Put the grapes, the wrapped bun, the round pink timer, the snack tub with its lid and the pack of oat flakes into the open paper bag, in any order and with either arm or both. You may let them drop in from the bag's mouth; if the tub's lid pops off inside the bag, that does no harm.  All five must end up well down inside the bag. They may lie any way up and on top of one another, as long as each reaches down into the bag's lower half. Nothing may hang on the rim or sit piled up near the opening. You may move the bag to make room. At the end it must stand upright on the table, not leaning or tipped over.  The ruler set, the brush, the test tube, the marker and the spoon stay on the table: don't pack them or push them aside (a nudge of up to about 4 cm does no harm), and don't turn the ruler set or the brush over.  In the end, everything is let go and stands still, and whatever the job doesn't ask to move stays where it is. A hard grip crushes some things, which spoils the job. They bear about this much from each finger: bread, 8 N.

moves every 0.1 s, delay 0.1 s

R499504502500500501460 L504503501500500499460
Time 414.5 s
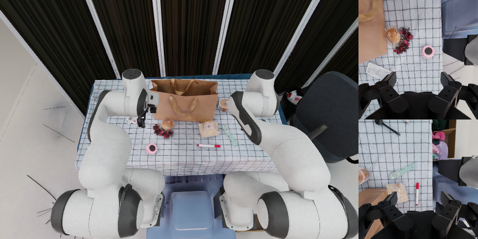C560 R573724374499600496498496400085e571637259 L449723378498600501494501400085e446638259

R499508504500499502460 L507505502500499499460
R497519511500498504460 L518513504500499497460
R495531517500497506472 L529521506500498496473
R491550525500496510487 L545535509499496493490
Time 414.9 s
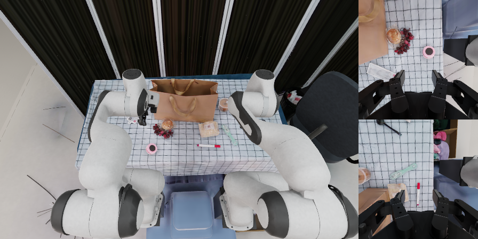C560 R573726376498600498499498400045e572636262 L451723379499600502494502400044e446637260

R488564531499495513500 L556545511498495491500
R486577537499494515500 L566555514497494490500
R486584541498493516500 L571560515496493489500
R487587544498493516500 L574563516496493489500
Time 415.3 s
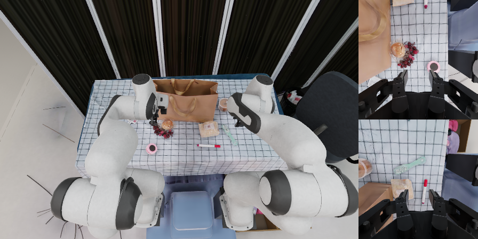C560 R569743385485599500505501400042e574632278 L467735383509600504498504400042e445634269

R488587545497493516500 L575563516495493489500
R490579545497493514500 L575563517496493489500
R492571544498494512500 L575563517496492489500
R495557538499495509500 L575561519496492489500
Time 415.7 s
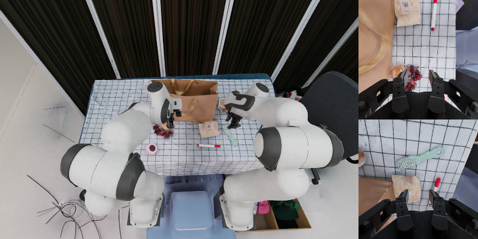C560 R565766395469595496512500401042e574631305 L489751388521598504504504400042e448630288

R496546532499496507500 L575561520497492490500
R497530523500497504500 L572558521497494490500
R497518516500498503500 L568556520498495491500
R497509510 L557549518498496492500
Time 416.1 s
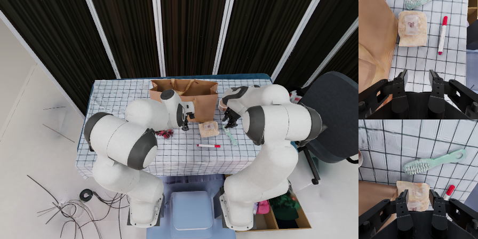C560 R564777402465593494515499401042e572635323 L509766392531595505512502401042e456631309

R496504506 L547542517499497494500
R496503504 L534531514499498495500
R495503502 L524522511500498496500
R496504501 L514514508
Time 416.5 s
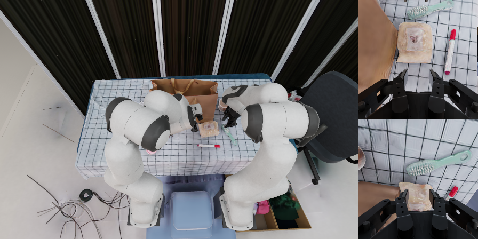C560 R564777404464593494515500401042e571636325 L521776397536593505515500401042e463636323

R497504501 L508508505
R497504501 L505505503
R497504501 L504504502
R497504501 L504505502
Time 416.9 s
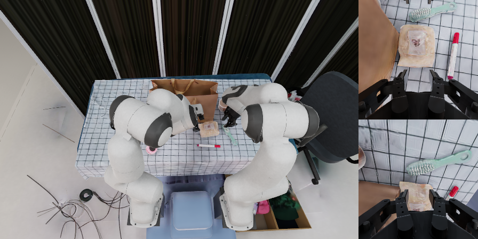C560 R564777404464593494515500401042e571636325 L521777397537593506516500401042e464637325

R497504501 L503505501
R498504501 L503505501
R498503501 L503505501
R499502501 L503505501
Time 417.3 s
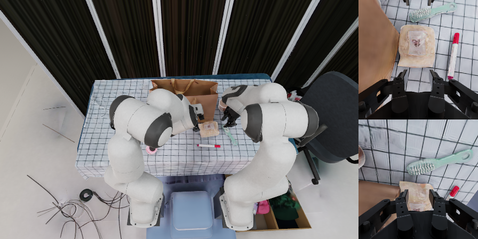C560 R563778404464593494516500401042e571636325 L522777397537593506516500401042e464637325

L503505501
L503505501
L503505501
L502504501
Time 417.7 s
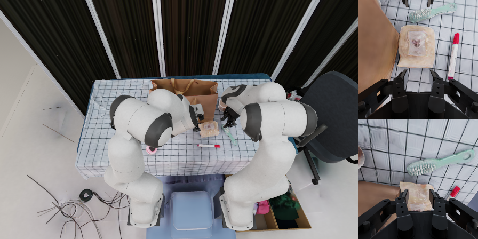C560 R563778404463593494516500401042e571636326 L522777397537593506516500401042e465637325

L501503502
hold
hold
hold
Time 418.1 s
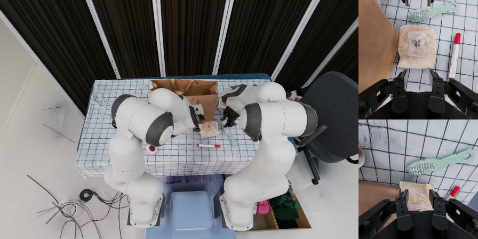C560 R563778404463593494516500401042e571636326 L522778398537593506516500401042e465638327

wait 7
R500503499500502500500 L499502501500502500500
R499506498 L500505502
R496516497500504500500 L502515504499504500500
R494526496500505499500 L504525506499505500500
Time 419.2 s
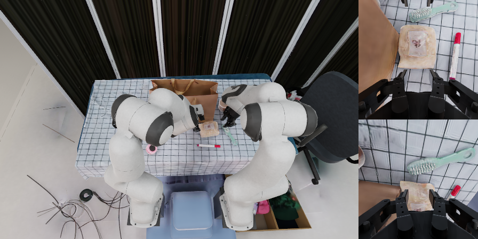C560 R562778404461592495513500401042e570637328 L522779398537593506513501401042e466639329

R491535495500505498500 L508533506499505500500
R490540495500503497500 L512538506499504500500
R488535495500502497500 L516533505
R488528496500501497500 L519526504
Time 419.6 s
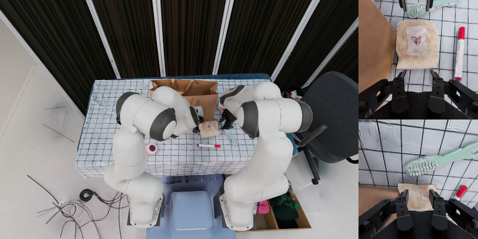C560 R559786403460592496509500400042e569639331 L524787399537593504509500400042e468642334

R489518498501500497500 L519516504
R489510500501500497500 L518508503
R492505502 L514503502
R493504501 L512501501
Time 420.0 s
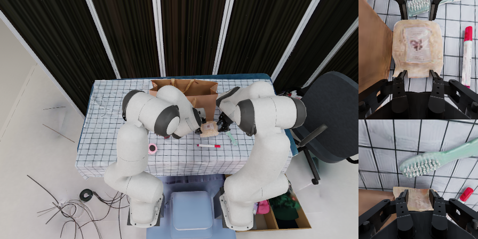C560 R556790402461592496509499400042e568641334 L527791400537593503509500400042e470646338

R493504500 L512501500
R494504500 L512501500
R494504500 L511501500
R494504500 L511501499
R494504500 L511501499
R494504499 L511501499
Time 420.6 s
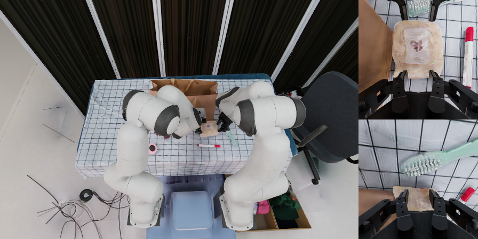C560 R556790403462592497510500400042e568641334 L527791400537593504509500400042e470646339

R495504498 L511501499
R496504497 L512501498
R496503497 L512501498
R496503497 L511500498
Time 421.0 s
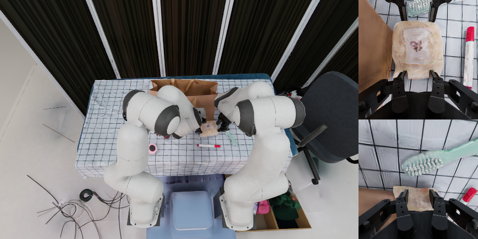C560 R556790403463593498509501400042e567641334 L527791401537593504509501400042e470646339

R496502497 L511500498
R496502497 L511500498
R496502497 L511500498
R496502497 L511500498
R496502497 L511500498
R496502497 L510500498
R496502497 L510500498
R496502497 L510500498
R496502497 L510500498
R496502497 L510500498
R496502497 L510500498
R496502497 L510500498
R496502497 L509500498
R495502497 L509500498
R495502497 L509500498
R496499496 L510498496
R496497494 L510495495
R497489491 L511487491
R498481487 L512480488
R499467483 L512465484
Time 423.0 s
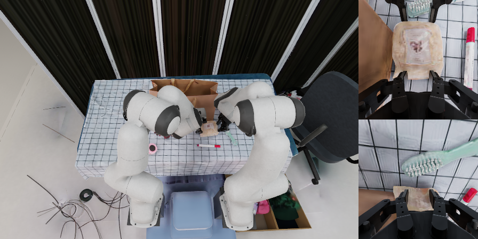C560 R557790403464593498508501400042e568640332 L528790400537593504510501400042e470645337

R498452480 L511451481
R494435480 L508434481
R490422480499500503500 L503421481499502500500
R485413482499500504500 L499412484498503500500
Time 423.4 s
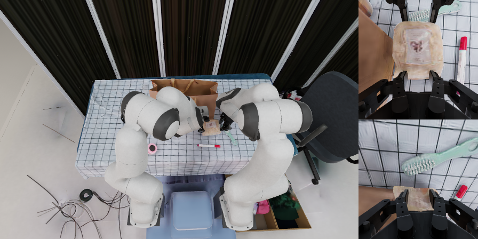C560 R559777402465594499507501400042e570635321 L530777400537593505509501400042e467640328

R483409484498500504500 L496409486498503500500
R482409486498500503500 L495408488498503499500
R483410487498501502500 L496410489499503500500
R484412488498501502500 L497413490
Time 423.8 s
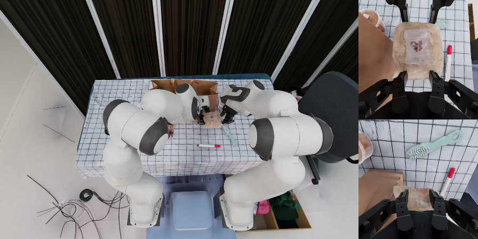C560 R556753402463593501504502400042e573630303 L528753400538593503506501400042e459633313

R485413490497501501500 L497415492499502500500
R485414493497501501500 L498416495
R485415495497501500500 L498418497498502500500
R482422499 L495425501498502501500
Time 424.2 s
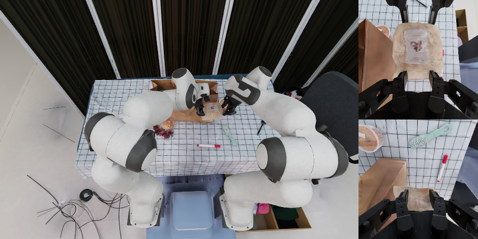C560 R554729402462592501502502400042e575630290 L525729402538592502503501400042e452630302

R479429503497501499500 L492432505
R472443511497501499500 L485446513498502501500
R466454517497501499500 L479458519
R458469527497501499500 L470473529498502501500
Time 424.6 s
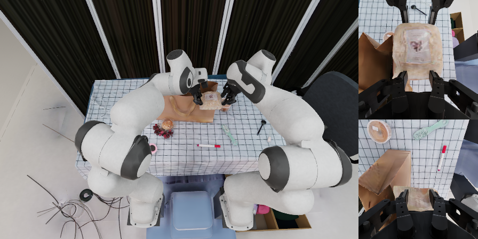C560 R548714406462592503500503400042e574630288 L520713406538592502502501400042e450629298

R451481535496501499500 L464485537499503501500
R445492544495501500500 L458496545499503501500
R442498550495501500500 L455502552498504501500
R444502551496501501500 L457506552498503501500
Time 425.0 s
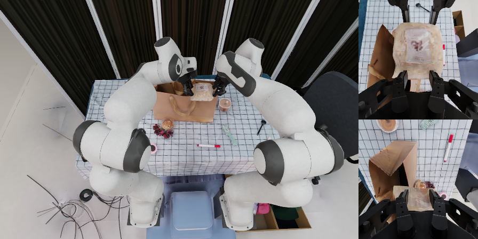C560 R532710418464593503498502400042e571630299 L504709419538592501499501400042e449630304

R447502550497502501500 L461507551498503501500
R456506542497502502500 L470512542498503501500
R463509534498501502500 L477515534498503501500
R474515523 L487522522
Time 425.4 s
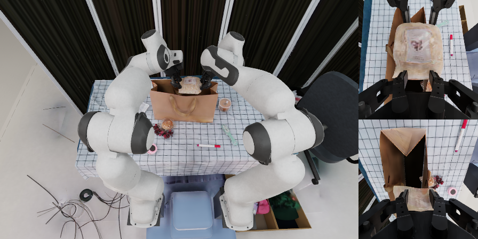C560 R520715430464593502496501400042e567632313 L491713432538593500497501400042e450632314

R481520515 L494527514
R487520507 L500528506
R491518504 L504527502
R493511501 L506520499
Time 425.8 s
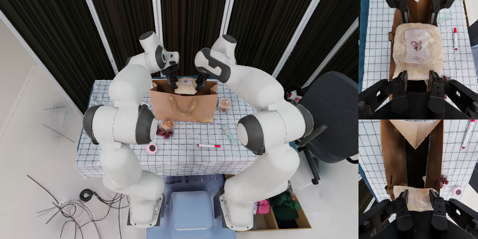C560 R517724433464593501496499400042e565634319 L489722435536593498496499400042e451633320

R494505499 L506514496
R494498497 L507507495
R494494496 L507503494
R495492496 L507501493
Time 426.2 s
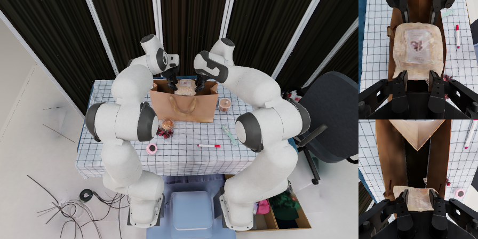C560 R517726434464593501495499400042e565635321 L489724436536593498496499400042e451634322

R495492496 L507500493
R495492496 L507500493
R495492496 L507500493
R495492496 L507500493
R495492496 L507500493
R495492496 L507500493
R495492496 L507500493
R495492496 L507500493
R495492496 L507501493
R495492496 L507501493
R499491496 L503500493
R504491496 L498500494
R516490495 L487499495
R527489494 L475497496
R533489493 L472497495
R537489492 L470497495
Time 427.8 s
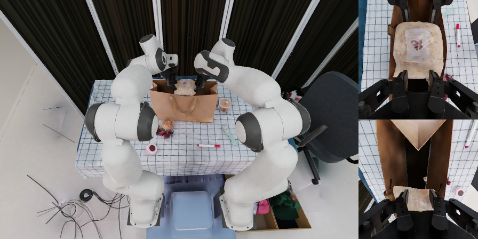C560 R517726434462593501496500400042e565635321 L486724436536593498496500400042e451634322

R538489494500501499540 L473496489500500499540
R537489496499502497540 L477495483499500499540
R544488502498506494540 L476492470499501499540
R552487509497509491531 L472490457499501499529
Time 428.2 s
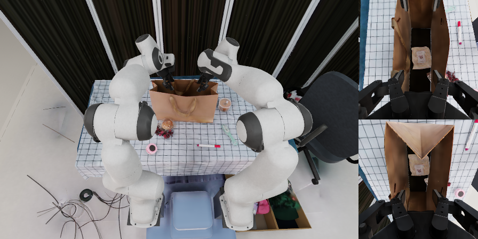C560 R521725435462593502494500400066e566634320 L483724437536593499496501400069e450633320

R568485520496514486519 L464489439498502499516
R580483529495517483507 L457488425498503500500
R590484539493521480500 L452496415499504500500
R595487545492523478500 L450505410499505501500
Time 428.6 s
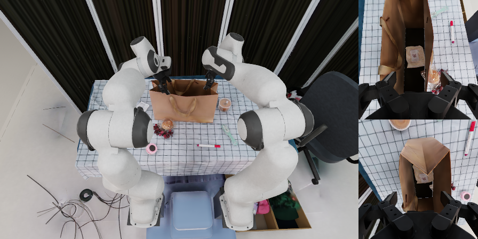C560 R538721443475597504476498403085e567636325 L476720422538592498492501400085e447631308

R592498545490525477500 L450523410499505502500
R586509543489526476500 L453538412499505503500
R573526535487526477500 L457554418500505503500
R564539528486526477500 L460566425501505503500
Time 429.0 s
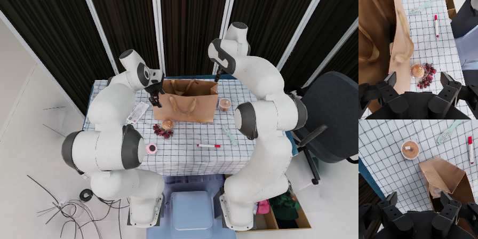C560 R553724453492600500455496411085e566641334 L468727404538593495488500401085e444629295

R551555519484526477500 L462573429501505503500
R542565513483526477500 L463575430501505503500
R536574508483526477500 L464575431500505503500
R536586506482525477500 L465573432500506502500
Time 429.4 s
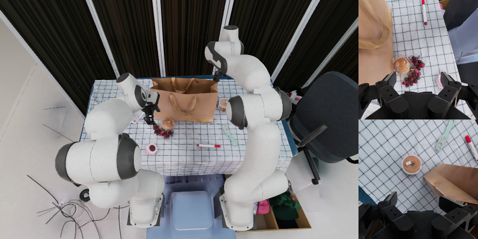C560 R554737458502599488438492422085e563651347 L459752386535593494483500401085e442630290

R500500500500500500500 L500500500500500500500
R500500500500500500500 L500500500500500500500
R504485502503498501500 L505488510
R512480499 L502498498
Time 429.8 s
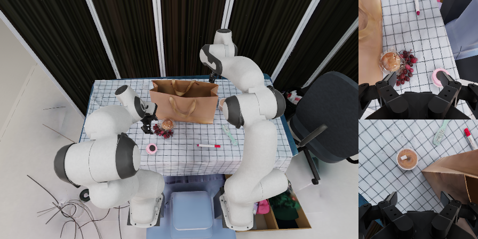C560 R548741457501599487438490422085e562653349 L458753387535594496482503402085e442630289

R519483498 L500505489496499499500
R523486498 L498507487496499499500
R525488498 L498507487496499499500
R525488498 L498506487496499499500
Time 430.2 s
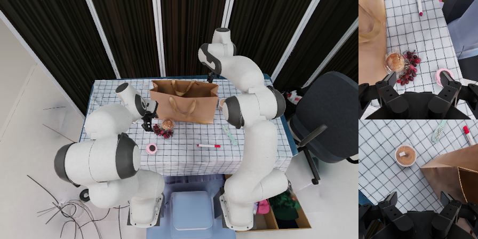C560 R547740458500599488438491422085e562652348 L458753387534594496481503402085e442630290

R525488498 L498506487496499499500
R525488498 L498506487496499499500
R525488498 L498506488496499499500
R523489498 L498506488496499499500
R518491497 L498506489497499500500
R510495495 L498505490497499500500
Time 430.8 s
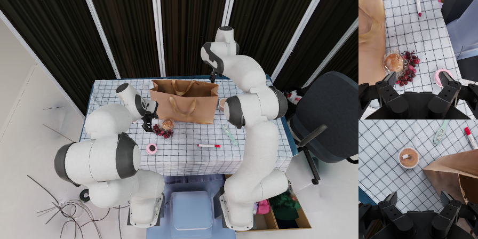C560 R552738459500599489437492423085e563652348 L459753387535594495481502402085e442630290

R505499494 L498504490497498500500
R503501494498499498500 L498504490497498500500
R503502494498499498500 L498504491
R503501494498499498500 L498504491
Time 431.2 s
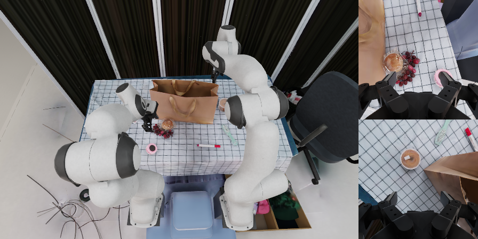C560 R553737459500599490437492423085e563651348 L459754387535594495482502402085e442630290

R503501494498499498500 L498504491
R505502494498499498500 L496507488
R508502495497500497500 L495510485
R517503496496502496500 L491519477498500500500
R525503497495505495500 L487526470498501500500
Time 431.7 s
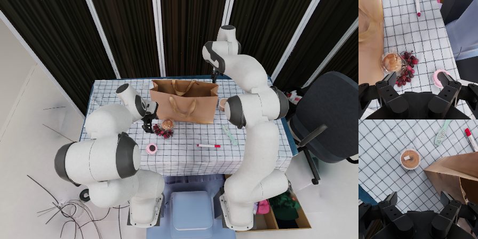C560 R553737458500599489436491423085e563651348 L459755384535594493482500402085e442630290

R535506500494508492500 L481537461
R541509504494511490500 L476545454500503500500
R541518506492514488500 L474548451501503500500
R539527508491515487500 L475548451501504500500
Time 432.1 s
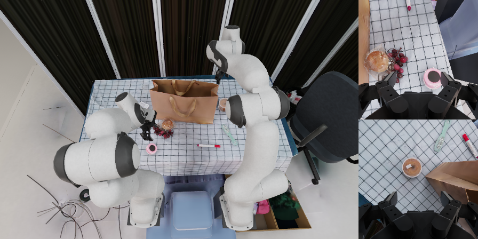C560 R564739457504598483428491431085e564654351 L454767372534593491480497402085e441630290

R530539507489517486500 L480539459501503500500
R523548507489517485500 L485532467
R515556505488518485500 L490521479
R509561504488518485500 L493513487
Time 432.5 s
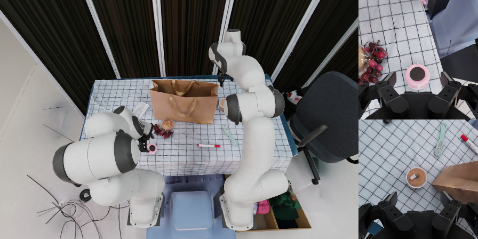C560 R569752457508595471416491446085e564664358 L450776363534594490478497402085e441630292

R506561503488517485500 L495507492
R504559503488516485500 L496505495
R504550504490514486500 L496504495
R503543505491513488500 L496504495
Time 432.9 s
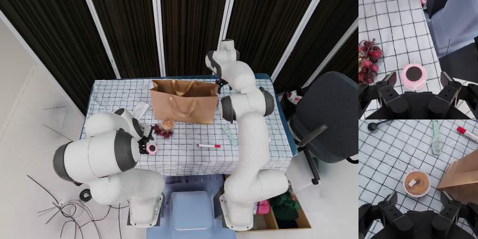C560 R569770455512590459408495461085e563677366 L450776363534594490478497402085e440630292

R503531506494510490500 L496504495
R503522506495508492500 L496504495
R502512505497505494500 L496504495
R502505505499504496500 L497504495
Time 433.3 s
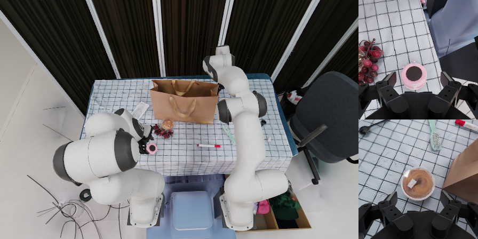C560 R569777455515588454406498467085e562686370 L450777362534594490478498402085e440630292

R502501504499503497500 L498503496
R502499503499502497500 L499502498
R502500502499502497500
R502502502499502497500
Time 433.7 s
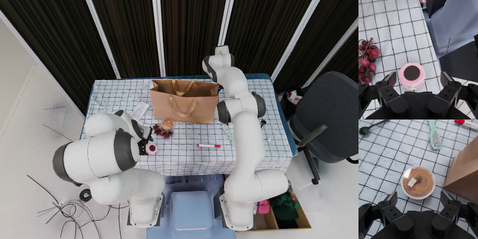C560 R569776456515588454406499467085e562689371 L449777361534594491478498403085e440630292

R503503501499502497500
R503503501499502497500
R503503501499502497500
R503503501499502497500
R503503501499502497500
R502503501
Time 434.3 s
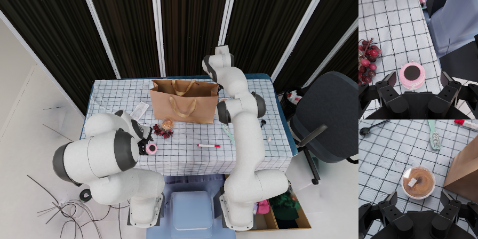C560 R569776456515587454405500468085e562689371 L449777361534594491478498403085e440630292

R501503501
R500502501
hold
hold
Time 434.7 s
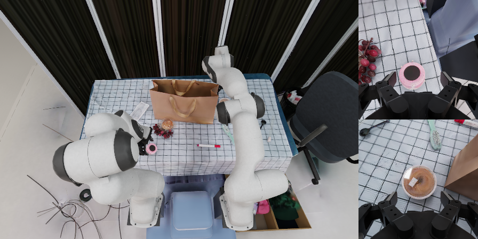C560 R569778456516587454405501469085e562691371 L449778361534594491478498403085e440630292

R500498500
hold
hold
hold
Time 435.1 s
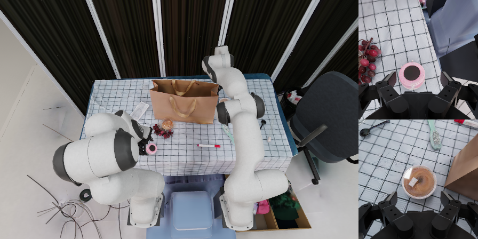C560 R569777457516587454405501469085e562691372 L449778361534594491478498403085e440630292

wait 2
R499503502
R499506504501501500500
R498516507
R497525509502501501500
R497532509
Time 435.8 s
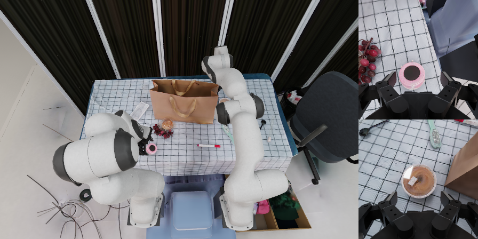C560 R569780457517587453405502469085e562695372 L449778361534594491478498403085e440630292

R497535509502501502500
R498529509503501503500
R499522509503501503500
R500511508503501503500
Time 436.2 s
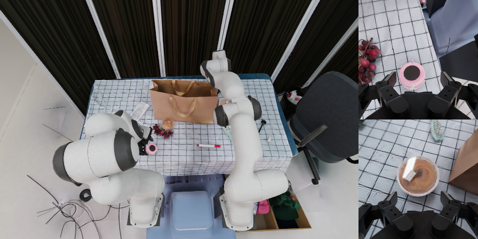C560 R568788457517587453405502469085e562700373 L449778361534594491478498403085e440630292

R499504508503501503500
R499501508503501503500
R498501507503501503500
R498502506502502503500
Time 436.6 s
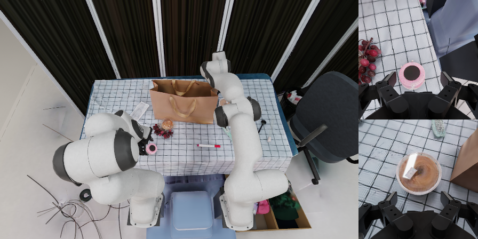C560 R569789458517587454405502469085e562701373 L449778361534594491478498403085e440630292

R499503505502502503500
R499503504502501503500
R499503503502501503500
R499503503502501503500
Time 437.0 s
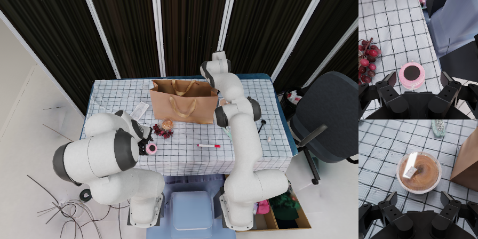C560 R568789459517587454405502469085e562702373 L449778361534594491478498403085e440630292

R499503503502501503500
R499503503502501503500
R499503503502501503500
R499502502501501503500
R499502500
R499501500
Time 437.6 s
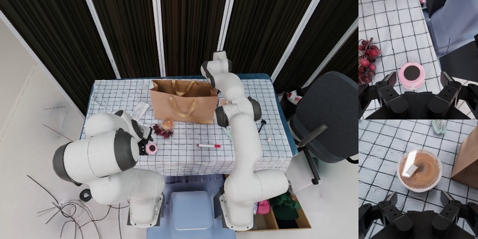C560 R569789459515588455405501470085e563702373 L449778361534594491478498403085e440630292

R498501500
R497501500
R497501500
R498501500
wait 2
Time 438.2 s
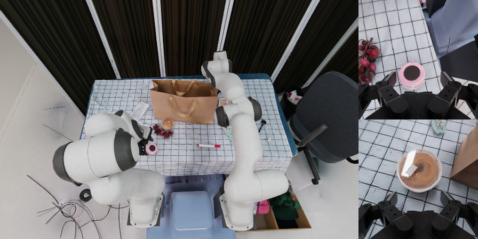C560 R568789459515588455405501470085e563702373 L449778361534594491478498403085e440630292

hold
hold
hold
hold
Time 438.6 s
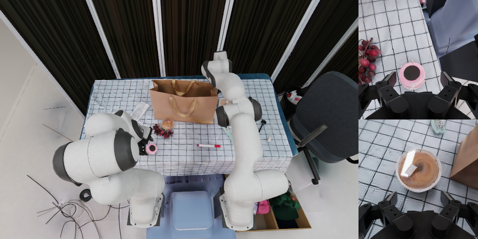C560 R568790459514588455404500470085e563701373 L449778361534594491478498403085e440630292

hold
R500500498
R501500496
R503502489
R505503482
R506501472
R506498464
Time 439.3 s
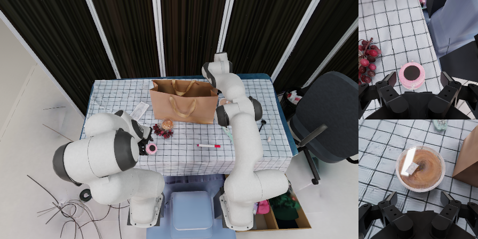C560 R570793458514589456404500471085e563698373 L449778361534594491478498403085e440630292

R506495461
R506493460
R506492465
R506492470
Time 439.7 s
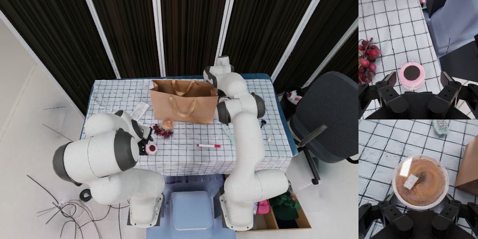C560 R571794451512589455404499472085e562688370 L449778361534594491478498403085e440630292

R506493478
R505494483499498498500
R505495487499498498500
R505495489499498498500
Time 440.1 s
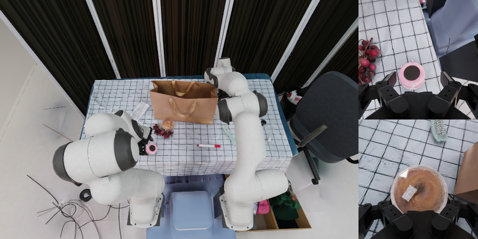C560 R571793448511589455404498472085e562684369 L449778361534594491478498403085e440630292

R504495490500498498460
R504496491500498498460
R504496491500498497460
R504495490499498497460
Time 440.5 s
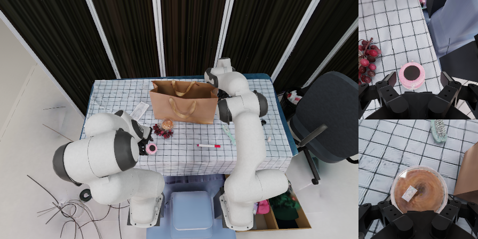C560 R571793448511589455404498472083e562683369 L449778361534594491478498403085e440630292

R504496490499498497460
R504496490499498497460
R504496490499498497490
R504496490499498497490
R504496490499498497490
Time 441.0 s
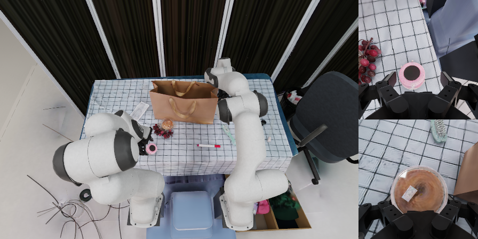C560 R571793448512589455404498472082e562683369 L449778361534594491478498403085e440630292

R504496491499498498490
R503497493499498498490
R503498495
R502499498
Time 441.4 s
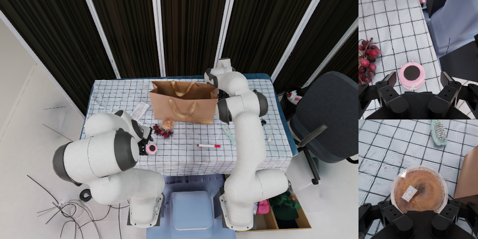C560 R572793446512588455404499472082e561681368 L449778361534594491478498403085e440630292

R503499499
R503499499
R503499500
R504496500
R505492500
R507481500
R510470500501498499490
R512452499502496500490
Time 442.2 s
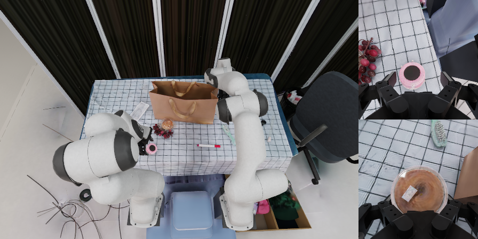C560 R572791446513589455404500471082e561679367 L449778361534594491478498403085e440630292

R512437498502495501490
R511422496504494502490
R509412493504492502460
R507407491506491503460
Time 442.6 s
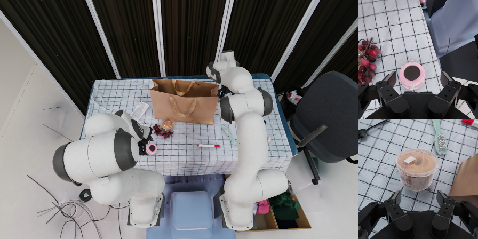C560 R575769449514592463407499465055e563667360 L449778361534594491478498403085e440630292

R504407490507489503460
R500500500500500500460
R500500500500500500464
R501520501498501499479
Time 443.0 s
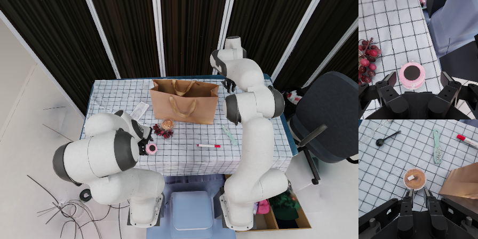C560 R575755448513594467408499460006e563658354 L449778361534594491478498403085e440630292

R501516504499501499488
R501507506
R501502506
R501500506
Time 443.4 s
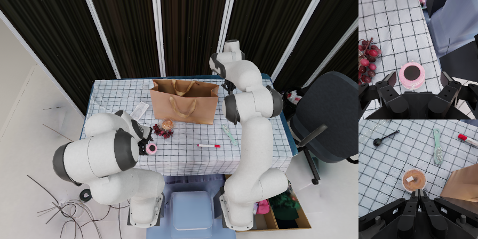C560 R575758447513593467408499460001e563659355 L449778361534594491478498403085e440630292

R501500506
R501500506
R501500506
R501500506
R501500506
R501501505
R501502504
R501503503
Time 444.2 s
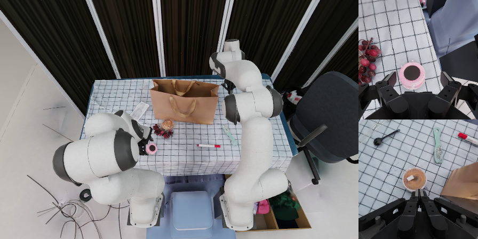C560 R575757448513594467408500461001e563659355 L449778361534594491478498403085e440630292

R501503502
R501502502
R501502502
R501502502
R501504502499500500540
R501506502498499500540
R501511502498498499540
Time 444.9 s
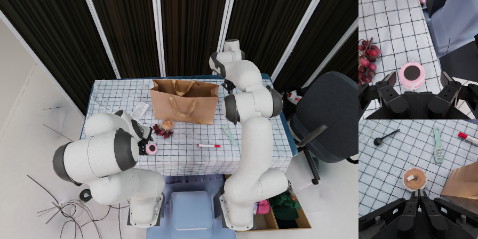C560 R575758449514594467408500461013e563660356 L449778361534594491478498403085e440630292

R501515502497497499540
R502522502495495498540
R503527502495493498540
R503532502494491497535
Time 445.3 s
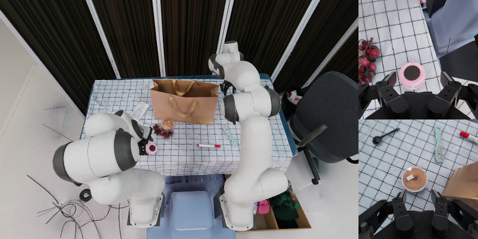C560 R575763449515592465409500459062e562663358 L449778361534594491478498403085e440630292

R504534503493489497523
R504532504493489497511
R503529504494490497500
R503522504495492498500
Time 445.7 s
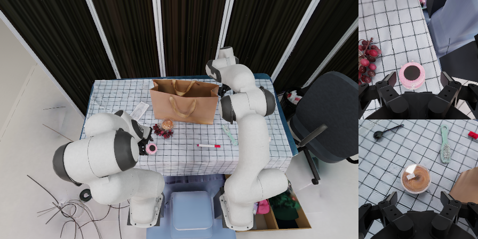C560 R576773449521590462412500452085e561669362 L449778361534594491478498403085e440630292

R502516503495493498500
R502508502496494499500
R502503501497495499500
R502499500497496499500
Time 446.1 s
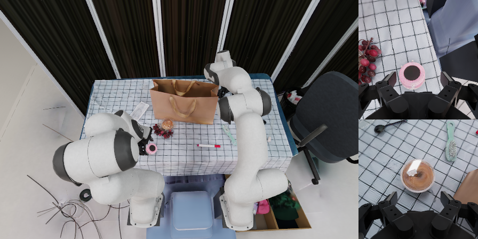C560 R576778450523589461414500449085e561674365 L449778361534594491478498403085e440630292

R502497499498496499500
R501496499498497499500
R501497498497497499500
R501497498497497500500
R501497498497497500500
R501498498498497500500
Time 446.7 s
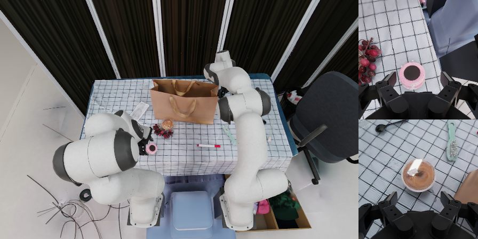C560 R576778450524589461414500449085e561674365 L449778361534594491478498403085e440630292

R501498498498497499500
R501498498498497499500
R501498498498497499500
R501498498498497500500
R502498498498497500500
R501498498498498500500
R501498498
R501501497
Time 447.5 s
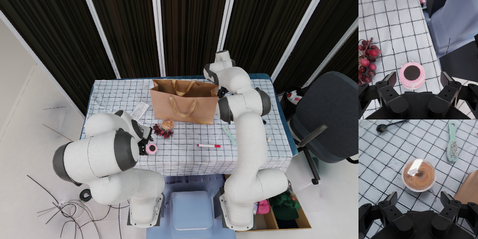C560 R576778450524589461415500448085e560674365 L449778361534594491478498403085e440630292

R501503497498498499500
R501510497498498499500
R501516496497498499500
R501523496498497499500
R501528497498497499500
R502528497499497499500
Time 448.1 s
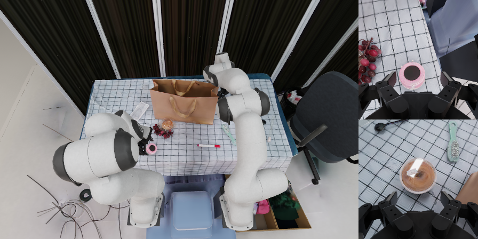C560 R576782449525588459415499447085e560675365 L449778361534594491478498403085e440630292

R503531495499497499500
R506533490499497499500
R508535485498497499500
R512536479498497499500
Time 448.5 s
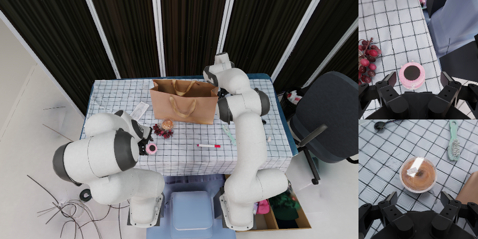C560 R576782449524588460415500447085e560675365 L449778361534594491478498403085e440630292

R515537474498497499500
R518538469498497499500
R521539464498497499500
R523540460497497499500
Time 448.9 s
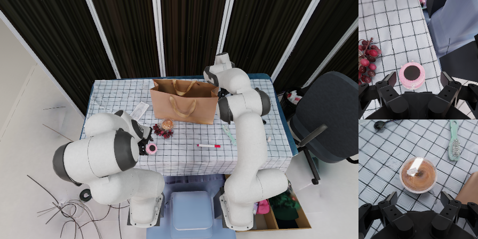C560 R577781448524589461415499447085e561673364 L449778361534594491478498403085e440630292

R524542458497497498500
R524544458497497498500
R523546460497497497500
R521547463497496497500
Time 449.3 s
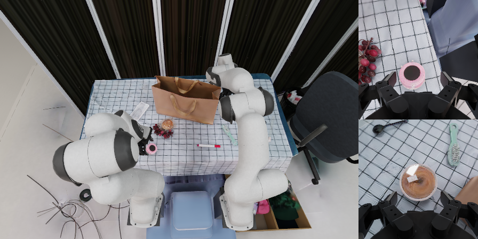C560 R579780444522589461415498448085e562669362 L449778361534594491478498403085e440630292

R520548466496496496500
R519549469496496496500
R518549471496496496500
R518549473496496496500
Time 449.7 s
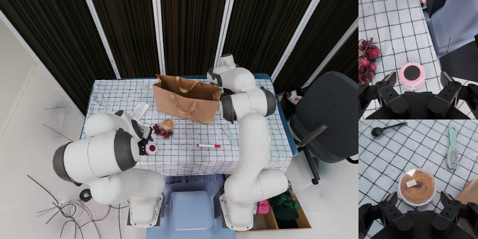C560 R579780443522589461415498448085e562668361 L449778361534594491478498403085e440630292

R518550473496496496500
R518550474496496496500
R518550474496496496500
R518550474496496496460
R518550474496496496460
R518550474496496496460
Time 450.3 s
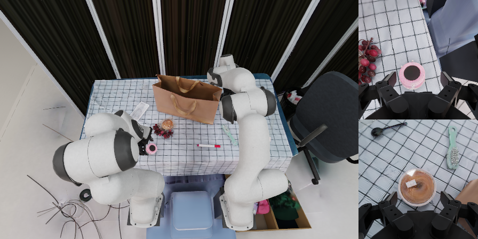C560 R579780443522589461415498448070e562667361 L449778361534594491478498403085e440630292

R518549474496496496460e497510506
R517548475497495496460
R514547474496495496460e496509505
R500500500500500500464
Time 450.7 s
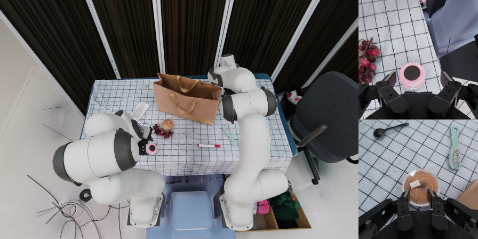C560 R581779444522590462414499448013e563667361 L449778361534594491478498403085e440630292

R500500500500500500480
R500500500500500500495
hold
hold
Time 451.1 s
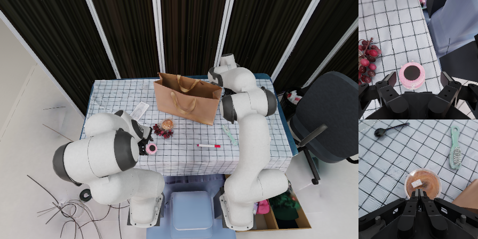C560 R581779444522590462415499448001e563667361 L449778361534594491478498403085e440630292

hold
hold
hold
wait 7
R499500499501499501540
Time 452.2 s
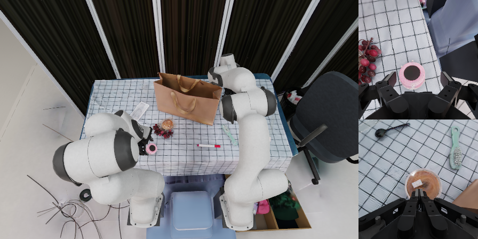C560 R581779444523590462415499448001e563667361 L449778361534594491478498403085e440630292

R500499499501498502540
R502495499504496504540
R504491498506494505540
R506484495510491508540
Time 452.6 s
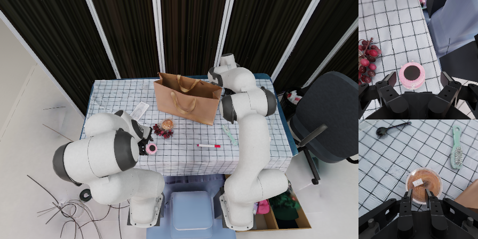C560 R582779446523591466417500444044e563665360 L449778361534594491478498403085e440630292

R508477491512488510540
R509472486514486513535
R509469483515485515523
R507473480515484517511
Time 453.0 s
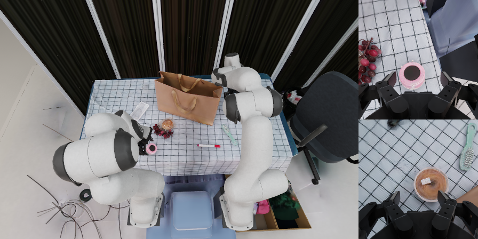C560 R586773447517597481426499432084e567657354 L449778361534594491478498403085e440630292

R504478479515483519500
R502488479515482520500
R501495479515482521500
R501501479514482521500
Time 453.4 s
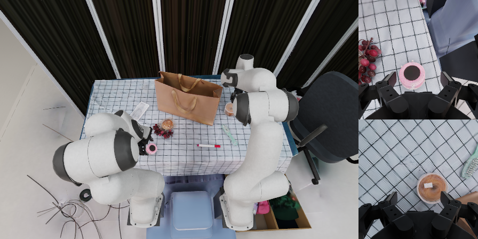C560 R589771445502600494438496421085e573650347 L449778361534594491478498403085e440630292

R501505480514482521500
R501507482513481521500
R501507483514481521500
R501506485513482520500
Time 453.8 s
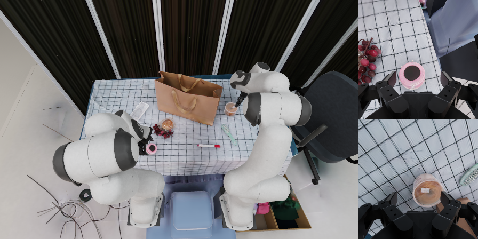C560 R591775440476597504459494409085e581647343 L449778361534594491478498403085e440630292

R501505487513483519500
R500504489511485516500
R497504491509487514500
R495503494507490511500
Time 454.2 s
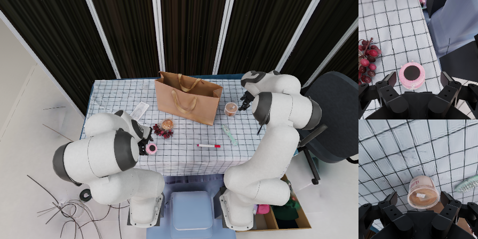C560 R594777437460591509473498404085e588648342 L449778361534594491478498403085e440630292

R493502496505493509500
R492499499503495506500
R492497500502497505500
R492495502502498504500
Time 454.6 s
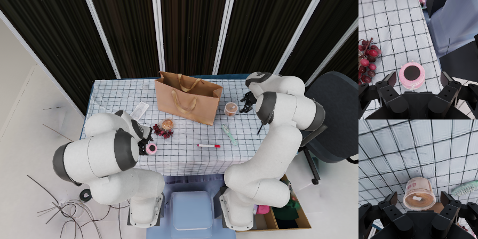C560 R594778436456590509477499403085e590649342 L449778361534594491478498403085e440630292

R493495503502499503500
R494495502502499503500
R495495502501499503500
R495495502501499503500
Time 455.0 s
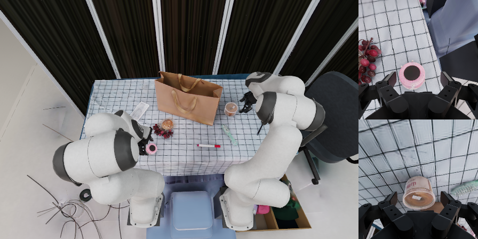C560 R593778436456589509478499402085e590649342 L449778361534594491478498403085e440630292

R495495502501499503500
R495495502501499503500
R495495502501500503500
R497496502
R498497501
R499498501
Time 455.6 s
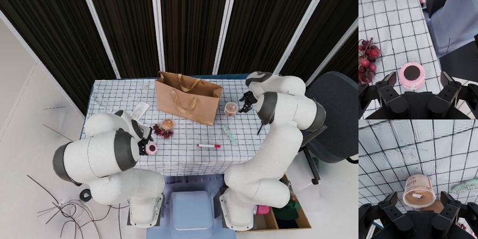C560 R593778436455589509478499403085e591649342 L449778361534594491478498403085e440630292

R498498501
R498498501
R498498501
R498498500
R499498500
hold
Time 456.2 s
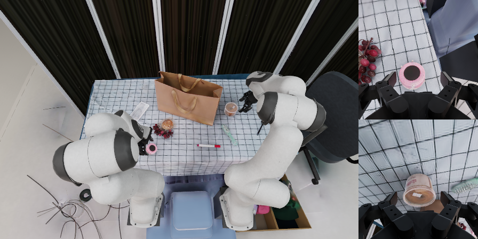C560 R592777436454588510478499402085e591649342 L449778361534594491478498403085e440630292

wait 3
R499502500
R499505499
R499514498
R499523497
R497532497
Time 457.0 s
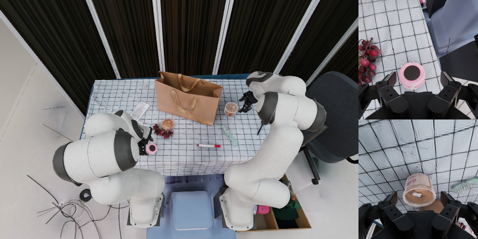C560 R592779436453588509478499402085e591650343 L449778361534594491478498403085e440630292

R497537498
R492535501
R488529503
R484520506
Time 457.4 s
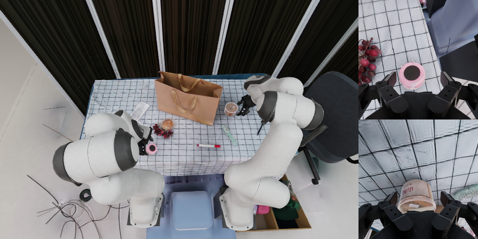C560 R589789435452587508478498402085e592653347 L449778361534594491478498403085e440630292

R480513508
R478509509502500497500
R477508509501500497500
R479509507501501497500
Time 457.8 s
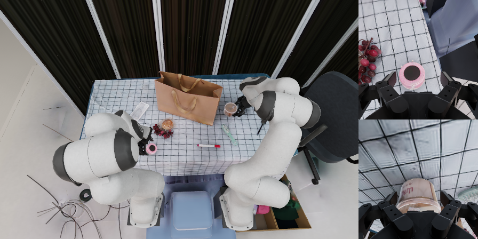C560 R582790437451587509480499402085e592655349 L449778361534594491478498403085e440630292

R482509506500501497500
R488509504499502497500
R492508502499502497500
R495508501499503497500
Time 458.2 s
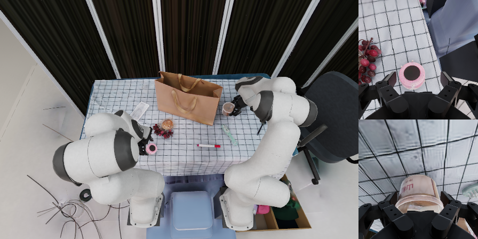C560 R578791438451587509481499402085e590655349 L449778361534594491478498403085e440630292

R497508501499503497500
R498507501499503497500
R498507501499503497500
R499507501500503497460
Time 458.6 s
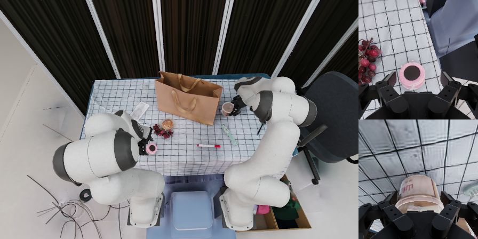C560 R578791438451587509480499402085e590655350 L449778361534594491478498403085e440630292

R499506501500502497460
R499506501500502497460
R499507500499502497490
R499507500499502497490
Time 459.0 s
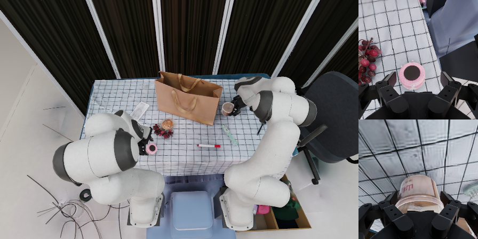C560 R578791438452587509480499402083e590655350 L449778361534594491478498403085e440630292

R499507500499502497490
R499507500499502497490
R499507500499502497490
R499507500500502497490
R499507500500502497490
R499507500500502497490
R499507500499502498490
R499507500499502498490
R499506499
R499506499
R499506499
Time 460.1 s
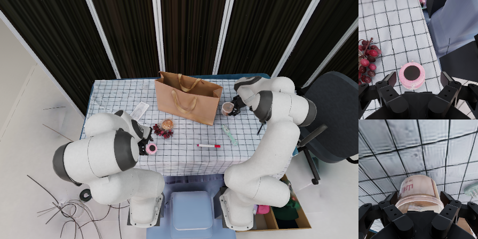C560 R578791439452587510479499402083e590655350 L449778361534594491478498403085e440630292

R499506499
R499506499
R499506499
R499506499
R500506498
R500506497
R500506497
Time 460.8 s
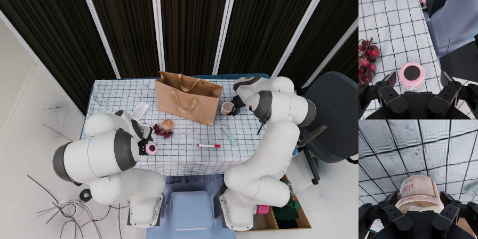C560 R578791439453587510478500402083e589655350 L449778361534594491478498403085e440630292

R500506497
R501502497
R501499497
R501487497
R501476497499500498490
R501456497499500496490
R503436496499499495490
R505415494498498492490
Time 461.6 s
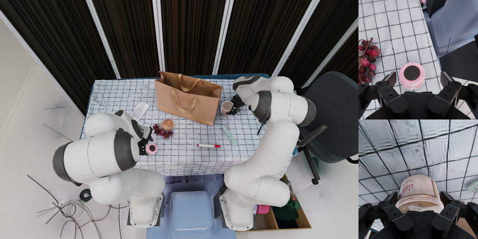C560 R577787441454588511476500403083e588652347 L449778361534594491478498403085e440630292

R505402489497498491490
R506395485496498489490
R506394482495498488490
R506397480495498487490
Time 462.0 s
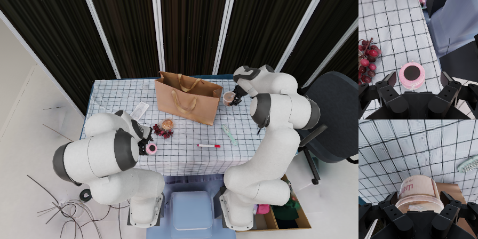C560 R576757442463592509477501403083e581642335 L449778361534594491478498403085e440630292

R507400482495499486490
R508402485495499486490
R509403487495499486490
R503412489494499486490
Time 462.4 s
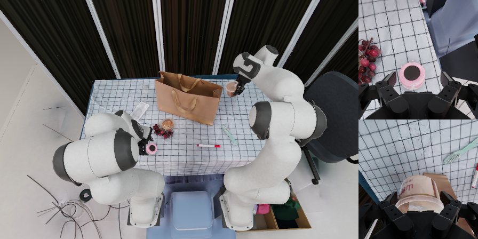C560 R575733441473596507478501402083e577636324 L449778361534594491478498403085e440630292

R497421489494500485490
R483439489494500485490
R471452489494500485490
R454471487494500485490
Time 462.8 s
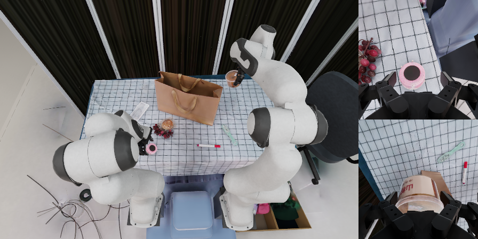C560 R569713440484599504479501402083e573634319 L449778361534594491478498403085e440630292

R443483486494501484490
R438492486495501484490
R437497486495501484490
R448502489496501486490
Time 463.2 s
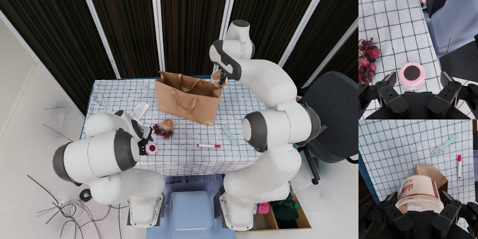C560 R545712436496600501479500402083e569634319 L449778361534594491478498403085e440630292

R458506493496501487490
R476514497497501489490
R488520500497501490490
R502520502498501492490
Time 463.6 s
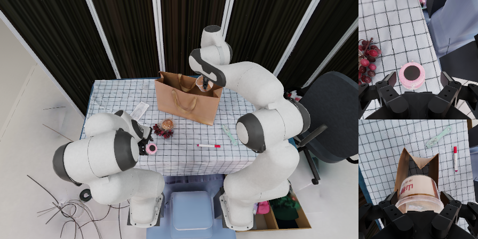C560 R529718433504600498479499402083e565635322 L449778361534594491478498403085e440630292

R510518504499501494490
R514509505501501495490
R516502504501501495490
R517496502502501495490
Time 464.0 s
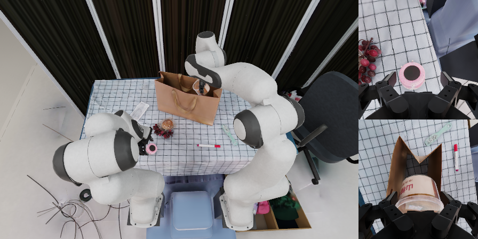C560 R527726433505600496479497402083e564637326 L449778361534594491478498403085e440630292

R517492500502501495490
R517490500502501495490
R517491500502501494490
R517491500502501494490
R517491499502501495490
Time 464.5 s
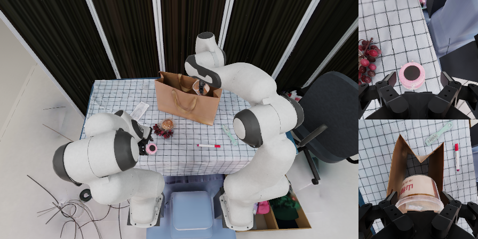C560 R527726434505600496479497402083e564637326 L449778361534594491478498403085e440630292

R517491499502501495490
R516491499501501495490
R517491499501501495490
R517491499501501495490
R517491499501501495490
R516491499501501495490
R517491499501501495490
R515491498501501496490
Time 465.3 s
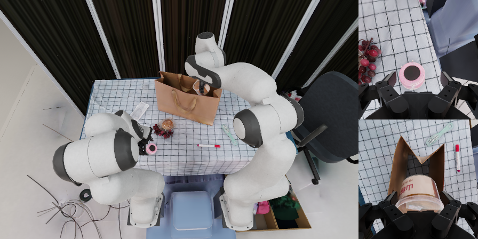C560 R528726434506600496479498402083e564637326 L449778361534594491478498403085e440630292

R514491498501501496490
R514491498501501496490
R513491498501501496490
R513491498501501496490
R513491497501501497490
R513491497501500497490
R513491497501500497490
R513491497501500497490
R513491497501500497490
R513491497501500497490
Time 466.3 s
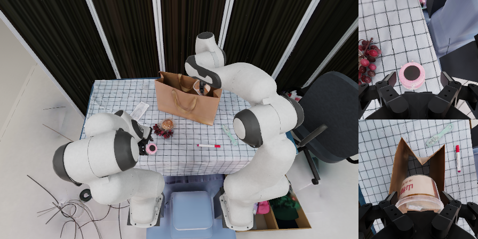C560 R528726434507600497479498402083e564637326 L449778361534594491478498403085e440630292

R511491497500500497490
R508493496
R505496495
R503498495
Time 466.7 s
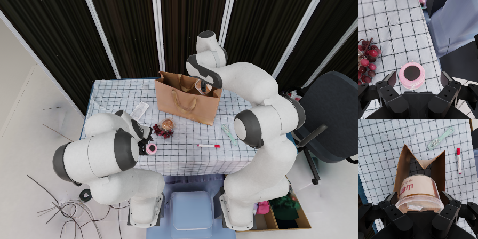C560 R530724435509600498478500402083e564636325 L449778361534594491478498403085e440630292

R503500496
R502500497
R501500497
R501500497
R501500497
R501500497
R501500497
R501500498
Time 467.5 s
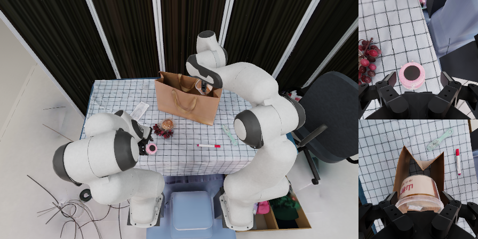C560 R531724434509600497478499402083e564636325 L449778361534594491478498403085e440630292

hold
hold
hold
R500499499500500500514 L500501502
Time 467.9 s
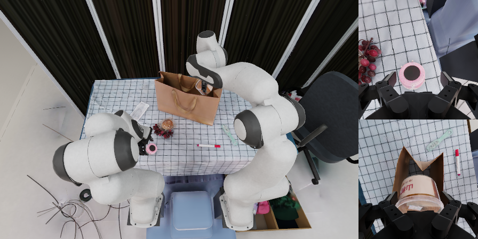C560 R531724434510599497478499402083e564636325 L449778361534594491478498403085e440630293

L501502503500501501500
L501510506
L502517509501501501500
R501498498 L501529509
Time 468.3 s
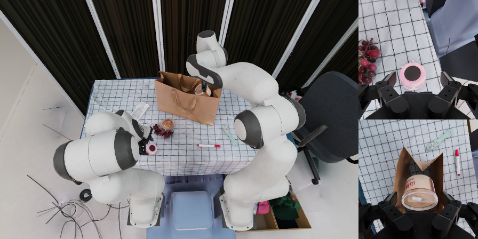C560 R531723434510599497478499402085e564636324 L450778362534594490477498403085e441630296

R503497497 L499538508
R508491493 L496540504
R513486490 L493538503
R524480482500500501500 L493529503
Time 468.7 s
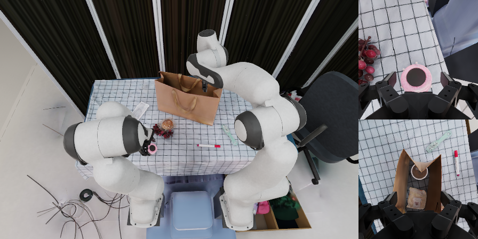C560 R533721433510599497478500403085e565635322 L451788363535593491477499403085e444631309

R533477476501499502500 L493519504
R545478466501499504500 L495510504
R551481459500500506500 L497503504503500501500
R557487452500500508500 L498500504503500500460
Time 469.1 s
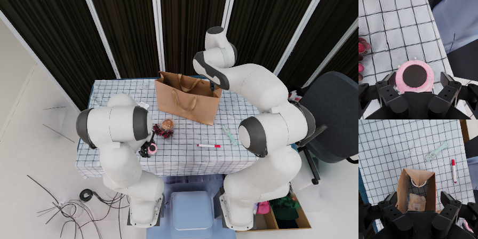C560 R546713427511599498478501402085e567632312 L450793364533594489476497403085e447633319

R561492449501500509500 L499498503503500500460
R558497451501500509500 L499498502503500500460
R553499455502499509500 L499499501503499500460
R540501464503499509500 L499499501503499500460
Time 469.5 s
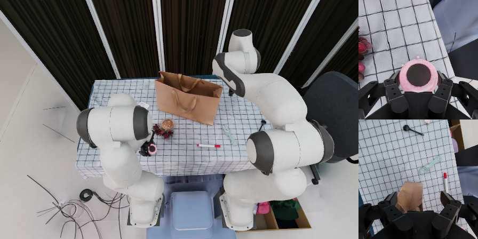C560 R568710413507600497478499403085e570630297 L450793364533594489476498403065e447633319

R530501473503499508500 L499499501502499501460
R516502484503499507500 L499495501502500501460
R507503493503499506500 L499492501
R498503500503499505500 L500481502
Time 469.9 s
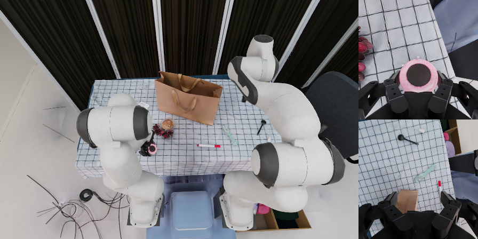C560 R578709405504600497478498403085e571629288 L450793364534594490476498403065e446633319

R494504504503499505500 L501470504
R493503506503500505500 L505452510503498500490
R493503506503500505500 L511438515504497498490
R494502506503500505500 L516425522504497497490
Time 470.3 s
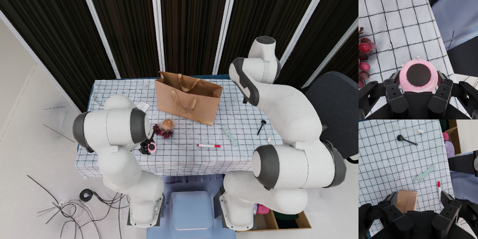C560 R578709404504600497478498403085e571630287 L450786367530594487474495404065e444631311

R494502506503500505500 L520418528505497497490
R494502506503499505500 L523416536505498498490
R494502506503499504500 L525418541504498499490
R494502506503499504500 L525422544
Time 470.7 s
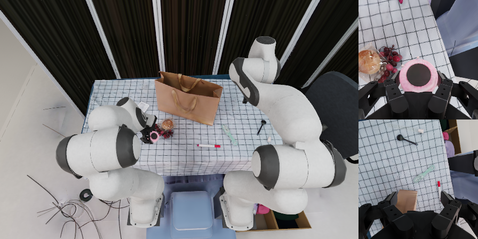C560 R578710404503600497478498402085e571630287 L457764378534593490476499403065e441630295

R494502506503500504500 L523425546
R494502506503500504500 L522427547
R494502506503500504500 L523428547
R494502506503500504500 L523429548
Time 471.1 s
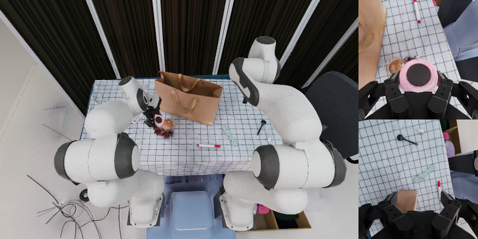C560 R578710405503600498478499403085e571630287 L466739394536593492476501403065e442630292

R494502506503500504500 L524431550500500503490
R496501505502499504500 L525440554499500503490
R498501503 L526449558499500504490
L528463563498500504490
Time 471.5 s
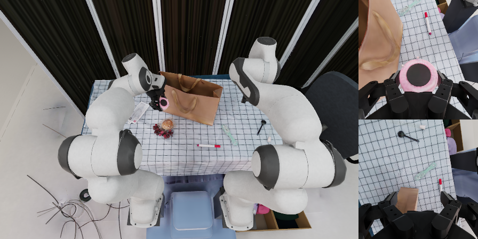C560 R577710406500600499478500402085e571630287 L473722407536593493476502403065e444630297

L530474568498499503490
L533488572498499503490
L536498575
L535506570
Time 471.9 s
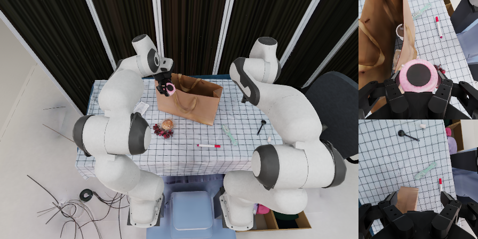C560 R577710406500600500479500402085e571630287 L483718429532594492475500403065e450633317

L533510565
L526510552
L520508541
L512501526500498498490
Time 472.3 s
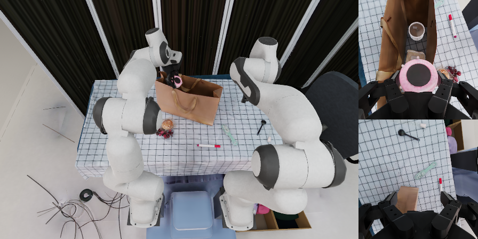C560 R577710406499600500479500402085e571630287 L491726444530595490474498403065e454639332

L506494515500498497490
R500500500 L500500500500500500490
hold
hold
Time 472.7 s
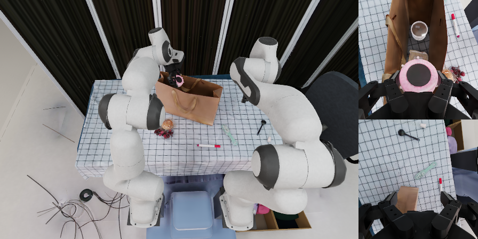C560 R577710406499600500479500402085e571630287 L492728445530595488474496404065e456641336

L498495500
L497492501
L497492501
L497492501
L497492501
L497492501
L497492501
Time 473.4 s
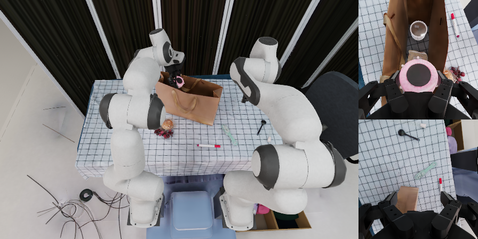C560 R577710406499600500479500402085e571630287 L492728445530595488473497404065e456641336

L497493500
L498495499
L498497499
L498499498
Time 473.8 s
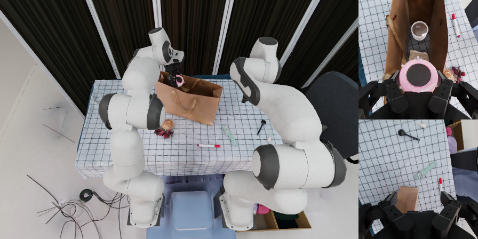C560 R577710406499600500479500402085e571630287 L492727445530595489474497404065e456641336

L498499498
L498499498
L498497499500500500519
L498495499500500500519
L498491501500500500519
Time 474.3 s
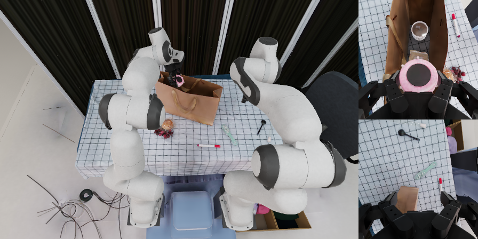C560 R577710406499600500479500402085e571630287 L491727445530595489474498404070e456641336

L498486502499500500515
L498486502
L498488500
L497491497
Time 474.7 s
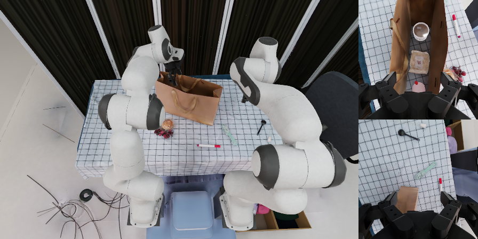C560 R577710406499600500479500402085e571630287 L491723447531595491473499404085e455640335

L497493494
L493491487498498501500
L489488480498497502500
L482485466498493504500
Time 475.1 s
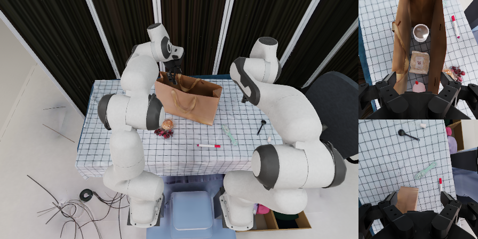C560 R577710406499600500479500402085e571630287 L491720446531595491475499403085e454639332

L476485452498490506500
L469488436499485509500
L465491426500481511500
L463499420502477512500
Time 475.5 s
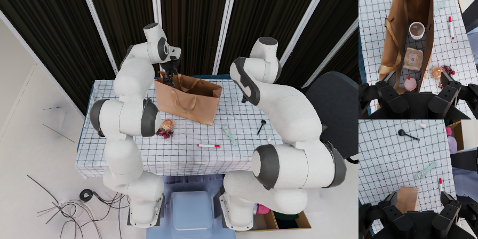C560 R577710406499600500479500402085e571630287 L483715432525597493489496401085e451634318

L464507417502475513500
L469520424502476512500
L473531433502477512500
L480546451502481510500
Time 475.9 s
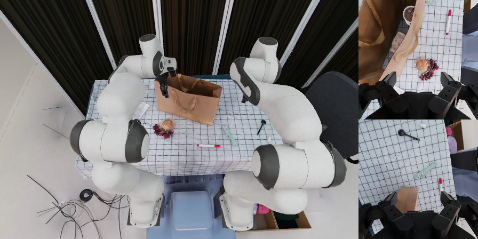C560 R577710406499600500479500402085e571630287 L475719412514599499514497401085e446630300

L483557465502484509500
L488569481501487508500
L490577492500489507500
L493582500499490507500
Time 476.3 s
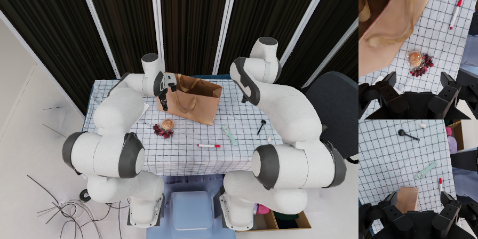C560 R577710406499600500479500402085e571630287 L472734406509600501526499403085e446629296

L495585506498491507500
L496586509498492507500
L498585510498492506500
L498576509498493506500
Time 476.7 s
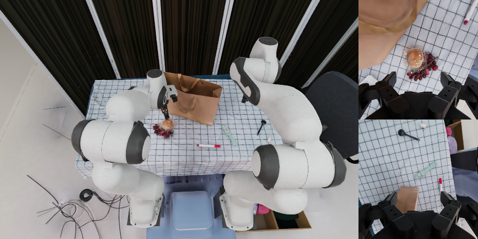C560 R577710406499600500479500402085e571630287 L471759407504600501535500406085e449631310

L498567507498494505500
L498551506499495504500
L499538506499496503500
L499522505499498503500
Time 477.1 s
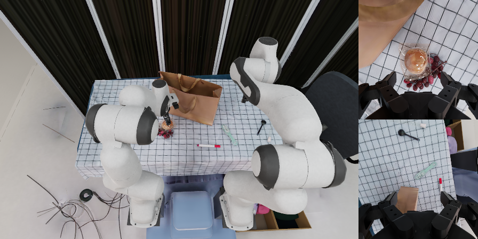C560 R577710406499600500479500402085e571630287 L471774407502600500539499408085e452634321

L500512505
L500506505
L500505505
L500505504
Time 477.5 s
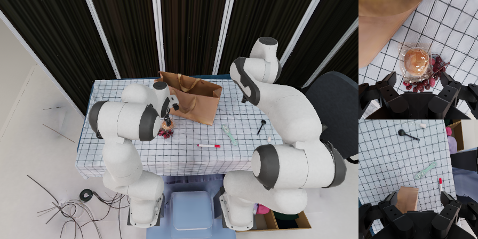C560 R577710406499600500479500402085e571630287 L471775408501600500540499408085e453635323

L500506503
L500506502
L500506502
L500506502
L500506502
L500506502
L500506502
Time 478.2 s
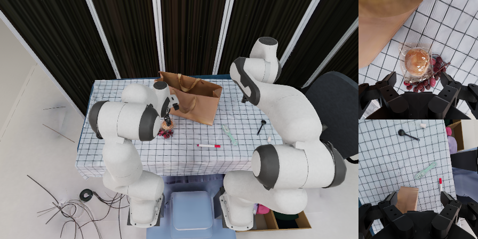C560 R577710406499600500479500402085e571630287 L471775408500600500540500408085e453635324

L500506502
L500504502
L500502502
hold
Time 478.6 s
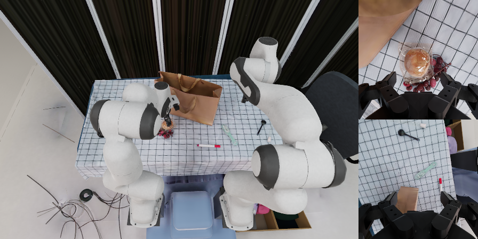C560 R577710406499600500479500402085e571630287 L471777408500600499540499408085e453635325

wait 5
L500503501
L501507502501501499500
L502518503501502499500
L503528504501504499500
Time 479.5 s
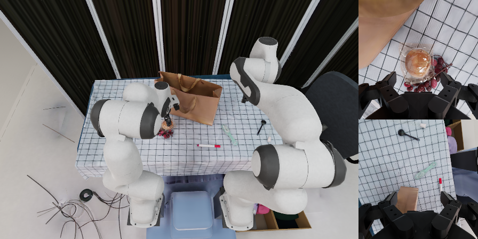C560 R577710406499600500479500402085e571630287 L471777409500600500540500408085e454636327

L502536503501504499500
L501540503500504500500
L499536506500503500500
L497529510500503500500
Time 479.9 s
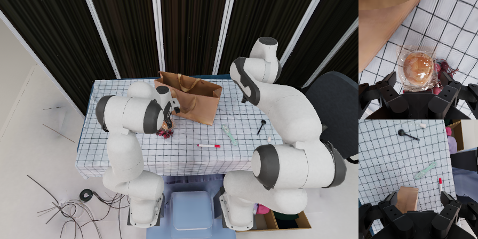C560 R577710406499600500479500402085e571630287 L472787409500600500539500408085e455639333

L497522513500503500500
L495516515500503499500
L496512513
L496510510
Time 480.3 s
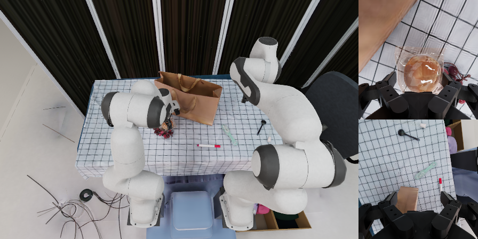C560 R577710406499600500479500402085e571630287 L471793412500600500538500408085e456643340

L498507506
L500505504
L500503502
L500501502
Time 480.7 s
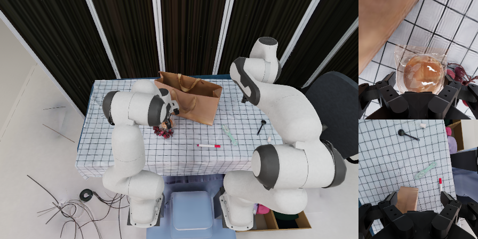C560 R577710406499600500479500402085e571630287 L470795413500600500538500408085e456644342

L500501502
L500500502
L500500502
L500501502
L499501502
L499501502
L499501502
L499501502
L499501502
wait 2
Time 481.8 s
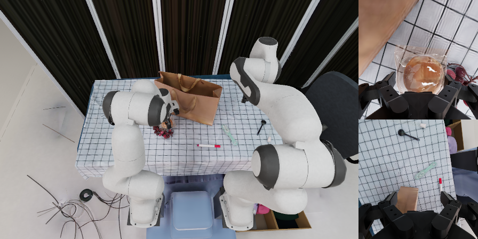C560 R577710406499600500479500402085e571630287 L470795413500600500536500407085e456645342

hold
hold
hold
hold
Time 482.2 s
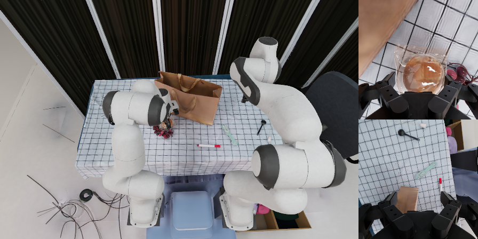C560 R577710406499600500479500402085e571630287 L470795414501600500536500407085e456645342

hold
L501499500500500500479
L501499500500500501479
L501499499500500501479
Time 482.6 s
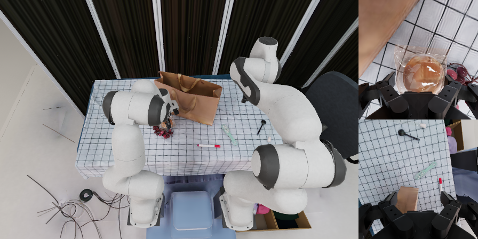C560 R577710406499600500479500402085e571630287 L470795414501600500536500407069e456645342

L501500499500500501494
hold
hold
hold
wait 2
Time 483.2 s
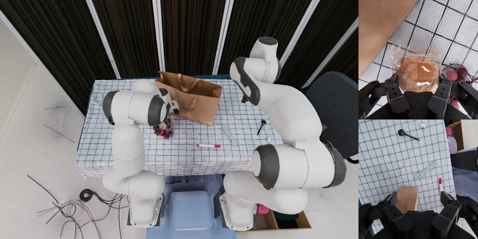C560 R577710406499600500479500402085e571630287 L470795414501600500536500407063e456645342

hold
hold
hold
hold
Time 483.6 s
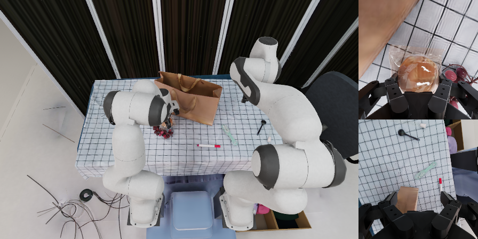C560 R577710406499600500479500402085e571630287 L471795414500600500536500407063e457645342

L498496498
L497493497
L496482494
L495472491
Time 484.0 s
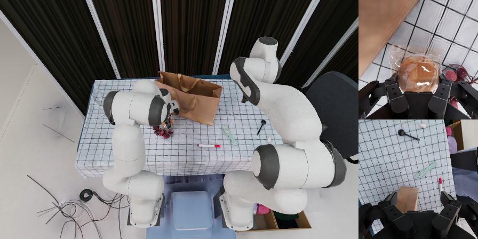C560 R577710406499600500479500402085e571630287 L470795414500600500537500407063e456644341

L495454488
L496439485
L498423483
L500414483
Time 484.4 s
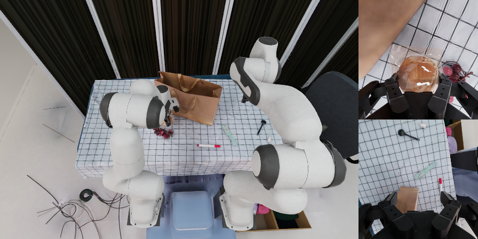C560 R577710406499600500479500402085e571630287 L470784414501600500537500407063e455640334

L503410485
L505410488
L506412491
L508414495
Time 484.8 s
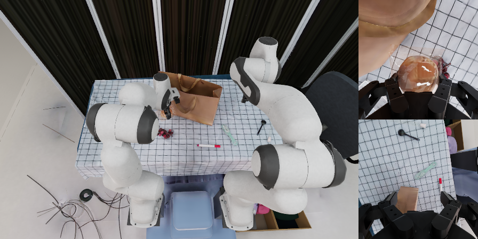C560 R577710406499600500479500402085e571630287 L473759413502600500537500407063e452633317

L509416498
L509417500
L511420501
L512422503
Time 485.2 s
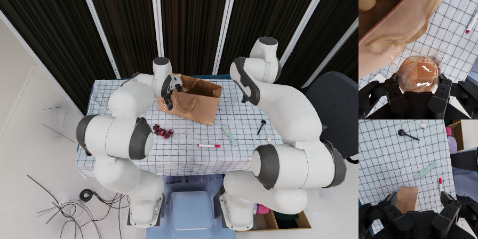C560 R577710406499600500479500402085e571630287 L477733415502600501537500407063e449630306

L518431507
L523439511
L533454518
L540466525
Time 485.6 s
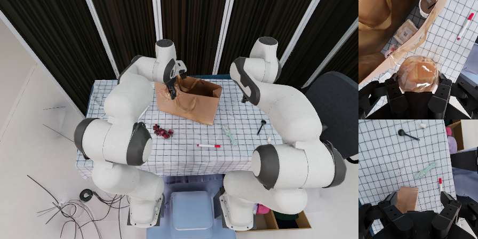C560 R577710406499600500479500402085e571630287 L484716419502600502537501407063e450630306

L549483535
L555495542498501503500
L553505543498501503500
L549509541498501503500
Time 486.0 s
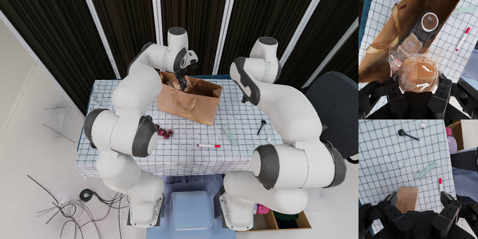C560 R577710406499600500479500402085e571630287 L499712429502600503537502407063e454633315

L537515533498501502500
L527518526498500502500
L515520516
L506520510
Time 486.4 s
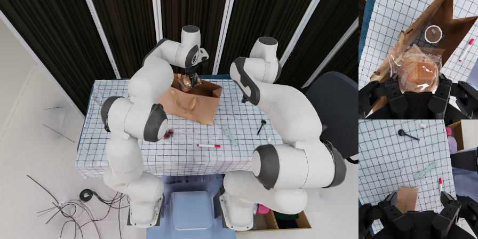C560 R577710406499600500479500402085e571630287 L510721438502600500537499407063e460638329

L502513505
L499507503
L498499501
L498495500
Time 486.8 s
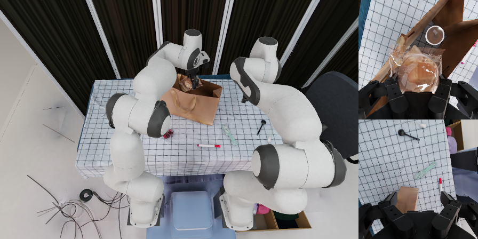C560 R577710406499600500479500402085e571630287 L511725439502600499537498407063e461639332

L498494500
L498494500
L498494500
L498494499
L498494499
L498494499
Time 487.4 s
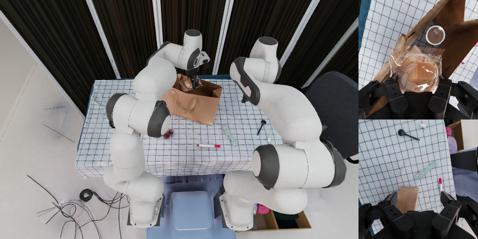C560 R577710406499600500479500402085e571630287 L511725439501600499537499407063e461639332

L498494499
L497494499
L497494499
L497494499
L497494499
L497494499501501501522
L498494499501501501522
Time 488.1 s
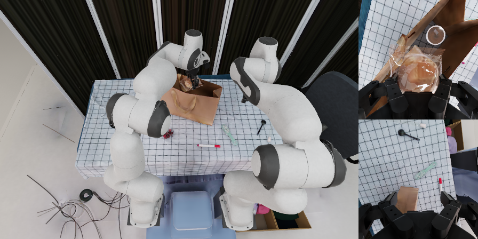C560 R577710406499600500479500402085e571630287 L511725440501600500537500407064e461639332

L498495498501500500521
L497495498500500500509
L497496498
L497497498
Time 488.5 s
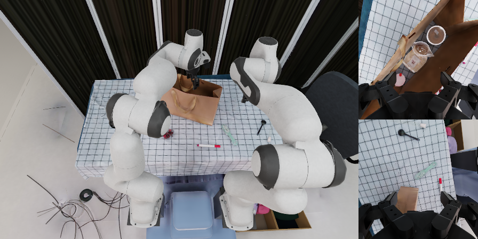C560 R577710406499600500479500402085e571630287 L511724440500600501536500407085e461639332

L497497498
L497497498
L497497498
L497497497
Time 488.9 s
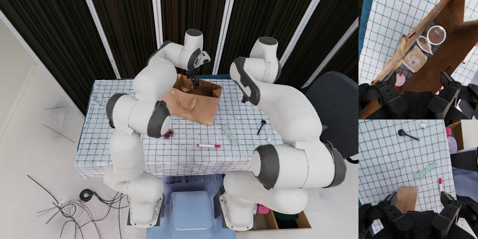C560 R577710406499600500479500402085e571630287 L511724440501600501537500407085e461639332

L497497497
L496496496
L495494494
L489490488499502501500
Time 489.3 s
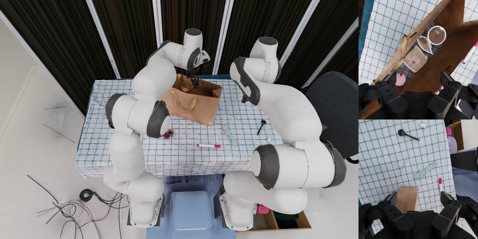C560 R577710406499600500479500402085e571630287 L510723440501600501537501407085e461639331

L483487483499503501500
L471485472499507501500
L460484462499511500500
L447488450499516500500
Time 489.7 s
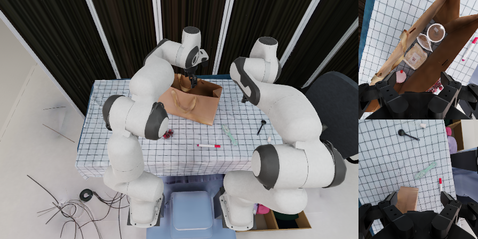C560 R577710406499600500479500402085e571630287 L504718436500600501532501405085e457636323

L439491441499520500500
L434499434499523499500
L432505431499525498500
L438518435499525497500
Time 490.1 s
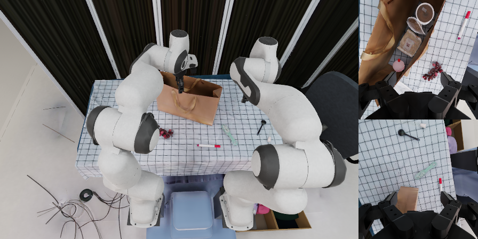C560 R577710406499600500479500402085e571630287 L485716420497600500510500400085e451631308

L445528440500524496500
L457545450500523496500
L465557458500522496500
L475571469500521496500
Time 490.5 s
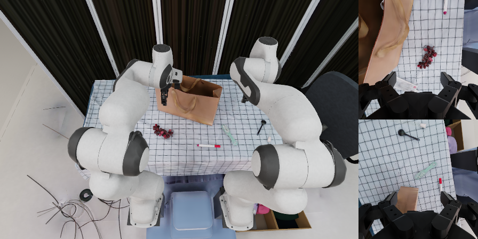C560 R577710406499600500479500402085e571630287 L472724407497600500490500401085e447629296

L480581476500519497500
L484587482500518497500
L485591485499518498500
L486588489499517498500
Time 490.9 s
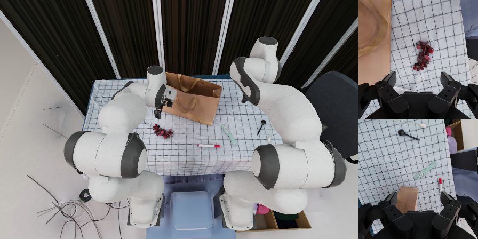C560 R577710406499600500479500402085e571630287 L466751400499600502470501405085e447630298

L487585492499516499500
L489573495499513499500
L491562497499511499500
L493544499499508499500
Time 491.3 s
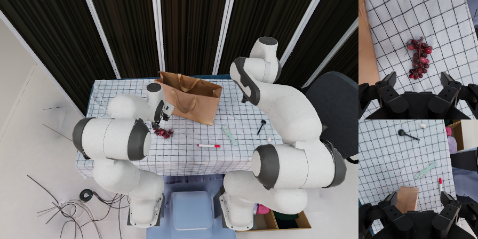C560 R577710406499600500479500402085e571630287 L463771397499600501458501409085e449631309

L495530500499505499500
L496517501499503499500
L497509501
L497506502
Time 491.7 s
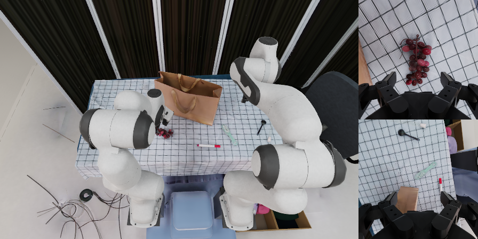C560 R577710406499600500479500402085e571630287 L463776397499600500455500411085e450632315

L497505502
L497505502
L497505502
L497505502
L497505502
L498505502
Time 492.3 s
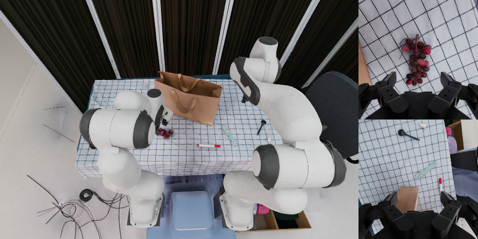C560 R577710406499600500479500402085e571630287 L462776397499600501454500411085e450632315

L500505501
L503504500
L504503500
L505502500
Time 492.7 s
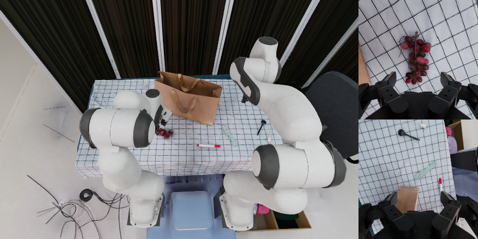C560 R577710406499600500479500402085e571630287 L461776397500600501454500411085e450632316

L504502500
L504502500
L504502500
L504502500
L504502500
L504502500
L502502501
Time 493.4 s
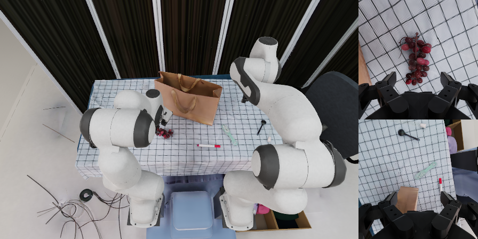C560 R577710406499600500479500402085e571630287 L462777397500600500454500411085e450632316

hold
hold
hold
hold
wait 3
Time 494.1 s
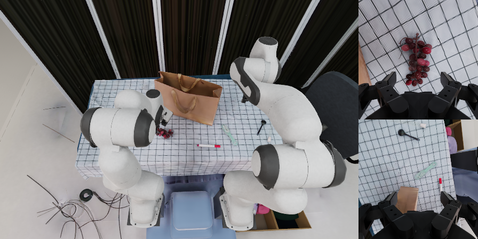C560 R577710406499600500479500402085e571630287 L462777397500600501454501411085e450632317

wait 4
L500503499
L500507499
L500519498
L500530499
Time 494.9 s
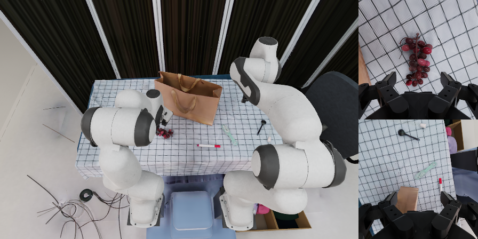C560 R577710406499600500479500402085e571630287 L462778397500600500454500411085e451633319

L500539498
L500544497
L500539497
L501531498
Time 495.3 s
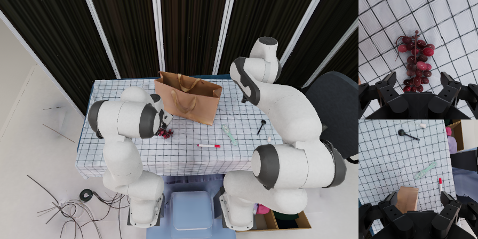C560 R577710406499600500479500402085e571630287 L461791396500600500454500411085e453637328

L503518500
L505508502
L505501503
L505498502
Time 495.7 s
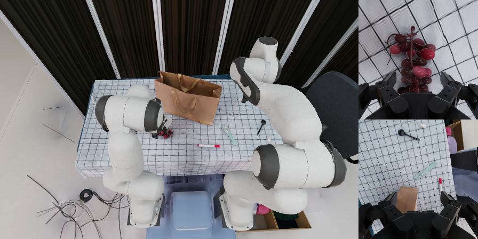C560 R577710406499600500479500402085e571630287 L461795396499600499454499411085e454639333

L505497501
L504498500
L504498500
L504498500
L504498500
L504498500
L504498500501500499460
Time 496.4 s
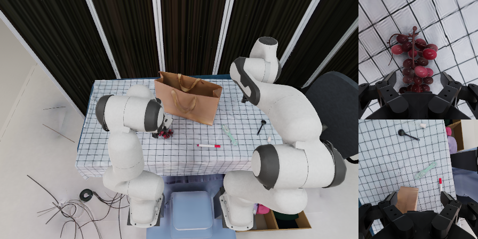C560 R577710406499600500479500402085e571630287 L462795397500600500454500411084e454639333

L502498500501500499460
L499498499500500500460
L498498499500500500460
L497499498500500500460
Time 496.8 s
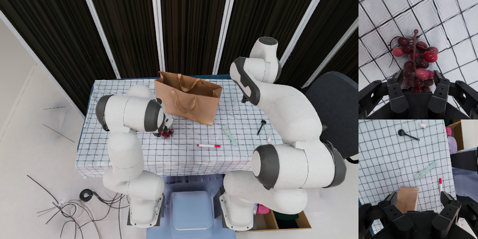C560 R577710406499600500479500402085e571630287 L462794397500600500454501411057e454639333

L497499498500500500460
L497499498500500500460
L497499498
L498499498
L498499498
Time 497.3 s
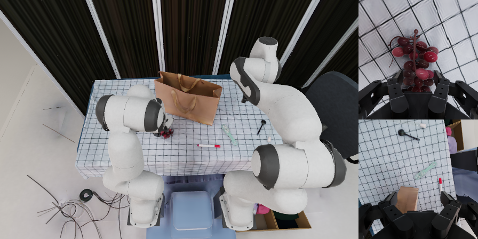C560 R577710406499600500479500402085e571630287 L462794397500600500454501411057e454639333

L499499498
L499499498
L499499498
L499499498
L499499498
L499495498
L500491498
L500480498
L501469499
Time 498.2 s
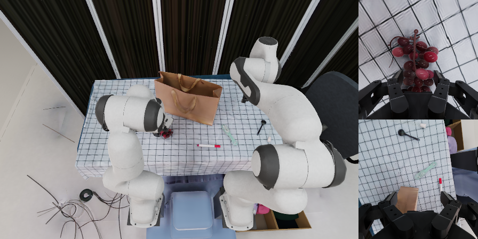C560 R577710406499600500479500402085e571630287 L462794397500600501454501411057e454638332

L503452500
L505438501500499500490
L509425504
L512417507500498501490
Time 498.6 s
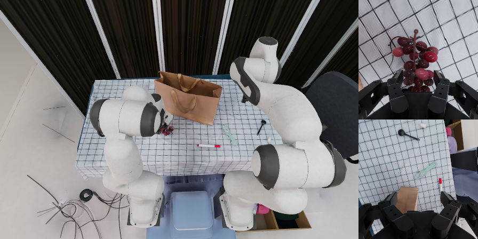C560 R577710406499600500479499402085e571630287 L464779399502600500454501411057e451634320

L516414509500497502490
L520415511500496502490
L521417513500496502490
L521420514500496503490
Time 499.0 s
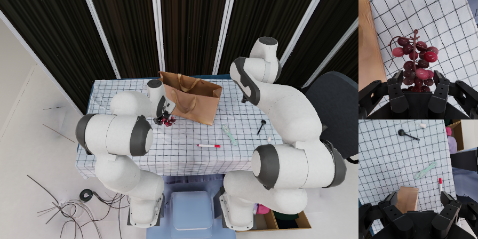C560 R577710406499600500479499402085e571630287 L470755404503600501456502410057e448630306

L520422514500496503490
L519422515499495503490
L519422515499495504490
L518422515499495504490
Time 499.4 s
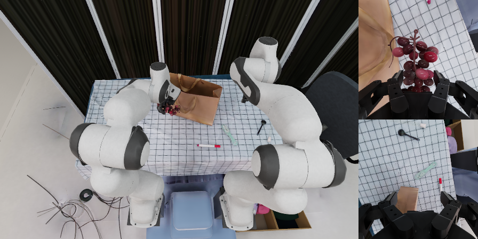C560 R577710406499600500479499402085e571630287 L477733409504600501458502409057e448629299

L521427518499495504490
L523432520500495504490
L528446525499495504490
L533459530499495504490
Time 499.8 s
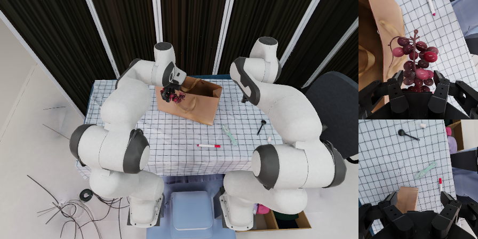C560 R577710406499600500479499402085e571630287 L483714414504600502459504409057e449630300

L541478539498494504490
L548493546497494504490
L550506549497494504490
L550513550497495504490
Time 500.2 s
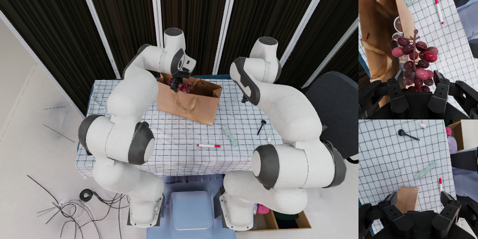C560 R577710406499600500479500402085e571630287 L499709426505600502462504407057e453632312

L542519544498495505490
L533522537498495505490
L521525527499496505490
L511526519500496505490
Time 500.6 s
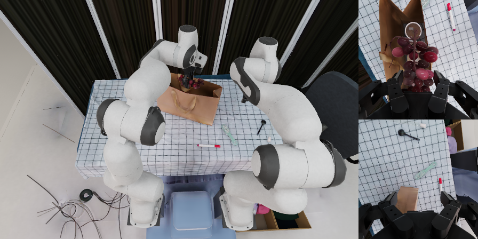C560 R577710406499600500479499402085e571630287 L509718435504600499463501407057e458636325

L503521513501496505490
L499515509502497504490
L498506507502497504490
L497500505503497504490
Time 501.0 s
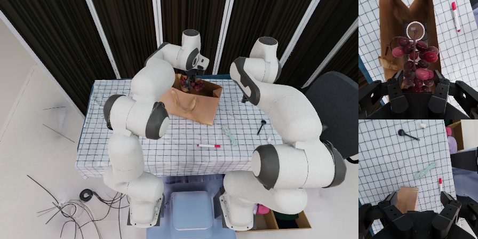C560 R577710406499600500479499402085e571630287 L511724437504600498464500407057e460638330

L497497504503497504490
L496497504503497504490
L496497503502497504490
L496497503502497504490
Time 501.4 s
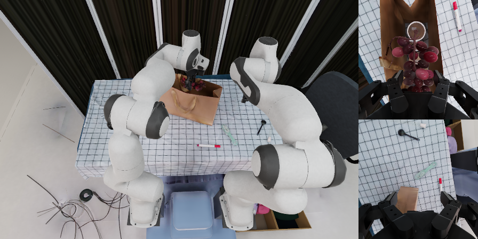C560 R577710406499600500479499402085e571630287 L511724437504600499464500407057e460638330

L496497503502497504490
L496497503502497504490
L496497503502497504490
L496497503502497504490
L497497502502498504490
L499497501501499503490
L499497501
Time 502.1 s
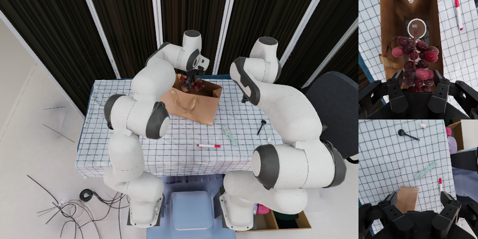C560 R577710406499600500479499402085e571630287 L510724438501600500466500406057e460638330

L499497501
L498498501
L497498501
L497498501
L497498501
L497498501
L497498501
L498498500
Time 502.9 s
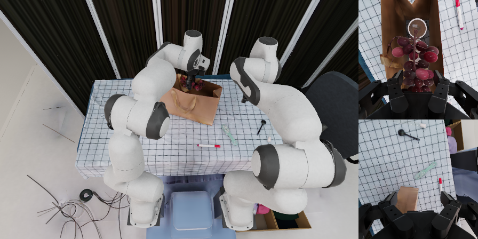C560 R577710406499600500479499402085e571630287 L510724438501600501466501406057e461638330

hold
hold
hold
hold
hold
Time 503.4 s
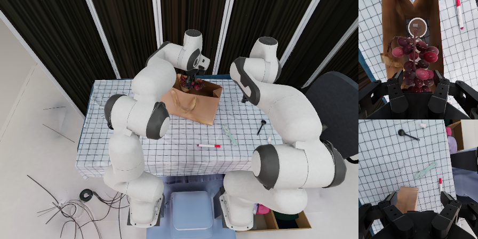C560 R577710406499600500479499402085e571630287 L510723438500600500466500406057e461638330

hold
hold
hold
L500501501500500500528
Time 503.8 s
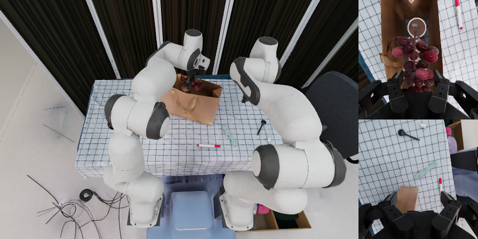C560 R577710406499600500479499402085e571630287 L510723438500600500466500406057e461638330

L500501501500500500528
L500501501500500500528
L500501500500500500521
L500501500500500500508
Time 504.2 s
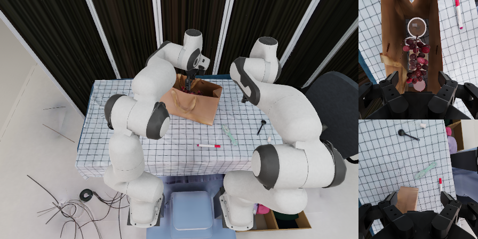C560 R577710406499600500479499402085e571630287 L510723438500600500466500406085e461638330

hold
hold
hold
hold
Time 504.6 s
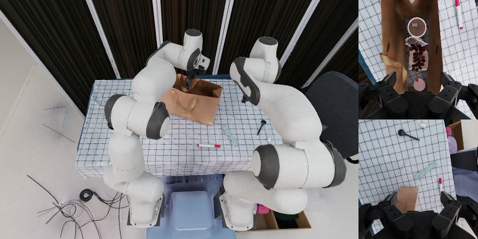C560 R577710406499600500479499402085e571630287 L509723438500600500466500406085e461638330

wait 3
L498498501
L496495502500499500500
L490487504
L484479506500497500500
L476467509500496499500
L470459510500496499500
L468455510500496499500
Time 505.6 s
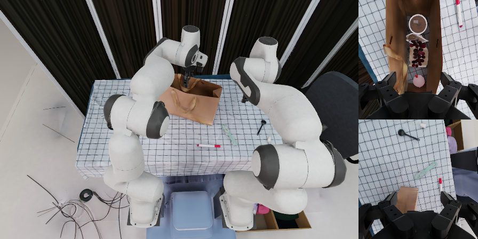C560 R577710406499600500479499402085e571630287 L503716441499600500471500404085e459638330

L469455508500497499500
L476463505500498498500
L482471503
L490482500
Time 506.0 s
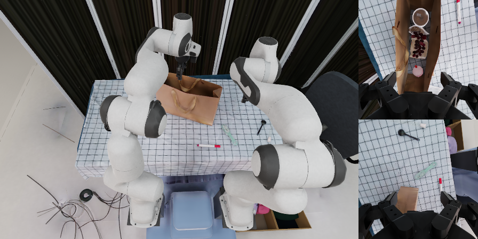C560 R577710406499600500479499402085e571630287 L495706444499600500475500403085e458638330

L495490498
L498494497500503498500
L499496496500503498500
L499496496500503498500
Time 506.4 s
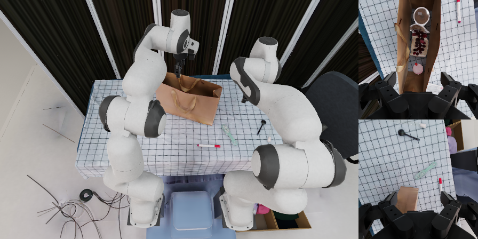C560 R577710406499600500479500402085e571630287 L494704444499600501476500403085e458638329

L499496496500503498500
L499496496500503498500
L499496496500503498500
L499496496
L499497496
L500498496
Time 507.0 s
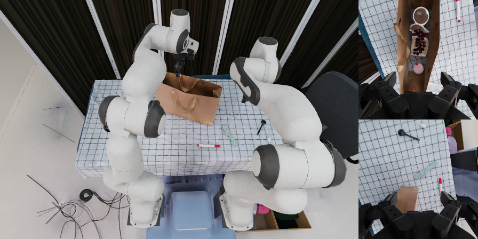C560 R577710406499600500479500402085e571630287 L494703444499600501474501404085e457637329

L501501496
L503502496
L503503496
L504503496
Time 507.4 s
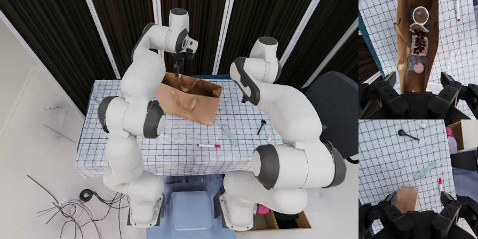C560 R577710406499600500479500402085e571630287 L493703444499600501473501404085e457637329

L503503497
L503502497
L503502497
L503502497
L503502497
L503502497
L503502497
L503502498
L502501499
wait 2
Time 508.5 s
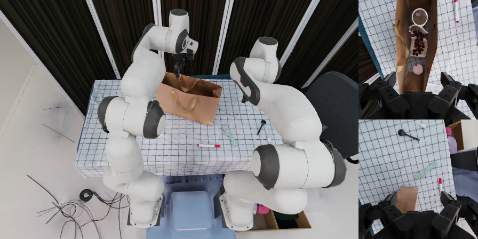C560 R577710406499600500479500402085e571630287 L494703443500600500473500404085e457637328

hold
hold
hold
hold
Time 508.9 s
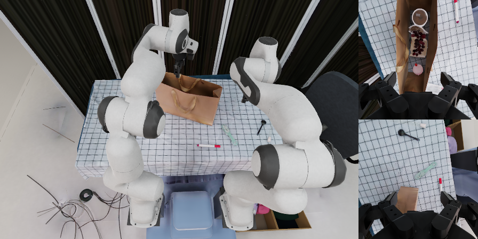C560 R577710406499600500479500402085e571630287 L494703443500600500473501404085e457637328

done
